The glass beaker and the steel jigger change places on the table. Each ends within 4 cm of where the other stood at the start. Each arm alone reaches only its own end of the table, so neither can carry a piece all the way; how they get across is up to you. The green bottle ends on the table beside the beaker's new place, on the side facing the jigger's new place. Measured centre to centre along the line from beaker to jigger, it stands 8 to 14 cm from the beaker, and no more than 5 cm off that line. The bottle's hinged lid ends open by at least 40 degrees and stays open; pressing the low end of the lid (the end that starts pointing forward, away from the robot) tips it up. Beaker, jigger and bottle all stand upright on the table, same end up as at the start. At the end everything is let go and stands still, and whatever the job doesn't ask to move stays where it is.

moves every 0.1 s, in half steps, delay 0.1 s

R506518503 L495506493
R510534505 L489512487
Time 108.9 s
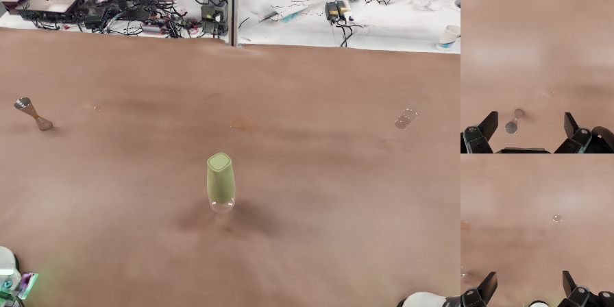C558 R623549379496600494600503494085e614504267 L367590426492600502599508494086e357512307

R517562510 L483522476
R525580511 L473528467
R527580509 L470526463
R531584507502498498500 L465524454502500498500
R531584507 L462524446
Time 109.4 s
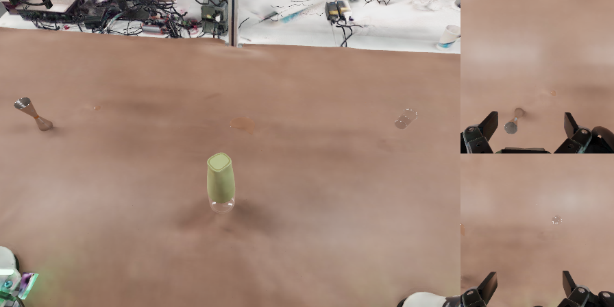C558 R625561381496600494600503493085e614504267 L365595424492600500600508495086e356511306

R533588510 L458526441502502496500
R526564505 L465518448
R528564505502498498500 L465520448
R529568507504498496500 L468522446
R533580510 L464528442502504496500
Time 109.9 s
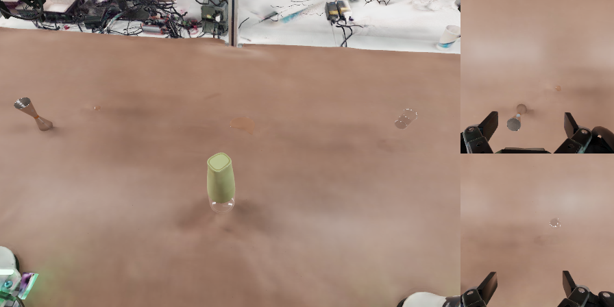C558 R629575383496600495600503493085e615505267 L359600417493600500600507495086e354509301

R527564507 L471520451
R529568507 L467522448502504496500
R531570509 L467522448503504494500
R535580512502498496500 L464528444503504494500
R529562509 L471520453503502494500
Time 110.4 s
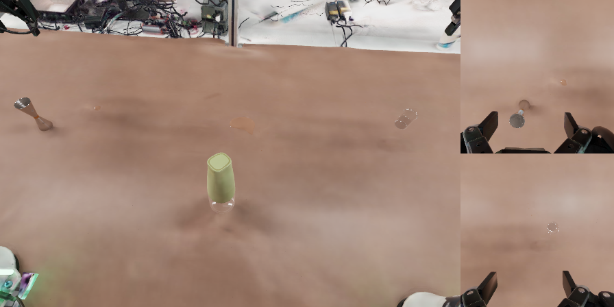C558 R633589384497600496600503492085e616505269 L354606410494600500600506494086e352507296

R529566509 L471522449503502494500
R531570509502498496500 L474522447503502494500
R533580512504498496500 L470528442503502494500
R529562509 L477518453503502494500
R529566509 L475520451503502494500
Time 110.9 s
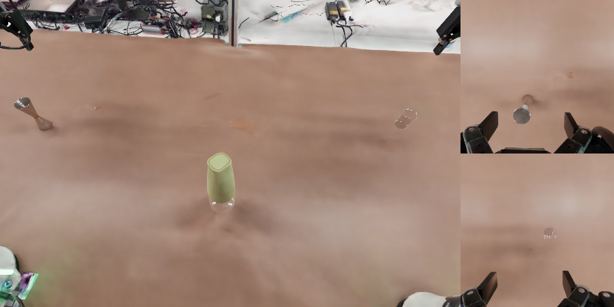C558 R637603386497600497600502492085e616507273 L348613403495600499600505494086e350505292

R529570511 L473522451503502492500
R533580514504498496500 L470528446503502492500
R527562511 L477522455503502492500
R527568509 L477524453505502492500
R527570511 L479526453505502492500
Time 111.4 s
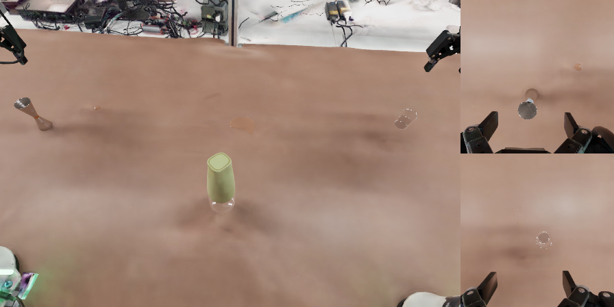C558 R642617388499600498600501491085e618509278 L343619397495600498600504493086e349504289

R529580513 L477532449505502492500
R523562511 L483522456503502492500
R523568511 L484524460503502492500
R521566512 L488524464505500492500
R519564512504498500500 L489524469505500492500
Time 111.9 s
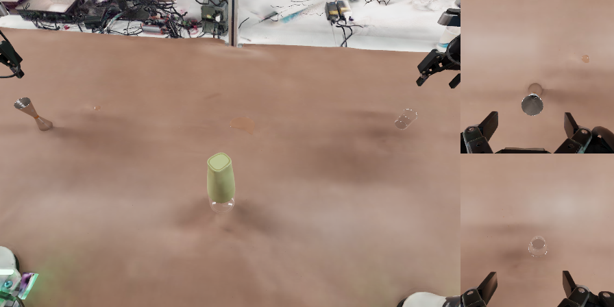C558 R646630389500600498600500491085e619512285 L339625391497600498600503493086e348504287

R517560512 L489524469505500494500
R511542509 L493512475503502494500
R507532507 L496510481503502494500
R503526506 L499508488505502494500
R502522504 L501508490505500494500
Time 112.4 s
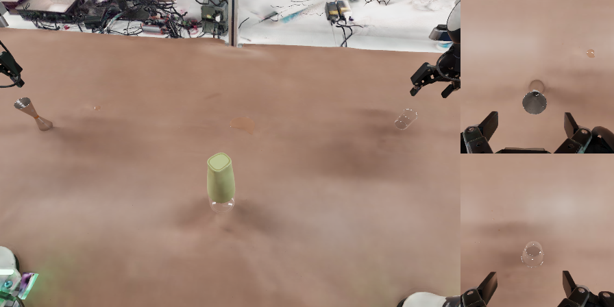C558 R648641390501600498600499492085e620516290 L337630388497600498600503492086e347504287

R502522504 L499510490505500494500
R502522504 L499510492503500494500
R502520504 L499510494503500494500
R502520504 L499512494
R502520504 L496514496
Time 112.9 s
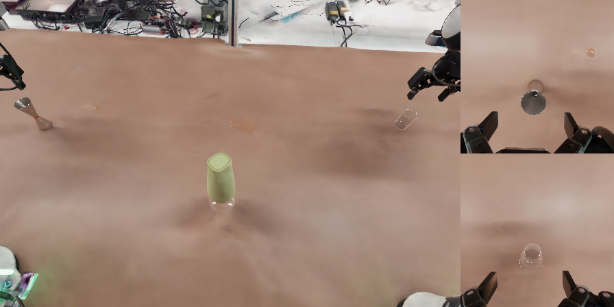C558 R648645391501600498600499492085e620517292 L337632387498600499600502492086e347504287

R500514504 L496512496
R500508504 L496508498
R500502504 L496506500
R498500504 L496504500
L496504500
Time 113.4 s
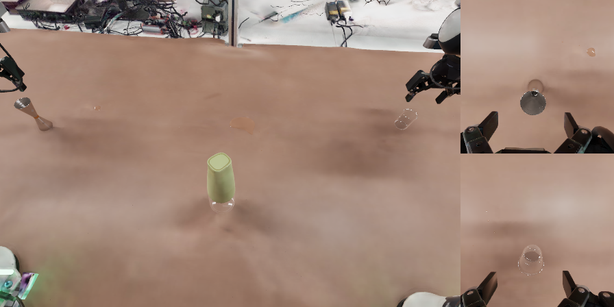C558 R649647391501600499600499492085e621518293 L337633386498600499600502492086e347504287

L496504500
L498504500
L498504500
L496504498
L498504498
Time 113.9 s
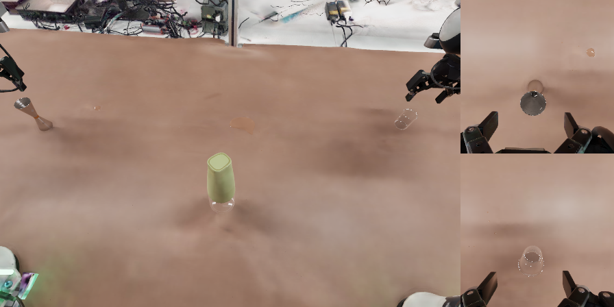C558 R649647391500600499600500492085e621518293 L337633386499600499600501492086e347504287

L498504498
hold
hold
hold
hold
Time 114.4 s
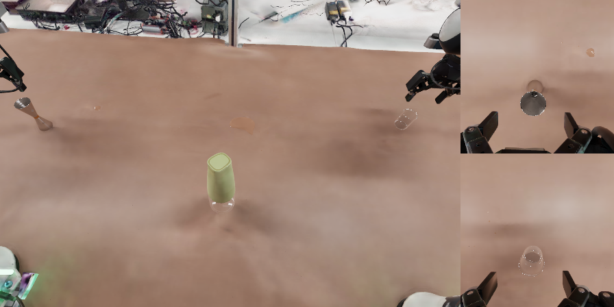C558 R649647391500600499600500492085e621518293 L337634386500600499600500492086e347504287

hold
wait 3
R500516498 L502514502
R498534498 L502532502
R496562498 L502558502
R496584500 L500578502
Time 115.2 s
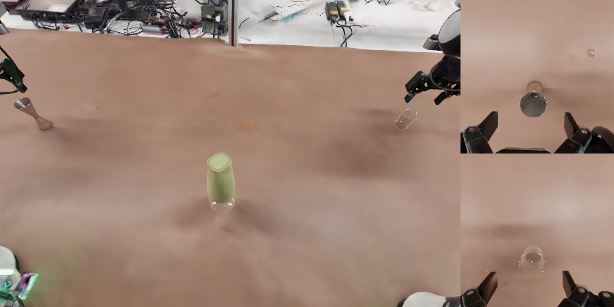C558 R648649391499600500600500492085e621518294 L337635386500600500600500492086e347504288

R500596502 L500586502
R501598506 L500584504
R503582506 L502570504
R503566508 L504554504
R503538510500500498460 L506532505500502500460
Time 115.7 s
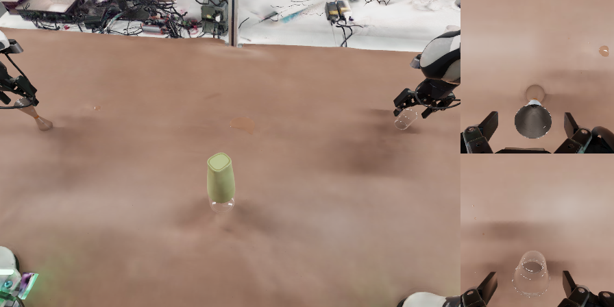C558 R648664389500600500600500492085e622524300 L336650386500600500600500493086e348507297

R503518512500500498460 L508514505500502500460
R502506514500500500460 L508502505500502500460
R502502514500500500460 L510498505500500500460
R502502514500500500460 L510498505500500500460
R503502512500500500460 L510498505500500500460
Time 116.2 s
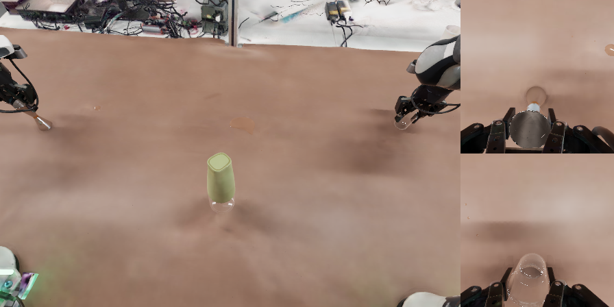C558 R648667389500600500600500492046e622525302 L336653386500600500600500493045e349508300

R503502512500500500460 L510498505500500500460
R503502512500500500460 L510498505500500500460
R503502512 L510498505
R501502512 L508498505
R501504512 L504498502
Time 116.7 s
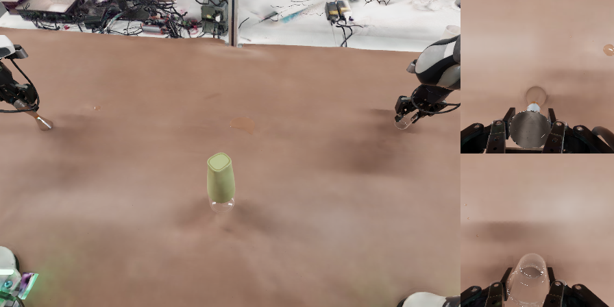C558 R648667389500600500600500492046e622525302 L337653386500600500600500492045e349508300

R501506508
R501484506 L498476502
R501464506 L496454502
R502440504 L496432502
R500422498 L496412498
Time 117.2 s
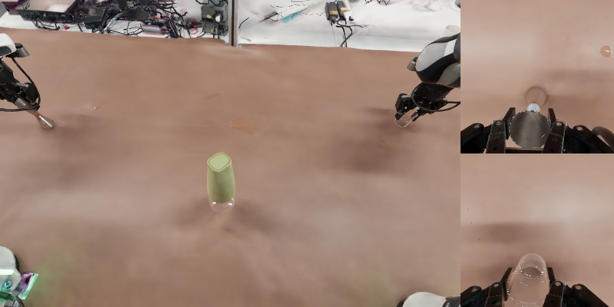C558 R648665391500600501600500492046e622525301 L338651387500600500600500491045e349508299

R499430492 L495426493
R500448486 L491446489
R502470484 L487470487
R502486482 L484486484495498506490
R502492480 L484492484495498506490
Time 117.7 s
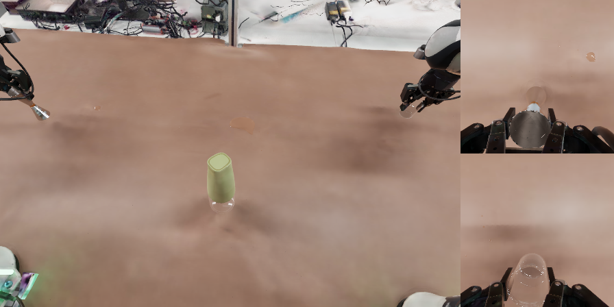C558 R648657393499600502600501492046e622522298 L339642389503600502600498492045e348506294

R502492480 L484492484495498506490
R502492482 L483492486495498506490
R502492482 L483492486495498506490
R502492482 L483492486497498506490
R502492482 L483492486497498506490
R502492482 L483492486497498506490
R504492484 L483492486497498506490
R504490486 L483492486497498506490
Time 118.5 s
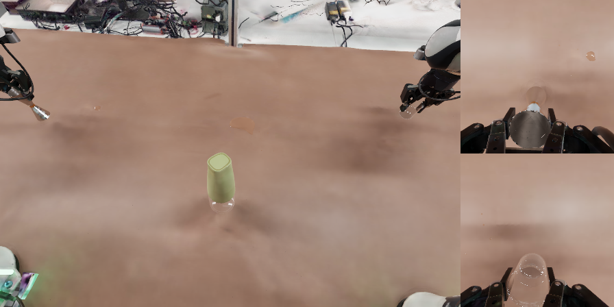C558 R647657392499600501600501492046e622522298 L339642388502600501600498492045e348506294

R503492490 L485492486497500506490
R501494492 L489492489
R501496494 L495492491
R501498494 L499494492
R501498494 L499494492
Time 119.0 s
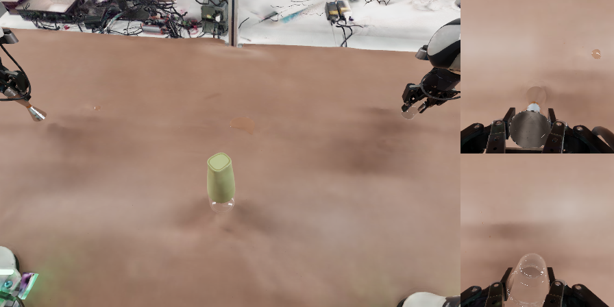C558 R648656391499600500600501492046e622521297 L337642387500600500600500492045e348506293

R501498494 L501496492
R500498496 L501496492
R500498496 L501496494
R500498496 L501496494
R500498496 L501496494
L501496494
L501496494
R480498498 L515496488
R462498496 L530496483
R434498497 L551496475
R416498497 L567498473
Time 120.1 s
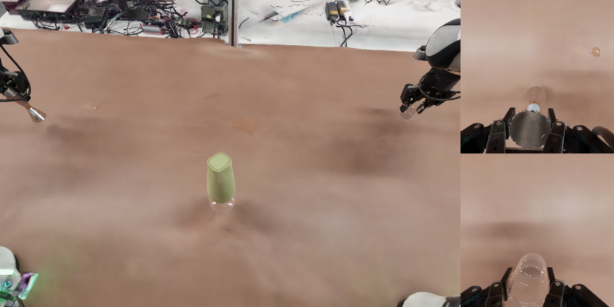C558 R645656391499600499600501493046e621521297 L338642386500600500600500492045e348505292

R412498496 L573498472
R408500498 L577498472
R408500498 L580498470
R407500500 L582498471
R429500502 L563498479
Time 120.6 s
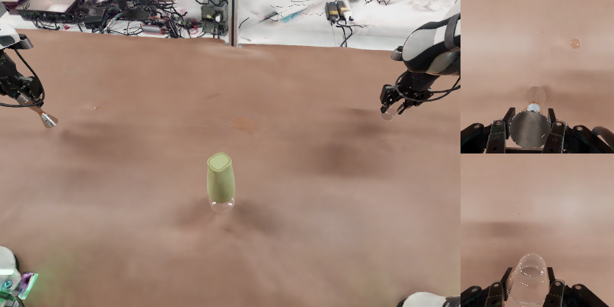C558 R628656389499600498600501493046e615519296 L351641380500600499600500492045e349504287

R427500502 L563500479
R425500504 L565500479
R413500503 L575500476
R427500504 L562500483
R423500504 L566500481
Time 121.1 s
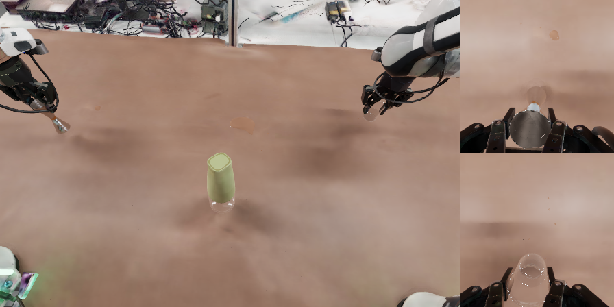C558 R613656389499600498600501493046e610518295 L364641375499600498600500492045e350503284

R421500503 L568500481
R413500503 L577500478
R427500504 L564500483
R423500504 L566500481
R421500505 L569500479
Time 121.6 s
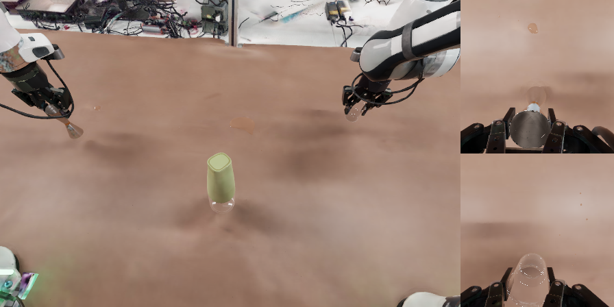C558 R598656388499600498600500493046e606518294 L376641370499600498600501492045e352503281

R411500506 L577500476
R427500508 L564500483
R422500510 L568500481
R418500513 L573500480
R408500516 L581500477
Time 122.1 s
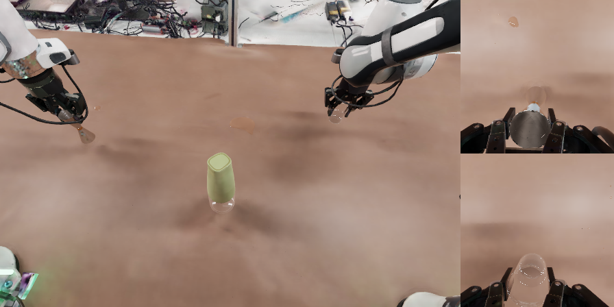C558 R584656386500600498600500493046e601518293 L387641365498600499600502492045e354503280

R424502518 L568500481
R417504519 L571500480
R415508519 L575500478
R405510520 L583500475
R421514520 L572500482
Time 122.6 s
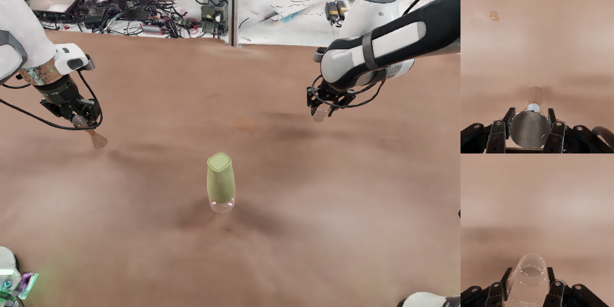C558 R570654385499600500600501493046e597518292 L398641360498600499600502492045e355503279

R415518521 L577500480
R413520523 L581502481
R403522522 L591502480501498494490
R417522523 L580502487501498494490
R413522523 L584502487499498494490
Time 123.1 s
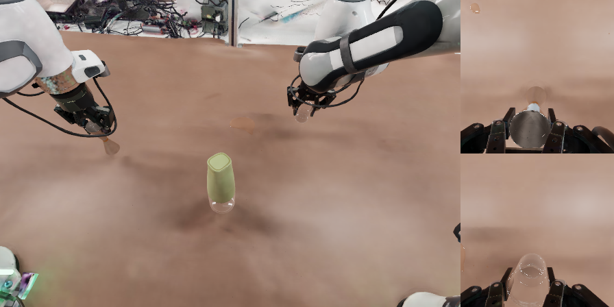C558 R555653384499600500600501493046e593520293 L409641355497600500600503491045e357503278

R409522522 L588504485499498494490
R401520521 L598508483497498494490
R415522523 L588510485496498496490
R411522522 L592514484496500496490
R407522522 L594516482494500495490
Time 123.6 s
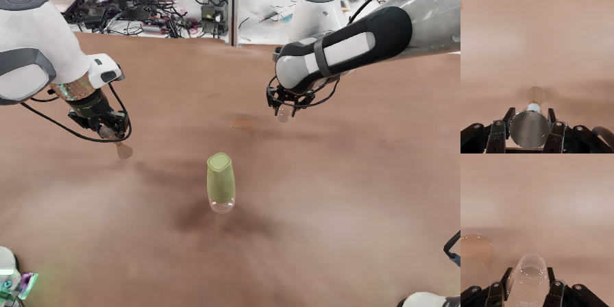C558 R541653384499600500600501493046e587523294 L420639350498600502600502492045e359503277

R399522521 L601516481494500495490
R413522521 L588514485494498497490
R409524520 L590514484494498497490
R407524520 L593516482
R397524521 L599516479
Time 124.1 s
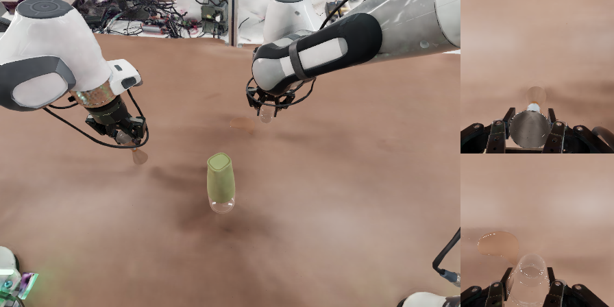C558 R526653383500600500600500493046e582527295 L433639346499600502600501492045e363504280

R411524520 L584516483
R407526520 L587520481
R403530520 L589524481
R395530521 L595526478
R411530520 L582524483
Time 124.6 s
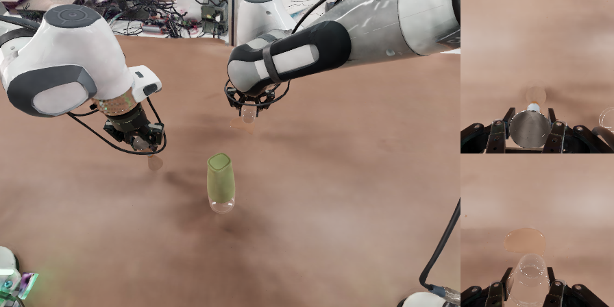C558 R512653383500600500600500493046e576532297 L444640341500600502600501493045e367505283

R409538520 L576534484
R407548520 L570542487
R409550518 L564546489
R426562518 L553552492
R443574520 L545556497
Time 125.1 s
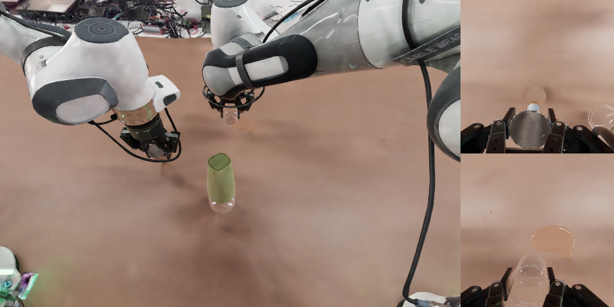C558 R498656382500600500600500494046e569540299 L453644338498600501600502493045e372507287

R464574520 L538554500
R476570521 L534552504
R480562520 L532548503
R482554520 L532544505
R482544520 L529536507
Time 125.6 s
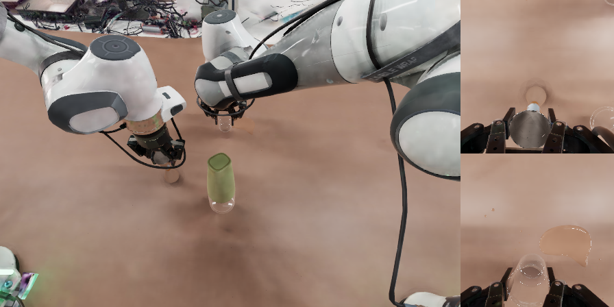C558 R494665382501600498600499494046e566547301 L454650337498600501600502492045e375509291

R482534520 L529528507
R482528520504504502539 L529522507498500496540
R482526520504504502539 L529518507498500496540
R482526518504504502539 L527518507498500496540
R482526518502504502532 L527518507498500496533
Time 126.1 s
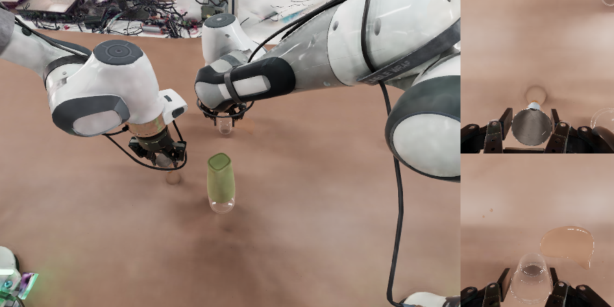C558 R494666383501600499600499494059e565548301 L455652337498600500600502492058e376510292

R482526516502504502520 L526518505498500498521
R482528516502504502508 L526520505498500498509
R484528516 L524520505
R484528514 L524520505
R484528514 L524520505
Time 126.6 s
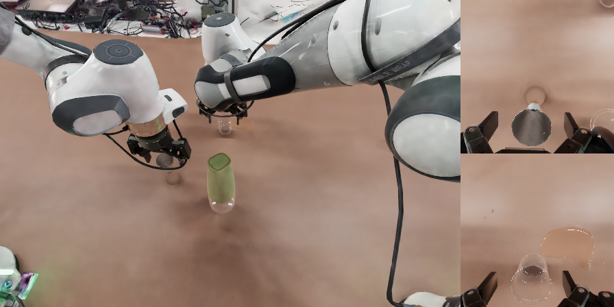C558 R494666383501600499600499494085e565549302 L455652337499600501600501492085e377510293

R484528514 L524520505
R484528514 L524520505
R484528514 L524518503
R484528514 L518516502
R485502512 L512510501
R489472509 L506504501
R493434505
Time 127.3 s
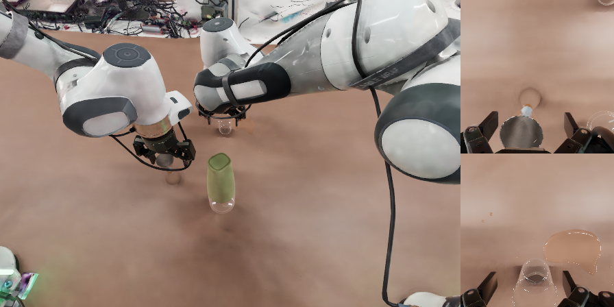C558 R493669384501600499600499492085e564551302 L458654337499600499600501492085e379512295

R498408500
R505418492
R527418473
R547424457
R558434448
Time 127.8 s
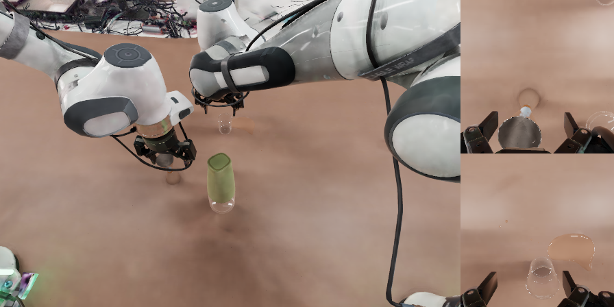C558 R491658387500600501600500492085e566547301 L458654337499600500600501492085e379512295

R576440434
R587442425
R593444420
R578454428
R581456424 L498486500
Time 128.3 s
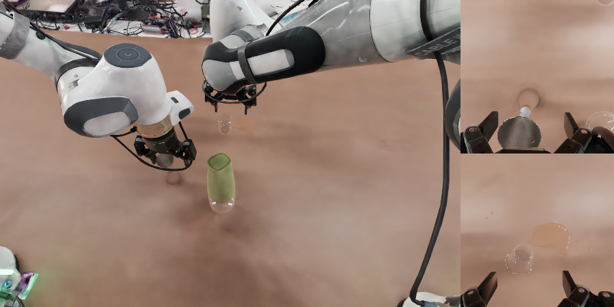C558 R501650381501600500600499490085e571535296 L458654337500600500600500492085e379512295

R583458423 L498476500
R591458419 L498464500
R578462430 L496466498
R582460427500494502500 L494454495
R585458425500494502500 L493446493
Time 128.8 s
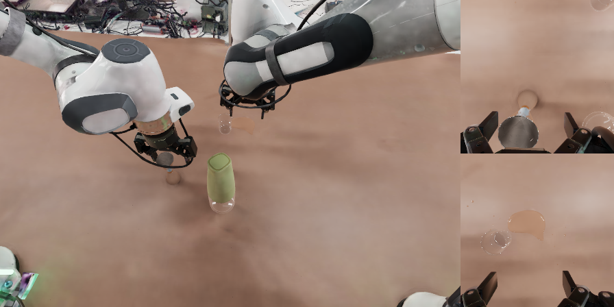C558 R512645372501600500599499490085e579523289 L459652339500600501600500492085e378511294

R591458419500494502500 L493436491
R578462430 L493446487
R582460429 L504454496
R584460427500496504500 L515464506494500499500
R593458422500496504500 L527468515492500499500
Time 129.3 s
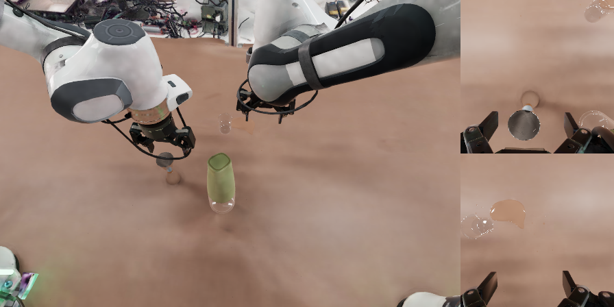C558 R523640364502600500599498490085e586515281 L459644341499600503600501493085e375509290

R576466434500496504500 L523478511492500499500
R567468437499496506500 L533490526490502499500
R561470440499496506500 L546504543490502499500
R559472440499496506500 L556512558490502501500
R546478449499498506500 L565522571490504501500
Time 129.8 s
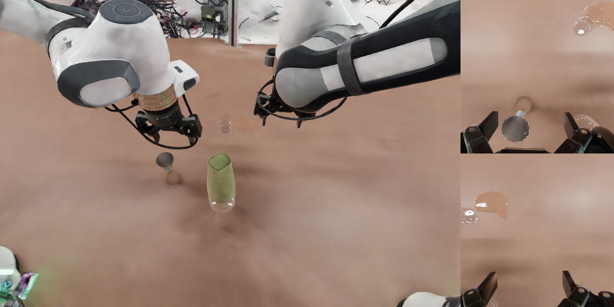C558 R534635357503600500600497491085e593509273 L464639346500600504600500494085e377510292

R533482457499498506500 L568528576490504501500
R522486466499498506500 L568532580492506501500
R517490474499498506500 L550528558494506503500
R515492475499498506500 L550526558494508503500
R515492475499498506500 L554522558496508504500
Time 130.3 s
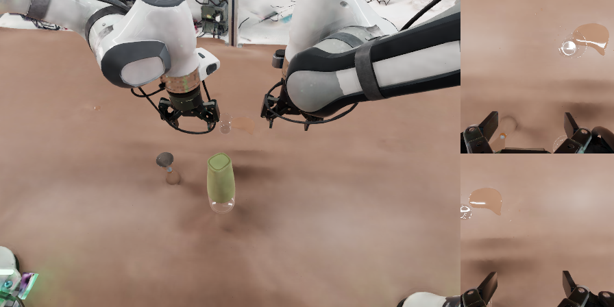C558 R537634354503600500600497491085e595507269 L474642359501600502600499495085e385518303

R515492475499498506500 L561520567496508502500
R515490475499498506500 L549516552496506502500
R515490477499498506500 L550520554494506501500
R515490477499498506500 L548520554494508503500
R515490477499498506500 L548520556496508504500
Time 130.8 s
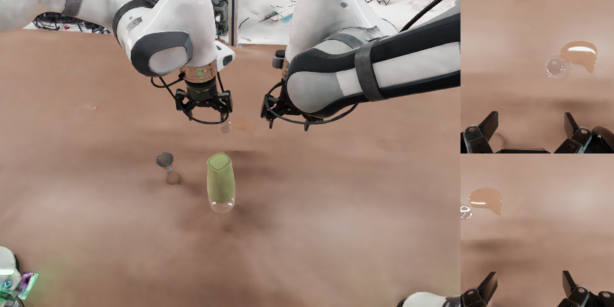C558 R537634354503600500600497491085e596507269 L483644369501600502600499496085e391527310

R515490477499498506500 L547518551496508502500
R515490475499498506500 L536516536496508502500
R513490475497498506500 L531516530496508502500
R510492479 L525512525496508502500
R506494483 L522510522496506502500
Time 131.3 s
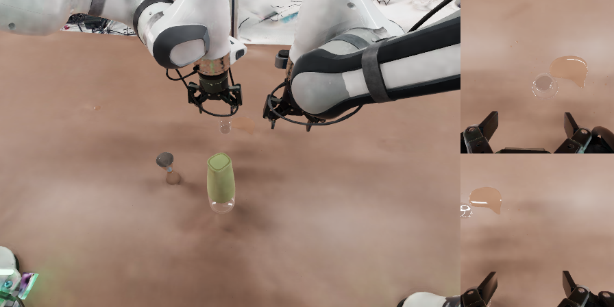C558 R539633353502600501600498492085e597506268 L489647377500600502600500495085e396535314

R504498486 L520508520496506502500
R502500486 L516508518496508502500
R502500486 L516508516496508502500
R502500486 L514510516494508501500
R502500486 L515510514494508501500
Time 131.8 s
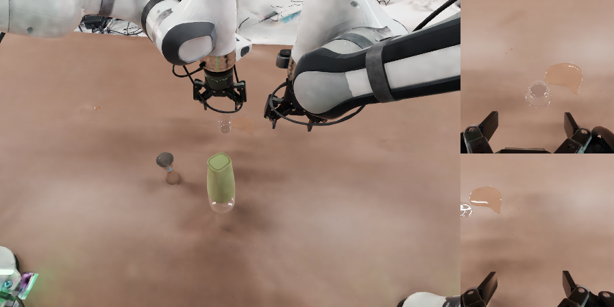C558 R539633353501600501600499492085e597506267 L492647381500600502600500495085e399539316

R501500488 L511508509496508502500
R501500490 L508508505496506502500
R503498492 L504506500496506502500
R501498494 L502504498496506502500
R501498494 L500504498496506502500
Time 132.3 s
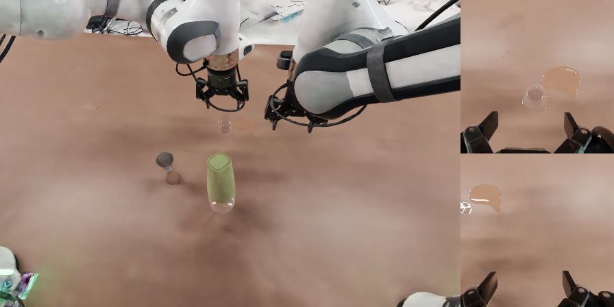C558 R539633352501600500600499492085e597506267 L494648383500600502600500495085e400542317

R500498496 L500504498496506502500
R500498496 L500504498494506501500
R500498496 L500504498494506501500
R500498496 L500504498496506502500
R500498496 L500506498496506502500
L500506498496506502500
L500506498496506502500
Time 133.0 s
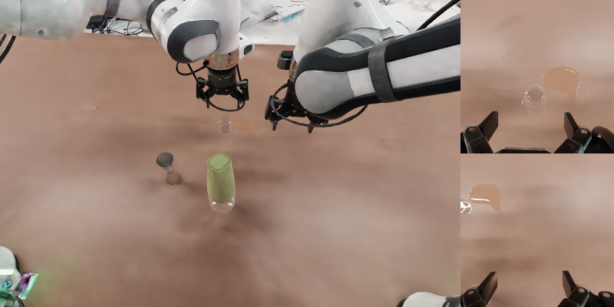C558 R539633351500600499600500492085e598506266 L494648383500600502600500495085e400542317

L500506498496506502500
L500506498496506502500
L500506498496506502500
L500504498496506500500
L502504498496504500500
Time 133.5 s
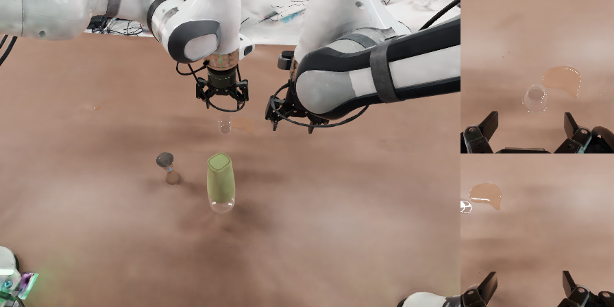C558 R539632351500600499600500492085e598505266 L493648383499600501600501494085e400542317

hold
hold
L502498496
L502498496
L502498496
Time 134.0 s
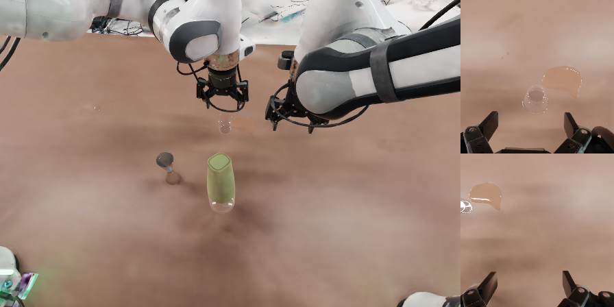C558 R539632351500600499600500492085e598505266 L493649383499600501600501493085e401543318

L503498494
L503500494
L503500494
L506516499
L510532501
L514558504
L515578506
L517586508
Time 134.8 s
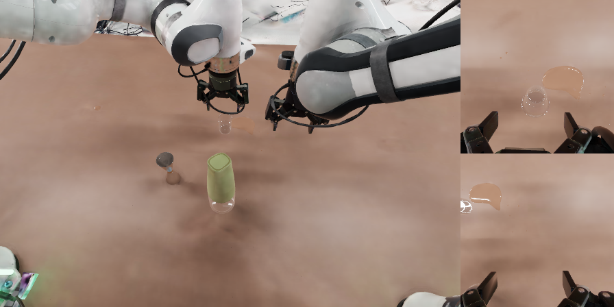C558 R539632351500600499600500492085e598505266 L494653383498600500600502493085e402546318

L515586510
L513570509
L511552509
L509526509502502496460
L507508509504502496460
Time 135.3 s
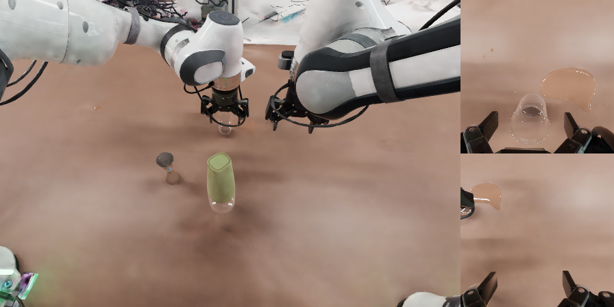C558 R539632351500600499600500492085e598505266 L495667383498600498600502493085e405554321

L505498509504500496460
L505496507504500496460
L504496504502500498460
L504496504502500498460
L502496504502500498460
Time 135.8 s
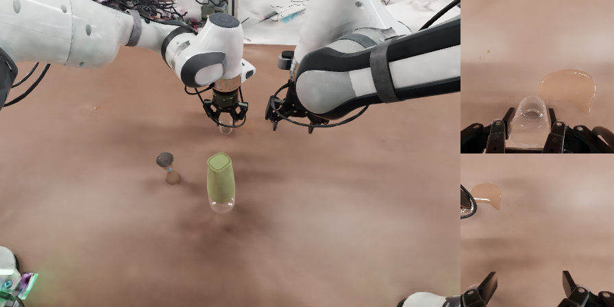C558 R539632351500600499600500492085e598505266 L495668384499600499600501492046e405555321

L502498504502500498460
L502498504
L502498504
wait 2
L502480504
L502460502
L478446502
L450434499
L416444493
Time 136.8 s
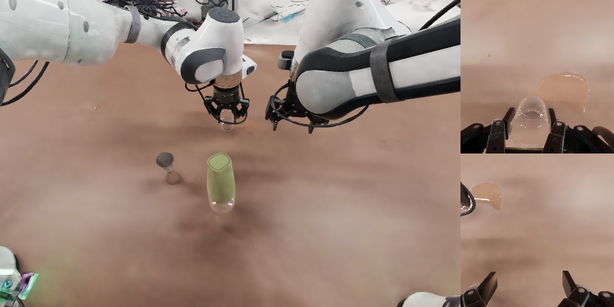C558 R539632351500600499600500492085e598505266 L496664385500600500600500492046e404553321

L389456488
L375470482
L396480479
R488502503 L396486473
R477502506 L399488471
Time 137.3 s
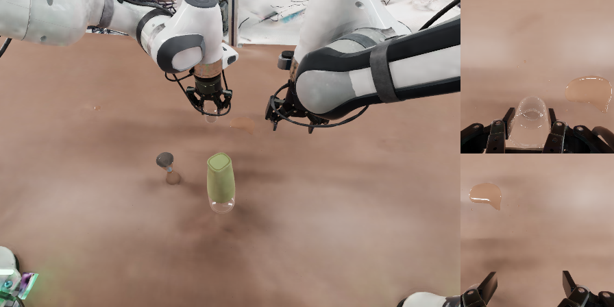C558 R539632351500600499600500492085e598506266 L481659388499600501600501492046e397542320

R467502508 L393490470
R469502511 L409490470
R452506515 L405488471
R438508517 L401488471
R421510520 L395488470
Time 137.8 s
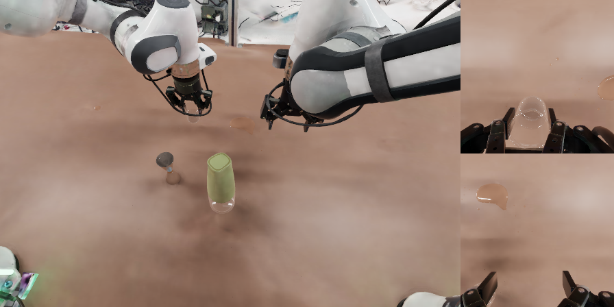C558 R535632352499600500600501494085e597506267 L466659388498600501600502491046e389534319

R430512516 L411488470496498496490
R424512514498504496500 L407486470496496496490
R418512511498504496500 L405486469496496496490
R410510512499504494500 L397488471496496496490
R426508512499504494500 L413488470497498494490
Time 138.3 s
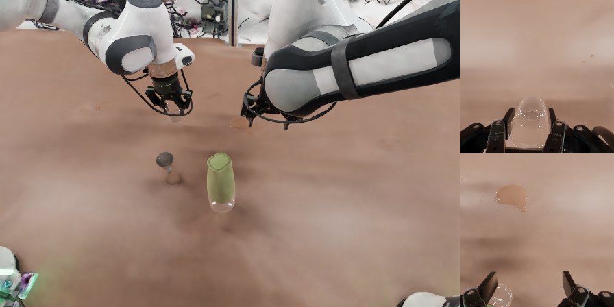C558 R522632353497600500600503494085e592509272 L451659388497600501600503491046e383528318

R424508510499504492500 L409488472499498494490
R422510510499504492500 L407488472499498494490
R415510509499504492500 L397488471498496496490
R430510511501504492500 L415486471498496496490
R427512508501504490500 L411486470498496496490
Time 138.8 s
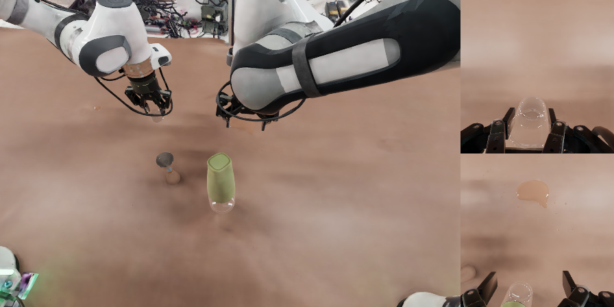C558 R507632353496600499600504493085e585513276 L435660389498600501600502491046e376523316

R427512506503504490500 L409486470499496494490
R417510503503504490500 L401488471499496494490
R431510503503502490500 L415488471499496494490
R430510498503502490500 L412488472498496496490
R428512498503502490500 L410488472
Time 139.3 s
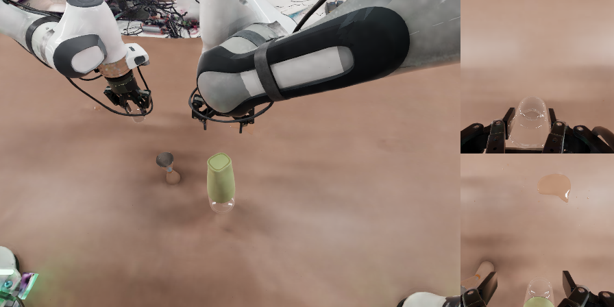C558 R493633351496600498600504493085e579517280 L420660389498600500600502491046e370519313

R422512494505504490500 L403488471
R436512497505504490500 L418488473499496494490
R432512493505504490500 L414488473501496494490
R431512488505504490500 L412488472501496494490
R423510486505504490500 L405488471
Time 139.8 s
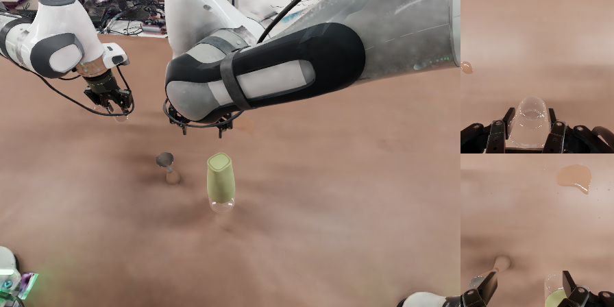C558 R480633347496600497600504493085e573522281 L405660389498600500600502491046e365516311

R437510489505502490500 L421488471
R435512487505502490500 L417488471
R433512483505504490500 L414488473
R428512478505504490500 L407488472
R439512483507504491500 L422488473
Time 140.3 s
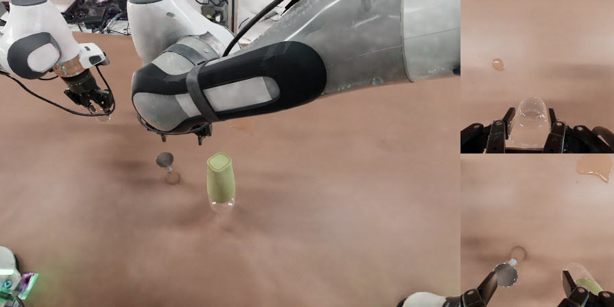C558 R468634341496600497600504493085e566527282 L389660389498600499600502491046e360514310

R445512486507504491500 L418488473
R453512489507504491500 L416488473
R455512487507504491500 L409490472
R465510492507504491500 L424490474
R476510499507504491500 L422490473
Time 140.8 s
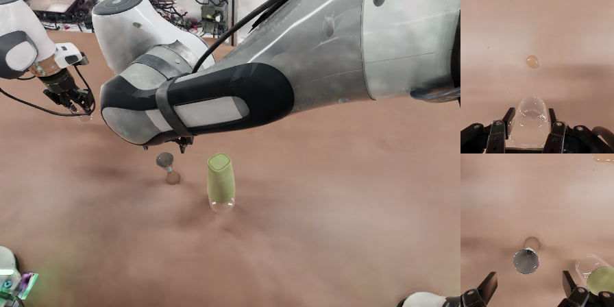C558 R458634336496600496600504494085e561531282 L373660389498600499600502491046e356513308

R489510507507504491500 L420490473
R496508514507504491500 L412490474
R500508514509504491500 L428488474
R500508514509504491500 L424488474
R501508512507504491500 L428488474
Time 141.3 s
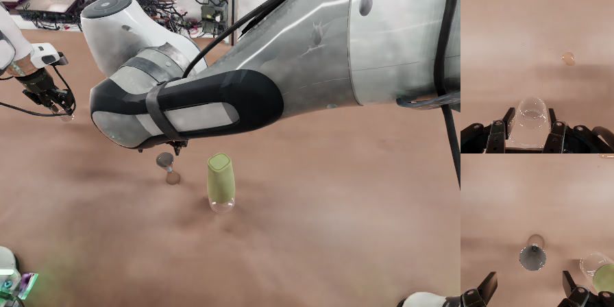C558 R455634335497600496600503494085e559533282 L358661389498600499600502491046e352512308

R501508510507504491500 L428490474
R501508510507504491500 L435490473
R501510510507504493500 L455490473
R501510510507504493500 L467490474
R501510510507504493500 L475490475
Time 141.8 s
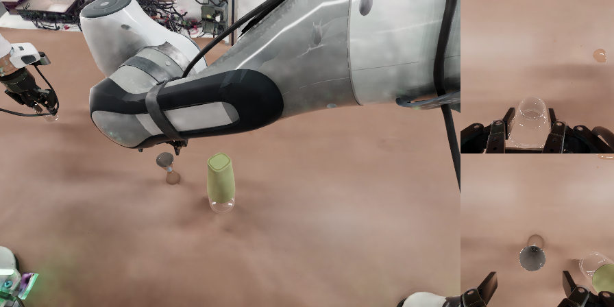C558 R455634335497600496600503494085e559533282 L345661389498600499600502491046e348512308

R501510510507504493500 L477490475
R501510510507504493500 L477490475
R501510510507504493500 L477490475
R499508508507504493500 L480490478
R496506504505502494500 L482490478
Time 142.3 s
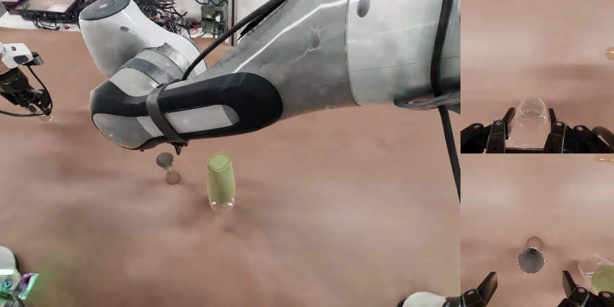C558 R456635336498600498600501492085e559534282 L340661389498600499600502491046e347512308

R496502502 L482490478
L486490478
R500498504 L492490479
R502498504 L498490480
R502498502 L502490480
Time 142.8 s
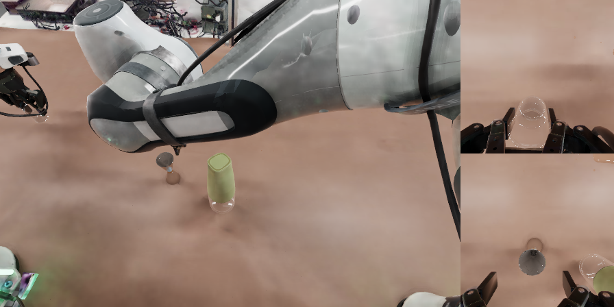C558 R455636336500600499600500492085e558535282 L337661388498600499600502491046e346512307

L502490480
L500490480
L500492482
L501494488
L503496494
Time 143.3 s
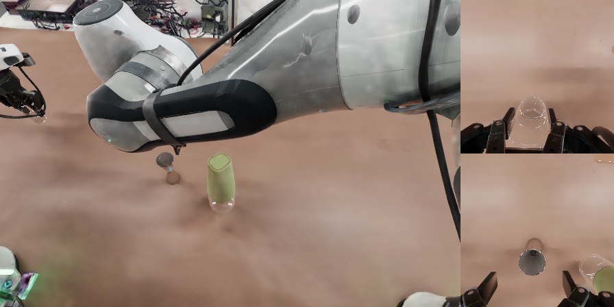C558 R455635336500600499600500492085e558535282 L337660386500600500600500492046e346511305

L506500501
L506502503
L506504503
L506504505
L506504505
L506504505
L506504505
L506504505
L506504505
L504504504
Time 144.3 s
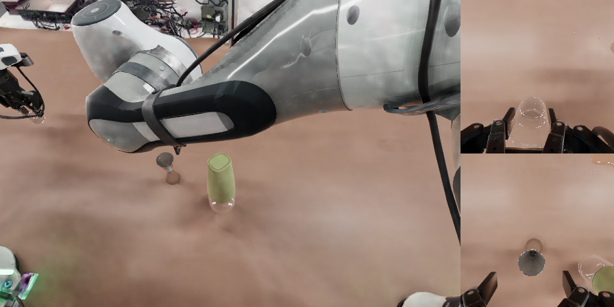C558 R455635336501600500600499492085e558535282 L337659386500600500600500492046e346510304

L502504504
L500504504
L498504502
L498504502
L500504502
L500504502
L500504504
R498516502 L500516504
R498530504 L499526506
R495554506 L499540508
R491572507 L499550510
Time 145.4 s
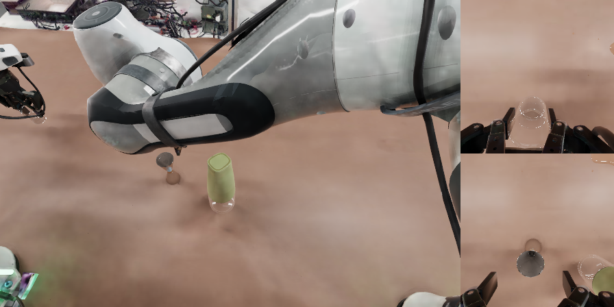C558 R456637336501600499600499492085e557536282 L337660386500600500600500492046e346511305

R489576509 L499550510
R491574507 L499544512
R491558507 L498538514
R491544505 L498532516
R491522505 L498524516
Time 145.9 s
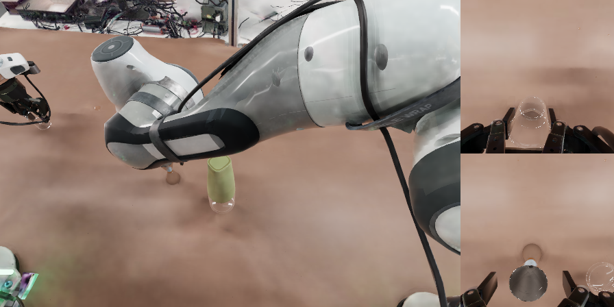C558 R456651336502600498600498492085e554541284 L337667386500600500600500493046e345513310

R493508505 L498516514
R493500505504500504460 L498514514498502500540
R493496505504500504460 L498514514498502500540
R496498504502500502460 L498514514498502500540
R498498502502500502460 L499514512498502500532
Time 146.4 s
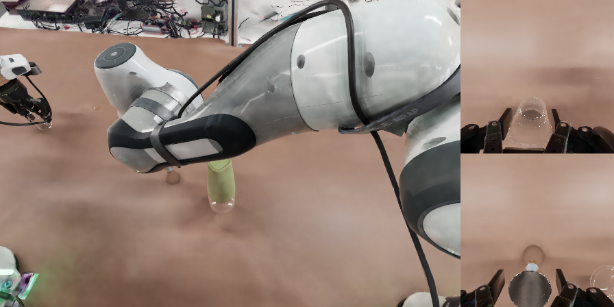C558 R455653336501600499600499492062e554543284 L337668386500600500600500493059e345514311

R498498502502500502460 L499512510498500500521
R498498502502500502460 L499510508498500500509
R498498502502500502460 L499508506
R498498502502500502460 L499506506
L499504506
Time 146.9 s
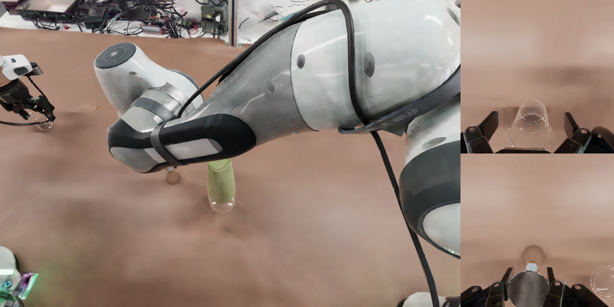C558 R455653337501600499600499492046e554543284 L337669387500600500600500492085e345515312

L500504504
L500504504
L500504504
R504500498 L500504504
R504482498 L500486504
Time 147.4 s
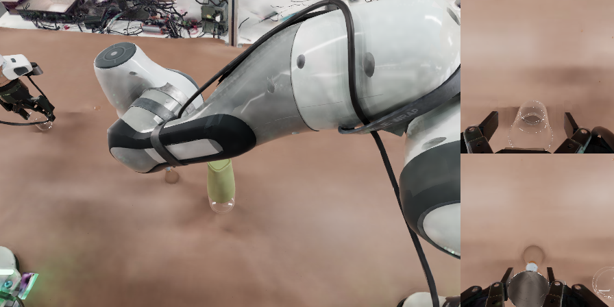C558 R454653337500600500600500492046e554543284 L337669387500600500600500492085e345515312

R504464498 L500466502
R525448507 L502436500
R544432517 L502410496
R574438526 L520400484
R599450529 L537404472
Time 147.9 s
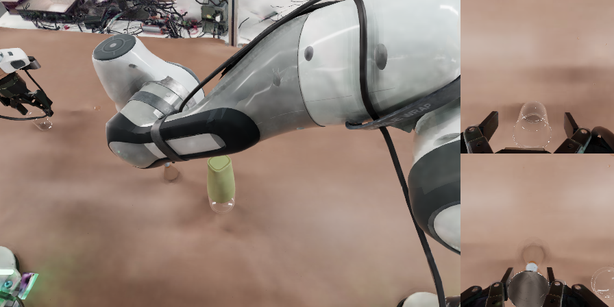C558 R455648339499600501600501491046e555540284 L337663389501600500600499492085e346513309

R613464530496496496490 L554414462
R593476516496496498490 L547442459
R587484514496496500490 L558454450500492504500
R585488513496494502490 L567460443500490504500
R593488518496494502490 L577458438498488504500
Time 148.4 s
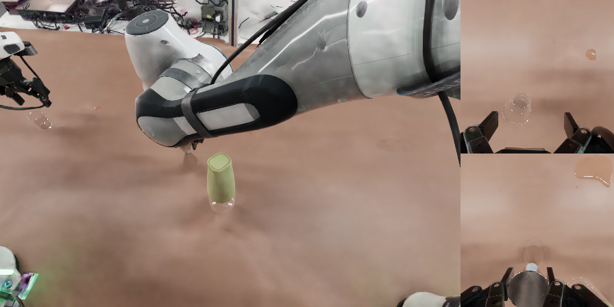C558 R470644347501600502599499490046e563532285 L345651387501600500600499492085e348508299

R579486513496494502490 L562460444498490504500
R583484513496496502490 L562458444500488504500
R585484513496496504490 L564458445500486504500
R593484516496496504490 L573458440500486504500
R580486509494496503490 L558464446500488504500
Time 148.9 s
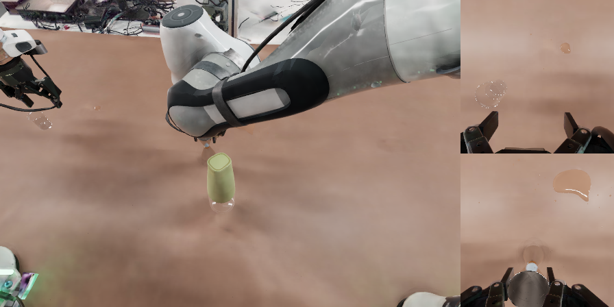C558 R483645353502600502599498490046e569527285 L359646382502600500600498497085e351505292

R582484507494496503490 L562464444500486504500
R584484505494496503490 L563462442500484504500
R590484506493496505490 L573460440500482504500
R574484500493496505490 L558466446500486502500
R578484501493498505490 L560464446502484502500
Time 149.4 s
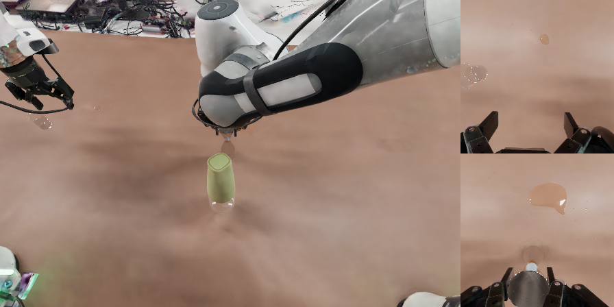C558 R498645359503600502600497491046e575523285 L372642375501600499600499503085e353503285

R580484501493498505490 L562464444502482502500
R588484504495498506490 L571462441500480502500
R573484498495498508490 L558466448500484502500
R577484498495498508490 L560464448500484502500
R581484499493496507490 L560464446500482502500
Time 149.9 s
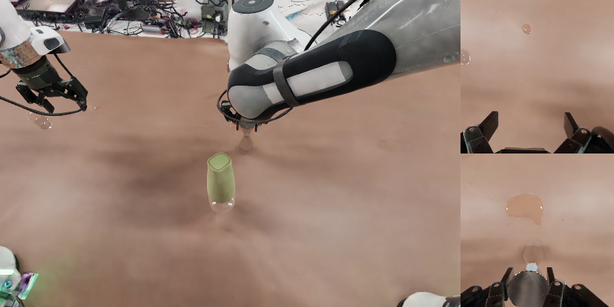C558 R512645363503600502600497490046e581519285 L386637370501600499599499510085e355502278

R590484502493496505490 L569462443500480502500
R573484498495498506490 L554466450502482502500
R575484498495498508490 L558464450502482504500
R577484498495498508490 L560464450502480504500
R587484499495498508490 L568462447502478502500
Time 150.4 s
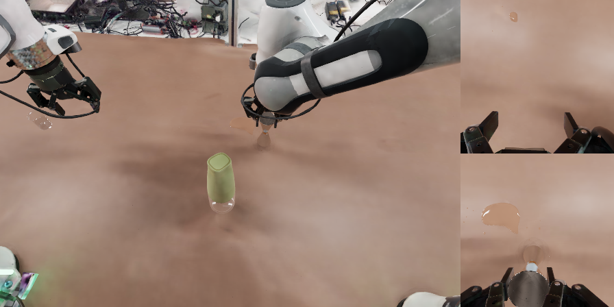C558 R527645367503600501600497491046e586516284 L399633363501600499598499518085e356502273

R571484498495498508490 L555466458500482502500
R575484498497498508490 L557462458500482502500
R577484498497498508490 L561460460500480502500
R585484499497498506490 L571458457500478502500
R569482497495498506490 L558462462502482502500
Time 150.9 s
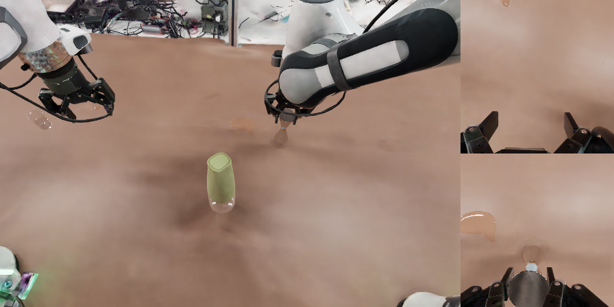C558 R541646370503600501600497491046e591514283 L411628357501600499596499527085e357502269

R571482498497498508490 L561462460502480502500
R572482500497498508490 L563460461502480502500
R582484501497498508490 L569458457500478502500
R569484497497498508490 L554462464500482502500
R571484498497498508490 L558462462500480502500
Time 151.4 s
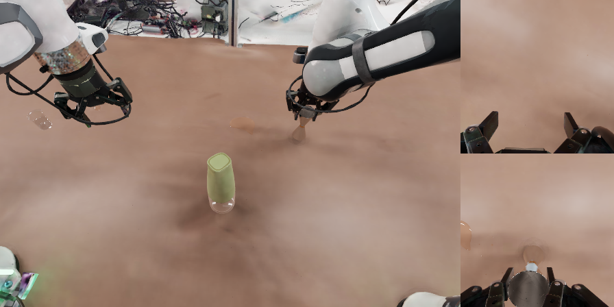C558 R556645373504600501600497491046e595513283 L425624350501600500593499535085e358502267

R573484498497498508490 L562462463500480502500
R580484501497498508490 L571462457500478502500
R564484499497498508490 L558468464500482502500
R568484499499498508490 L562470465500482504500
R570484500499498508490 L566470465498480504500
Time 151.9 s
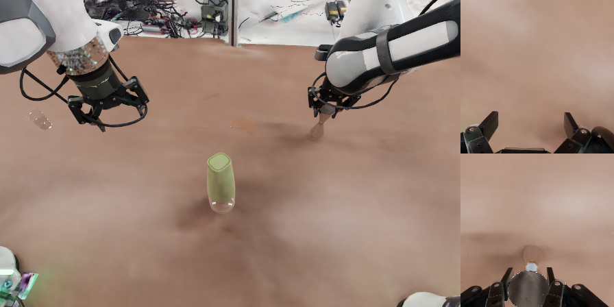C558 R571646376504600500599496491046e599512283 L437618344501600501590499543085e360502266

R578486501499498508490 L576468464498478504500
R563484499499498508490 L563476473498482504500
R566484499499498508490 L565478473500484504500
R568484499499498508490 L565478475500484504500
R578484502499498510490 L573474472499482506500
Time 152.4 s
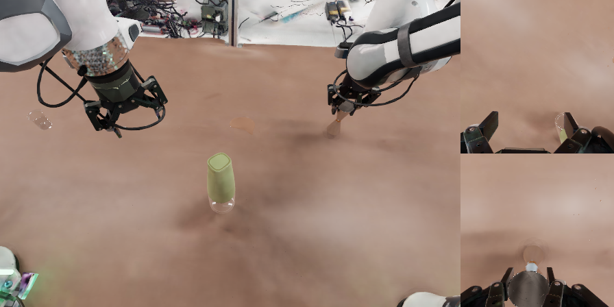C558 R585646379504600500599496491046e603512283 L450613337503600499586498551085e362502267

R563484499499498510490 L558478480501486506500
R566486501499498508490 L560476480503486508500
R568486503499498508490 L564476481503486508500
R574486506499498508490 L573474478503484508500
R558486504499498508490 L558478484503486506500
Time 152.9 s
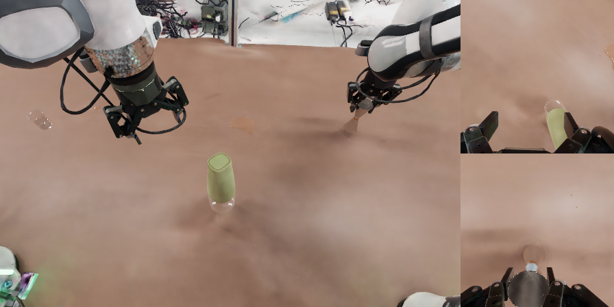C558 R600646381504600500600496491046e606512284 L464608331503600498582499557085e364503272

R564488507501498508490 L562478485503486506500
R565488511501498508490 L564478485503486508500
R575488516501496508490 L573476480505486509500
R559490514499498508490 L562480485505488509500
R562492519499498508490 L564486485505490507500
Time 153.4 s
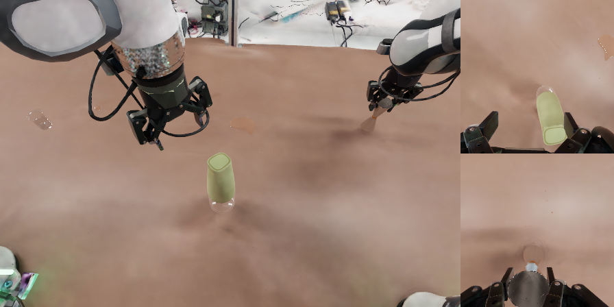C558 R615645383504600500600496491046e610512284 L477604325503600498578499562085e369504278

R566494523499498508490 L566490485505490507500
R576498526499498508490 L572490484505490507500
R560500523497498508490 L558494488505492507500
R566504523497498508490 L547506493505492507500
R562504523497498508490 L534516500505494507500
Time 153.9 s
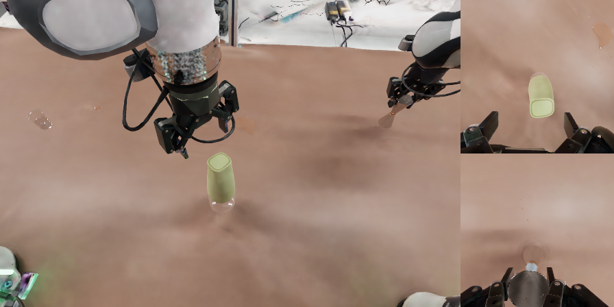C558 R629644385504600501599496491046e613512285 L489601319503600497577500564085e374507285

R562504525497498510490 L526522505507494507500
R558502522497498510490 L522520504507494507500
R538502518497498508490 L515514508507494507500
R528500517497496508490 L509508509508494505500
R520500516497496508490 L503504512510494505500
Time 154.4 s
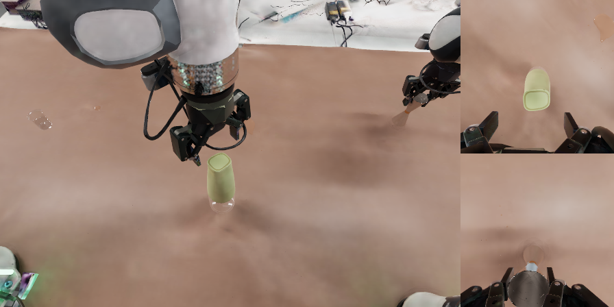C558 R641645387504600501599496491046e616514288 L493604317502600495577501564085e378510289

R518500516497496508490 L498502514510494505500
R519500514497498510490 L498500514511494505500
R519500514497498510490 L498500514511494505500
R517502512497498510490 L498500514511494505500
R517500512497498508490 L498500514510496505500
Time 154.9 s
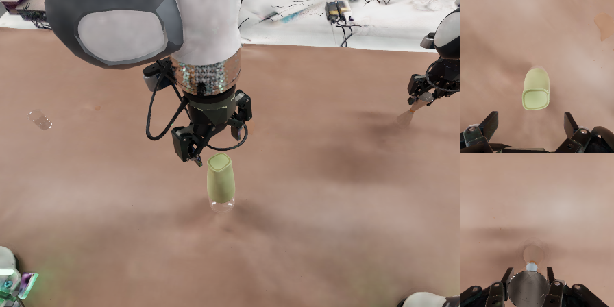C558 R645645389504600501600496491046e617515290 L494605317502600495576501565085e378510290

R515500512497498508490 L496500514510496505500
R509500511499498508490 L497502512508496505500
R503500510499498508490 L497502512508496505500
R499500510499498510490 L497502512508496505500
R497500510499496510490 L497502510508496505500
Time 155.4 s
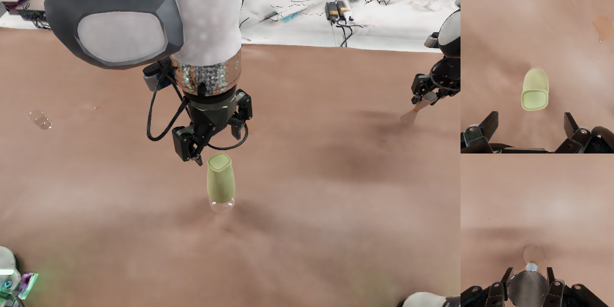C558 R648645389504600500599496491046e618516290 L494604318502600497576501565085e378510290

R497500510499496508490 L497502510508496505500
R497500510499498508490 L497502510508496505500
R497500508497498508490 L497502512508496505500
R497500508497498508490 L497502512506496505500
R497500508497498508490 L497502512506496505500
R497500508499498508490 L497502512506496505500
R497500508499498508490 L495502511506496505500
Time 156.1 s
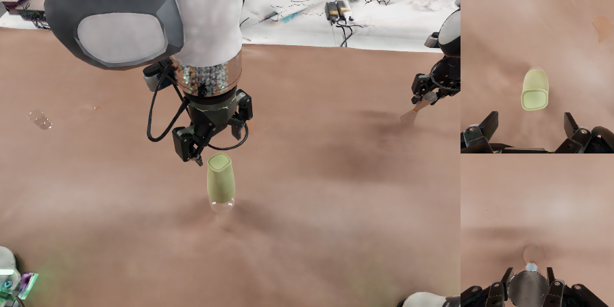C558 R648645389503600500600497491046e618516291 L494604318502600497576500565085e378510290

R497500508499498508490 L495502511506496505500
R497500506499498506490 L497502510506496505500
R497500506499498506490 L499502508506496505500
R497500506499498506490 L499502508506496503500
R497500506499498506490 L499502508
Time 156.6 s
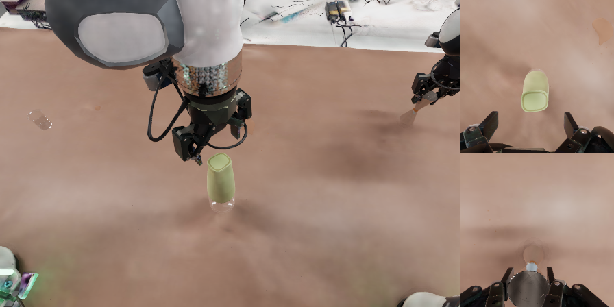C558 R648645390503600500600497491046e618516291 L494604318501600498576501565085e378510290

R497500506499498506490 L499502508
R497500506499498506490 L499502508
R495500506499498506490 L499502508
R498500504 L499502508
R498500504 L499502508
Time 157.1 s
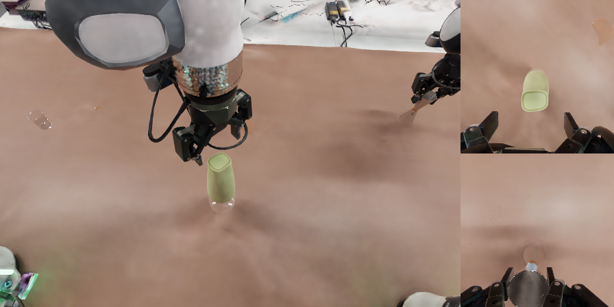C558 R648645390501600500600499492046e619516291 L494604318501600498575501566085e379510290

R498502502 L499502506
R496500502 L500502504
R496500502
R496500502
R496500502
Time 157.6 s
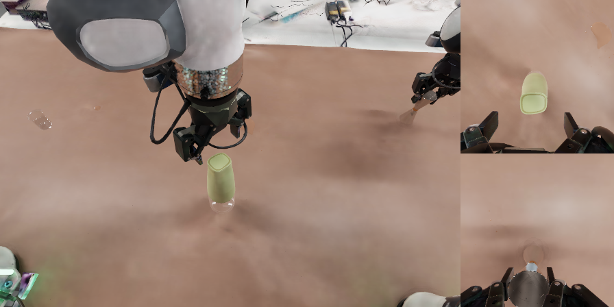C558 R648645390501600500600499492046e619516291 L494605319500600500575500566085e379510290

R496500502
hold
hold
hold
hold
hold
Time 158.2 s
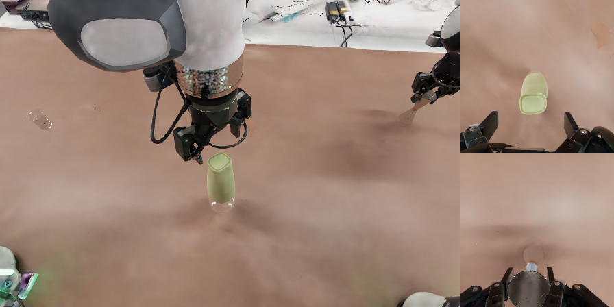C558 R648645390500600500600500492046e619517292 L494605319500600500575500567085e379510290

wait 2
R500512502 L502518500
R502524502 L504538502
R502536504 L506568503
R503542508 L508590503498498500500
R505532513 L506576501
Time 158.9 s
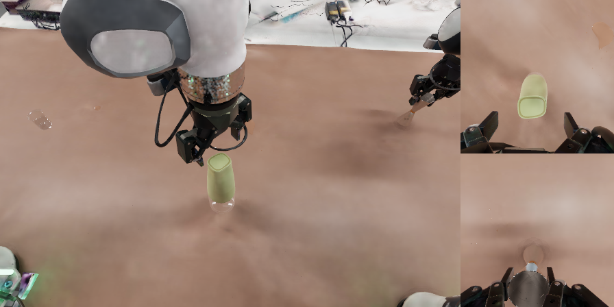C558 R647647390500600499600500492046e619517293 L494609320499600500575500566085e380511292

R505528513 L502578498
R505522513 L500576498
R503522512 L496566500
R503522510 L494558497
R503516510 L494536497
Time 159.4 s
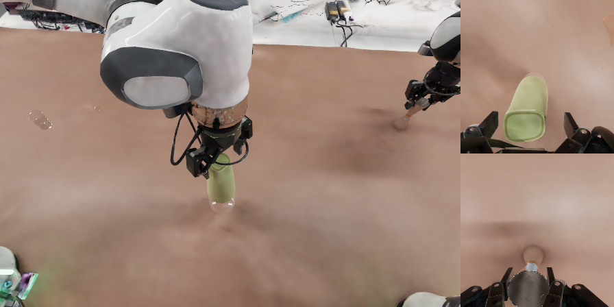C558 R648653391500600498600500492046e619520296 L495623320498600498574502567085e385515297

R503514508 L494520499
R503514508502500498539 L494506501504498496460
R503514508502500498539 L494502501504498496460
R503514508502500498539 L494502501504498496460
R503512508502500498533 L492502501504500496460
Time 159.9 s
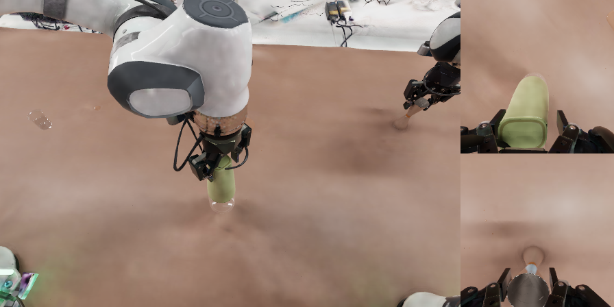C558 R648653391499600498600500492058e620520296 L495627319499600498574502567062e386516298

R503508506504500498521 L492502501504500496460
R502504504504500498509 L492502501502500496460
L492502501502500496460
L492502501
L492502501
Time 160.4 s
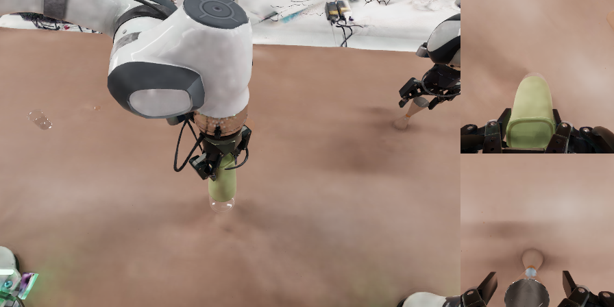C558 R648654392500600499600500492085e620521297 L495627319499600498574502567055e386516298

L492502501
L492502501
L492502501
R499502494 L492502503
R499480494 L494480503
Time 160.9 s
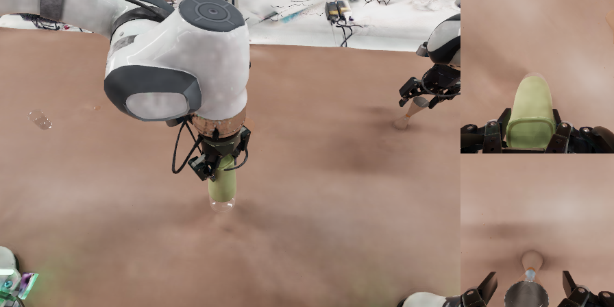C558 R648654392500600500600500492085e620521297 L495627319500600499575501567055e385516297

R499458494 L493458505
R498422496 L493434505
R499388494 L494412503
R499374490 L494418499
R502378486 L494434495
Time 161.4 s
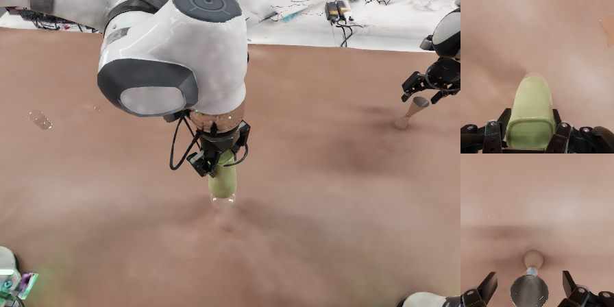C558 R648647394500600501600501492085e619519295 L495623320501600501574499567055e384514296

R504398482 L495454491
R508420483494502497500 L495470487494502501490
R510448483494502495500 L498476486492502501490
R512458485494502495500 L498476486492502501490
R514462485495502493500 L498476486492502501490
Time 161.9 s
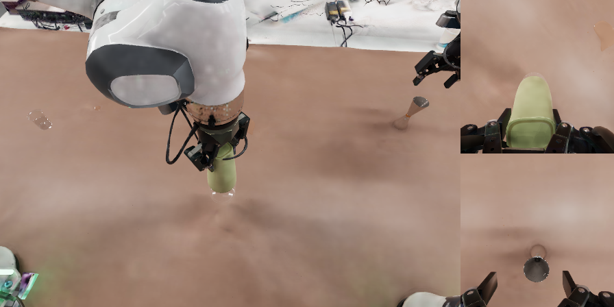C558 R646633394497600502600503492085e619514288 L495619321501600503574497568055e382513294

R514462485493502493500 L498476486492502501490
R514458485493502493500 L498476486492502501490
R514458483495502493500 L497476490494502501490
R514458483495502493500 L498478496
R514458481495502493500 L500484500
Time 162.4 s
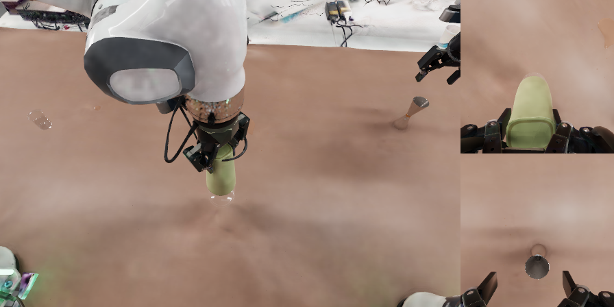C558 R646629394497600502600503493085e619513287 L494617320500600500574500567055e382513293

R514464481495502493500 L500492500
R514470483495502493500 L500496500
R514476483495502493500
R514478483493502493500
R514480483493502493500
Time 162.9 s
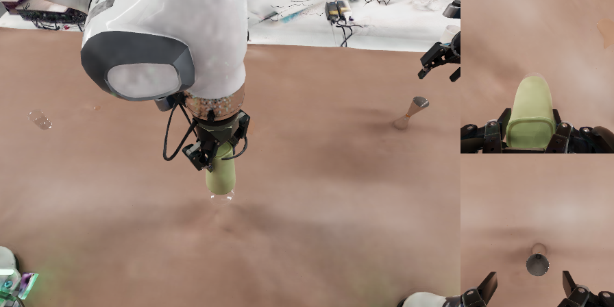C558 R646627394497600502600503493085e619513285 L494616320500600500574500567055e382512293

R514480483495502493500
R516480486495502491500
R516480486495502491500
R516480486495502491500
R516480486495502491500
R516480486495502491500
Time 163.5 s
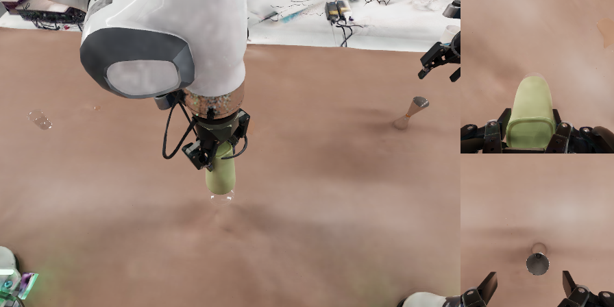C558 R646627394497600502600503493085e619512285 L494616320500600500574500567055e382512293

R511482487495502493500
R505486490
R499492494
R496498498
hold
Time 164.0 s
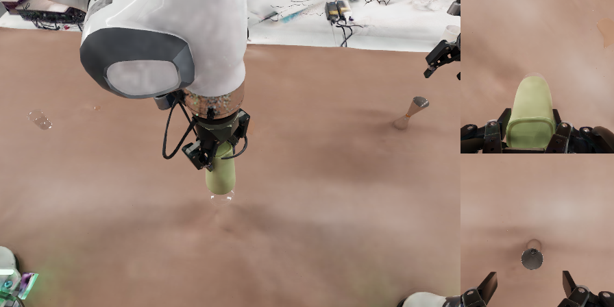C558 R648624392500600500600500492085e619512284 L494616320500600500574500567055e382512293

hold
hold
hold
hold
hold
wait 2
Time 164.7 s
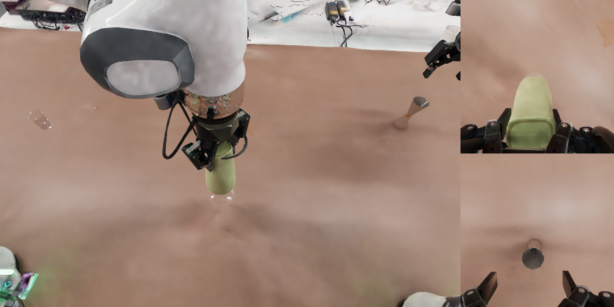C558 R648624392500600499600500492085e618512284 L494616320500600500574500567055e382512293

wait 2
L487500507
L472500515
L447500528
L421500540
L424500536
L413498537506500501490
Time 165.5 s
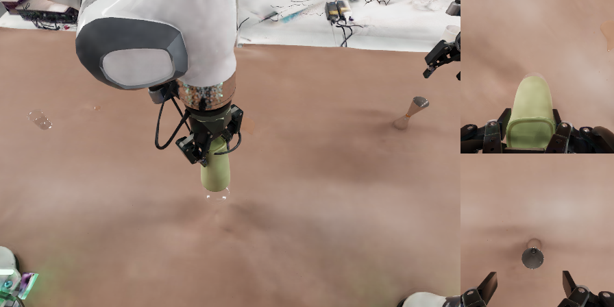C558 R648624392500600499600500492085e618512284 L490616323500600497574503567055e379511293

L410496536508500499490
L407498538508500497490
L400498545508498497490
L396498549508498497490
L398498549508498499490
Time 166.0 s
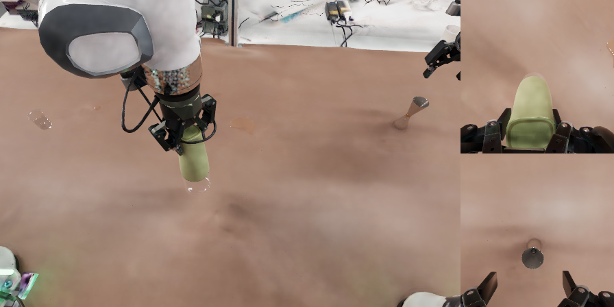C558 R648624392500600499600500492085e618512284 L476616330499600496575503567055e373507287

L398496549508498499490
L400496547508498497490
L404496546508498497490
L400498545508498497490
L398496547508498499490
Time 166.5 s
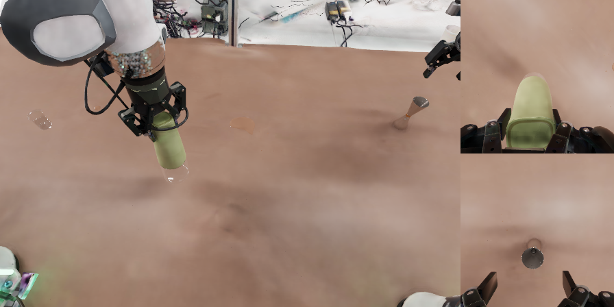C558 R648624392500600499600500492085e618512284 L460616338499600496574504567055e367504280

L402496546508500497490
L402496546508500497490
L402496546508498497490
L405496544508498499490
L403496544508498499490
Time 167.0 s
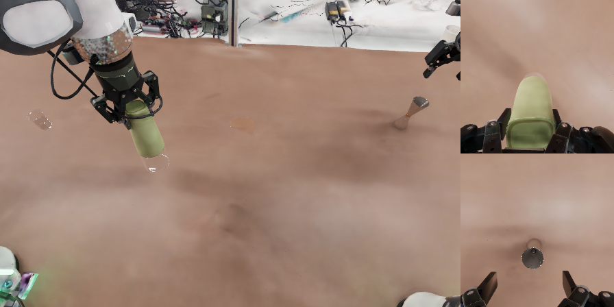C558 R648624392500600499600500492085e618512284 L444616347499600496575503567055e362503275

L403496544508498497490
L405496542508498497490
L403496544508498497490
L403496544508500499490
L407496542506500499490
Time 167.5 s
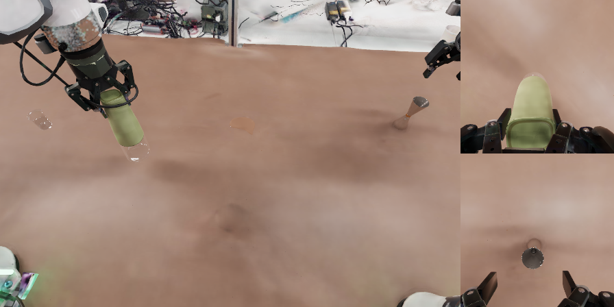C558 R648624392500600499600500492085e618512284 L429616355499600497574503567055e359502272

L405496542506500499490
L405496542506498499490
L405496540506498499490
L405496540506498499490
L403496542508500499490
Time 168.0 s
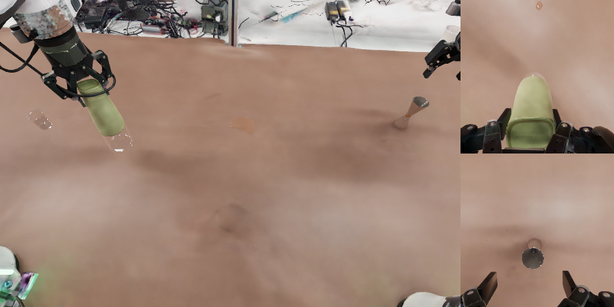C558 R648624392500600499600500492085e618512284 L413616364500600497574502567055e357502271

L405496540508500501490
L403496540508500501490
L401496541508500501490
L403496542508500503490
L401498543508500503490
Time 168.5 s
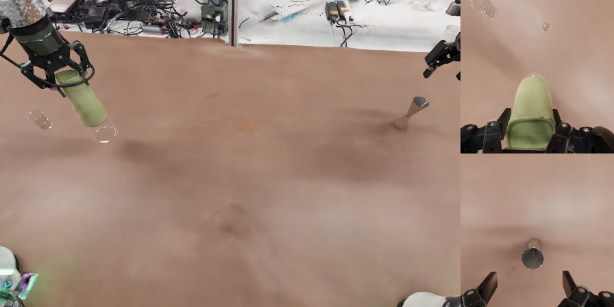C558 R648624392500600499600500492085e618512284 L398616372502600496574501568055e355502272

L400498545508502505490
L402498546508502505490
L400502549507502507490
L400504553507502507490
L403506556505502507490
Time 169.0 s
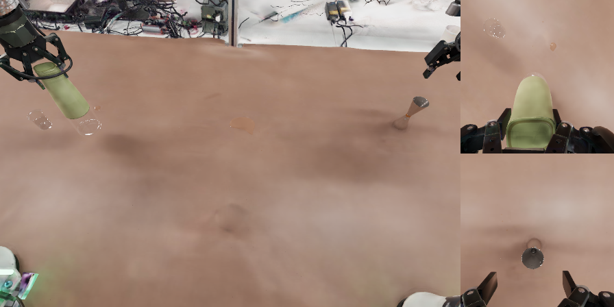C558 R648624392500600499600500492085e618512284 L383616378503600497573499568055e353502273

L403516558505502507490
L405526562503502508490
L422528552503502508490
L441538542503502508490
L458546534503504508490
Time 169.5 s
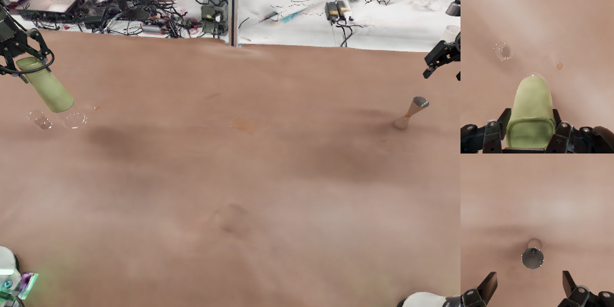C558 R648624392500600499600500492085e618512284 L368618385504600498573499568055e352502278

L471546525503504508490
L476544519503504508490
L478540516503504508490
L476536514505504509490
L477526510505502509490
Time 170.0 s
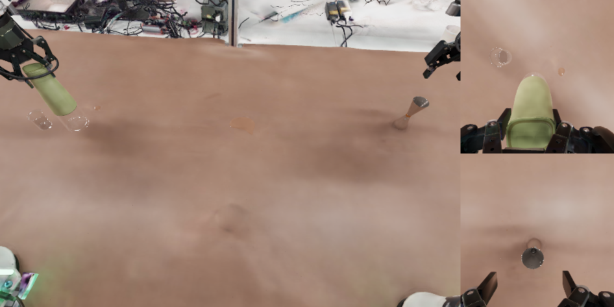C558 R648624392500600499600500492085e618512284 L367625388503600498573499568055e352503283

L477518508505502509490
L477512506505502509520
L477510504505502509520
L477510504505502509520
L477510504503502508514
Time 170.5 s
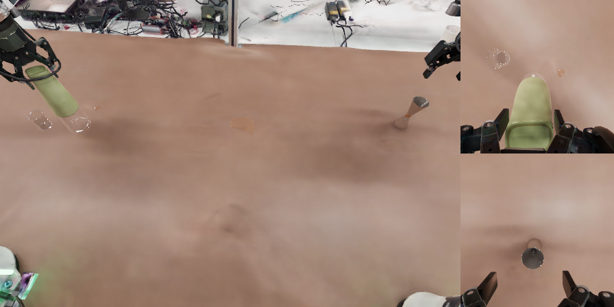C558 R648624392500600499600500492085e618512284 L367626389503600498573499568067e352504285

L478510500503502508500
L478510500503502508500
L478510500503502508500
L478510500503502508500
L478510500503502508500
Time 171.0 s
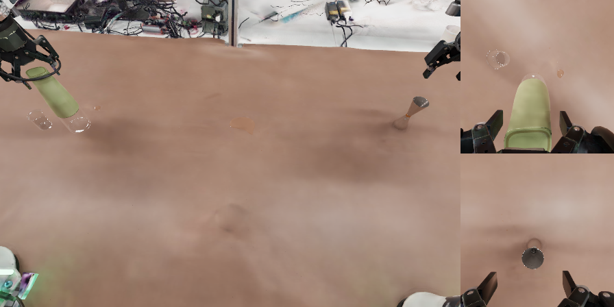C558 R648624392500600499600500492085e618512284 L366626389503600499573499568075e352504285

L482510498501502506500
L488510497
L494510495
L501486494
L503464490
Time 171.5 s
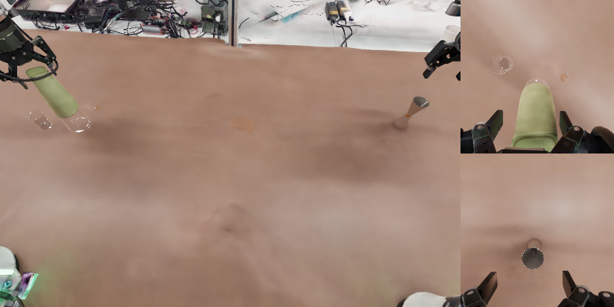C558 R648624392500600499600500492085e618512284 L364627389501600499574500567075e351503284

L504440486
L506418481
L507418477
L507426473
L507452477
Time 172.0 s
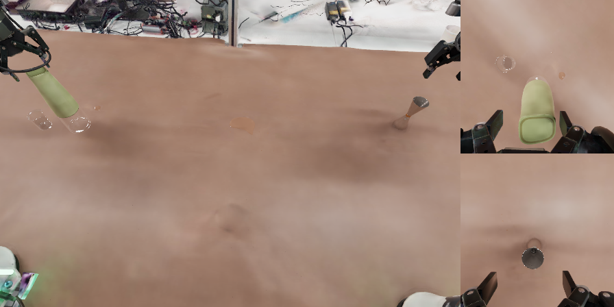C558 R648624392500600499600500492085e618512284 L364618388500600500575500567075e351503279

L506474483
L505490487
L505498489
L505498490
L505498492
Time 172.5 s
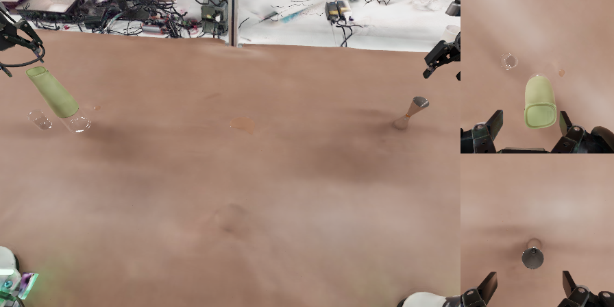C558 R648624392500600499600500492085e618512284 L364613386500600500575500566075e351502275

L505498494
L503496494
L500496496
L500496498
L498496498
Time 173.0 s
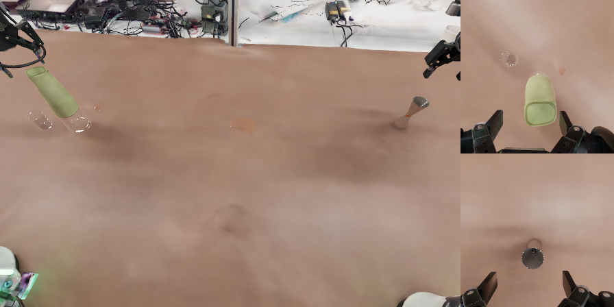C558 R648624392500600499600500492085e618512284 L365613386500600499575500567075e351502275

L500496498
L500496498
L500496498
L500496498
L498496498
L498496500
L498496500
L500496500
hold
hold
L500496500
L498496500
L498496500
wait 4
L498506500
L498512498
L496518498
L496524496
L496528496
L496528498502502500500
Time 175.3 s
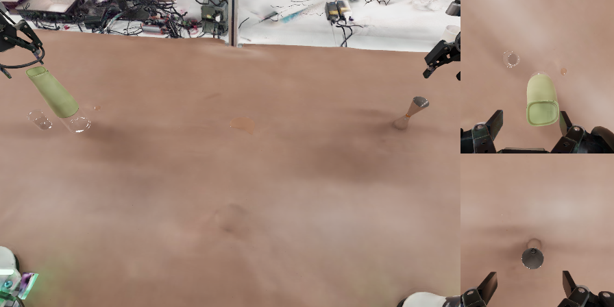C558 R648624392500600499600500492085e618512284 L364614385500600499574501567075e351502275

L498524502
L500520504
L499516506
L499514506
L500514504
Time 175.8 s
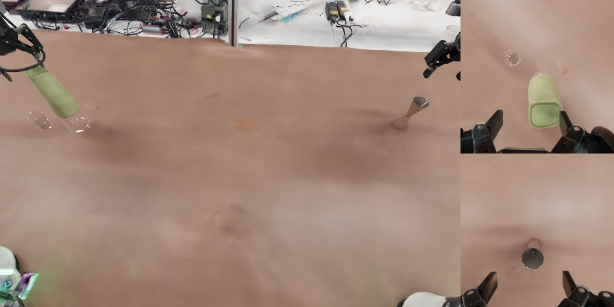C558 R648624392500600499600500492085e618512284 L364615384500600499574501567075e351502275

L500512504
L500510504
L502510504
L501510506
L499510506
L499510506
L500510504
L500510504
L500510504
L500510504
L500510504
L500508504
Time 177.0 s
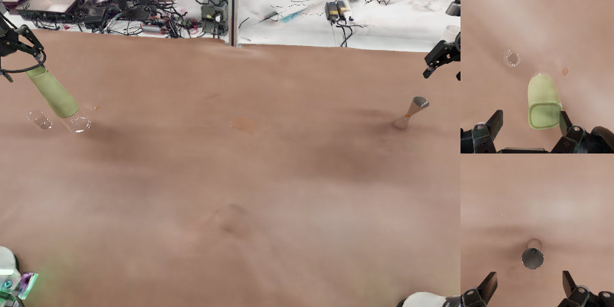C558 R648624392500600499600500492085e618512284 L364616384500600500574501567075e351502275

L500506504
L500504504
L500502504
L500502504
L500504504
L500504504
L500504504
L500502504
L500508502
L500514502
L500514502
L500516502
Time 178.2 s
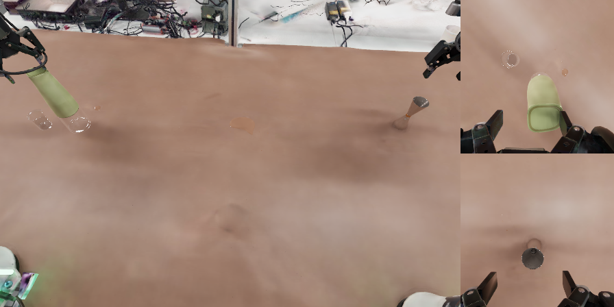C558 R648624392500600499600500492085e618512284 L364617384500600500574500567075e351502276

L500518502
L500514502
L500518500
L500520500
L498520498
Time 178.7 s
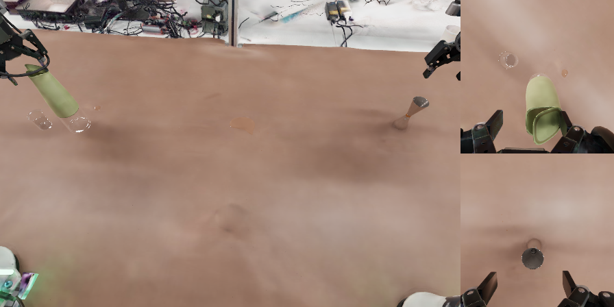C558 R648624392500600499600500492085e618512284 L364619385500600501574500567075e351502277

L498520498
L496518496
L496518496
L497518494
L497518494
L497518494
L497518494
L497518494
L500500498
L504484502
L522478519
L539474532
L555476548
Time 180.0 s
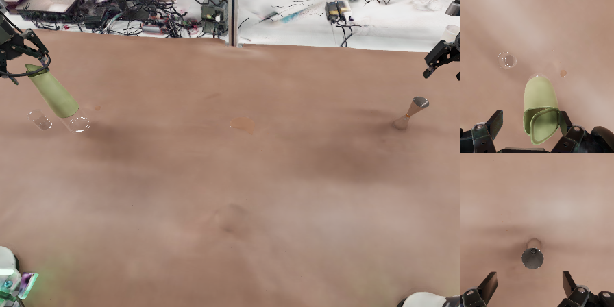C558 R648624392500600499600500492085e618512284 L365619386500600501575499566075e351502277

L566482560
L566482558
L560478555494496501500
L542454541496496502500
L527430527
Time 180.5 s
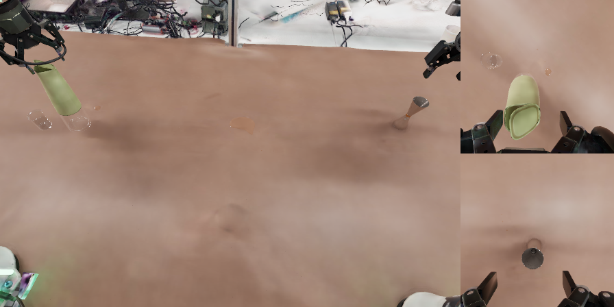C558 R648624392500600499600500492085e618512284 L375616394500600501576499565075e353503284

L514410516
L507398507
L506392501
L504390496
L505390492
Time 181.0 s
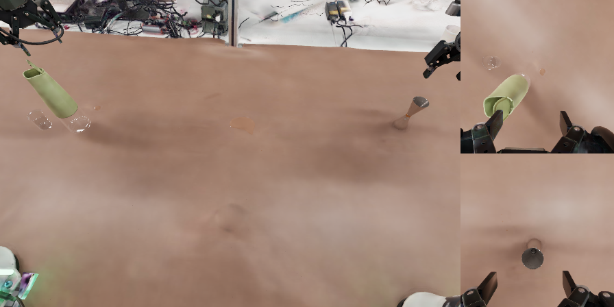C558 R648624392500600499600500492085e618512284 L377604397500600500576500565075e353503284

L505392492
L505420492
L505446492
L503468492
L503478490
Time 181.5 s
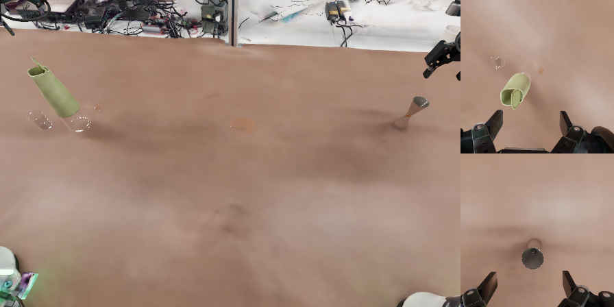C558 R648624392500600499600500492085e618512284 L377592398500600501576499565075e353503281

L503480490
L503480490
L503480490
L503480492
L505480492
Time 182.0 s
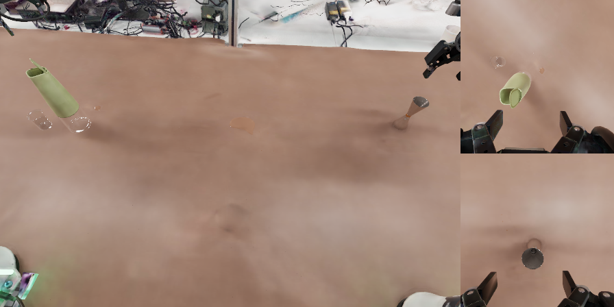C558 R648624392500600499600500492085e618512284 L377592397500600500575500566075e353503281

L505482494
L505486494
L504490496
L504490496
L504492496
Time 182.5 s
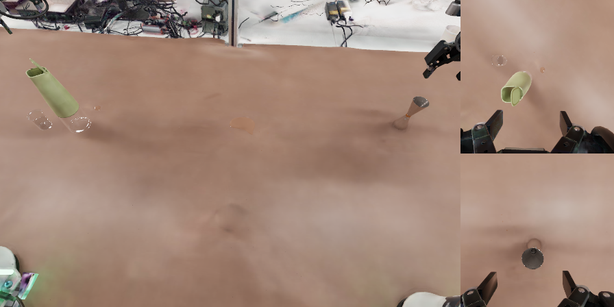C558 R648624392500600499600500492085e618512284 L377590397500600500575500566075e353503281

L502492496
L502494496
L500494498
L500494498
L500494498
L500494498
L500494498
L500494498
L500494498
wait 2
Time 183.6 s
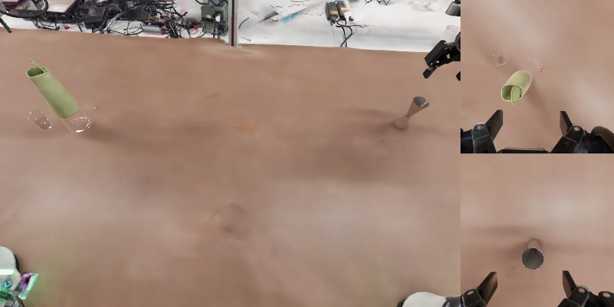C558 R648624392500600499600500492085e618512284 L377589396500600500575500566075e353503280

hold
hold
hold
hold
hold
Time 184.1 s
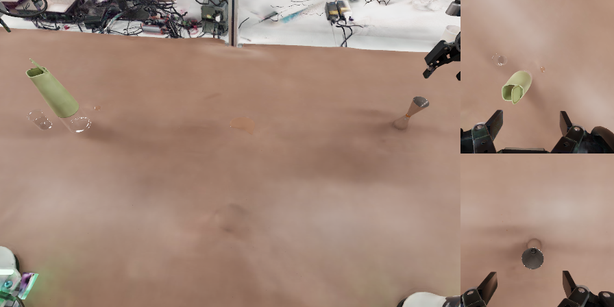C558 R648624392500600499600500492085e618512284 L377589396499600500575500567075e353503280

hold
hold
hold
hold
hold
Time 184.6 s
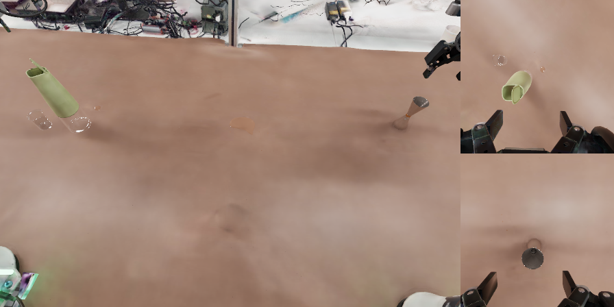C558 R648624392500600499600500492085e618512284 L377589396499600500575500567075e353503280

hold
hold
hold
hold
hold
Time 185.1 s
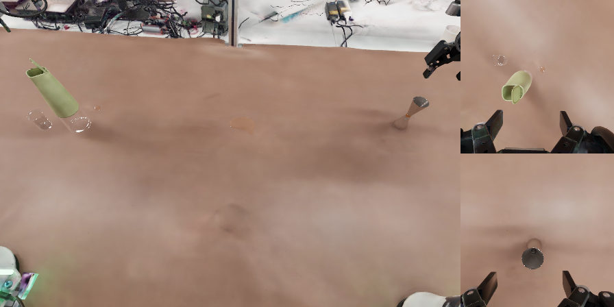C558 R648624392500600499600500492085e618512284 L377589396499600500575500567075e353503280

hold
hold
hold
hold
hold
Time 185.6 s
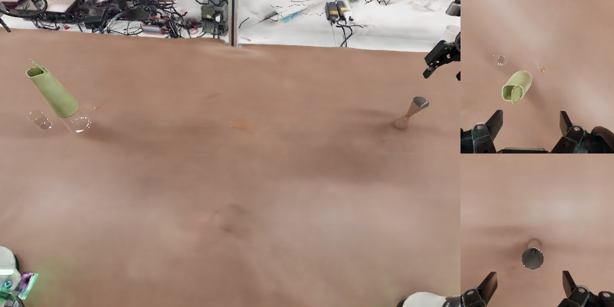C558 R648624392500600499600500492085e618512284 L377589396499600500575500567075e353503280

done
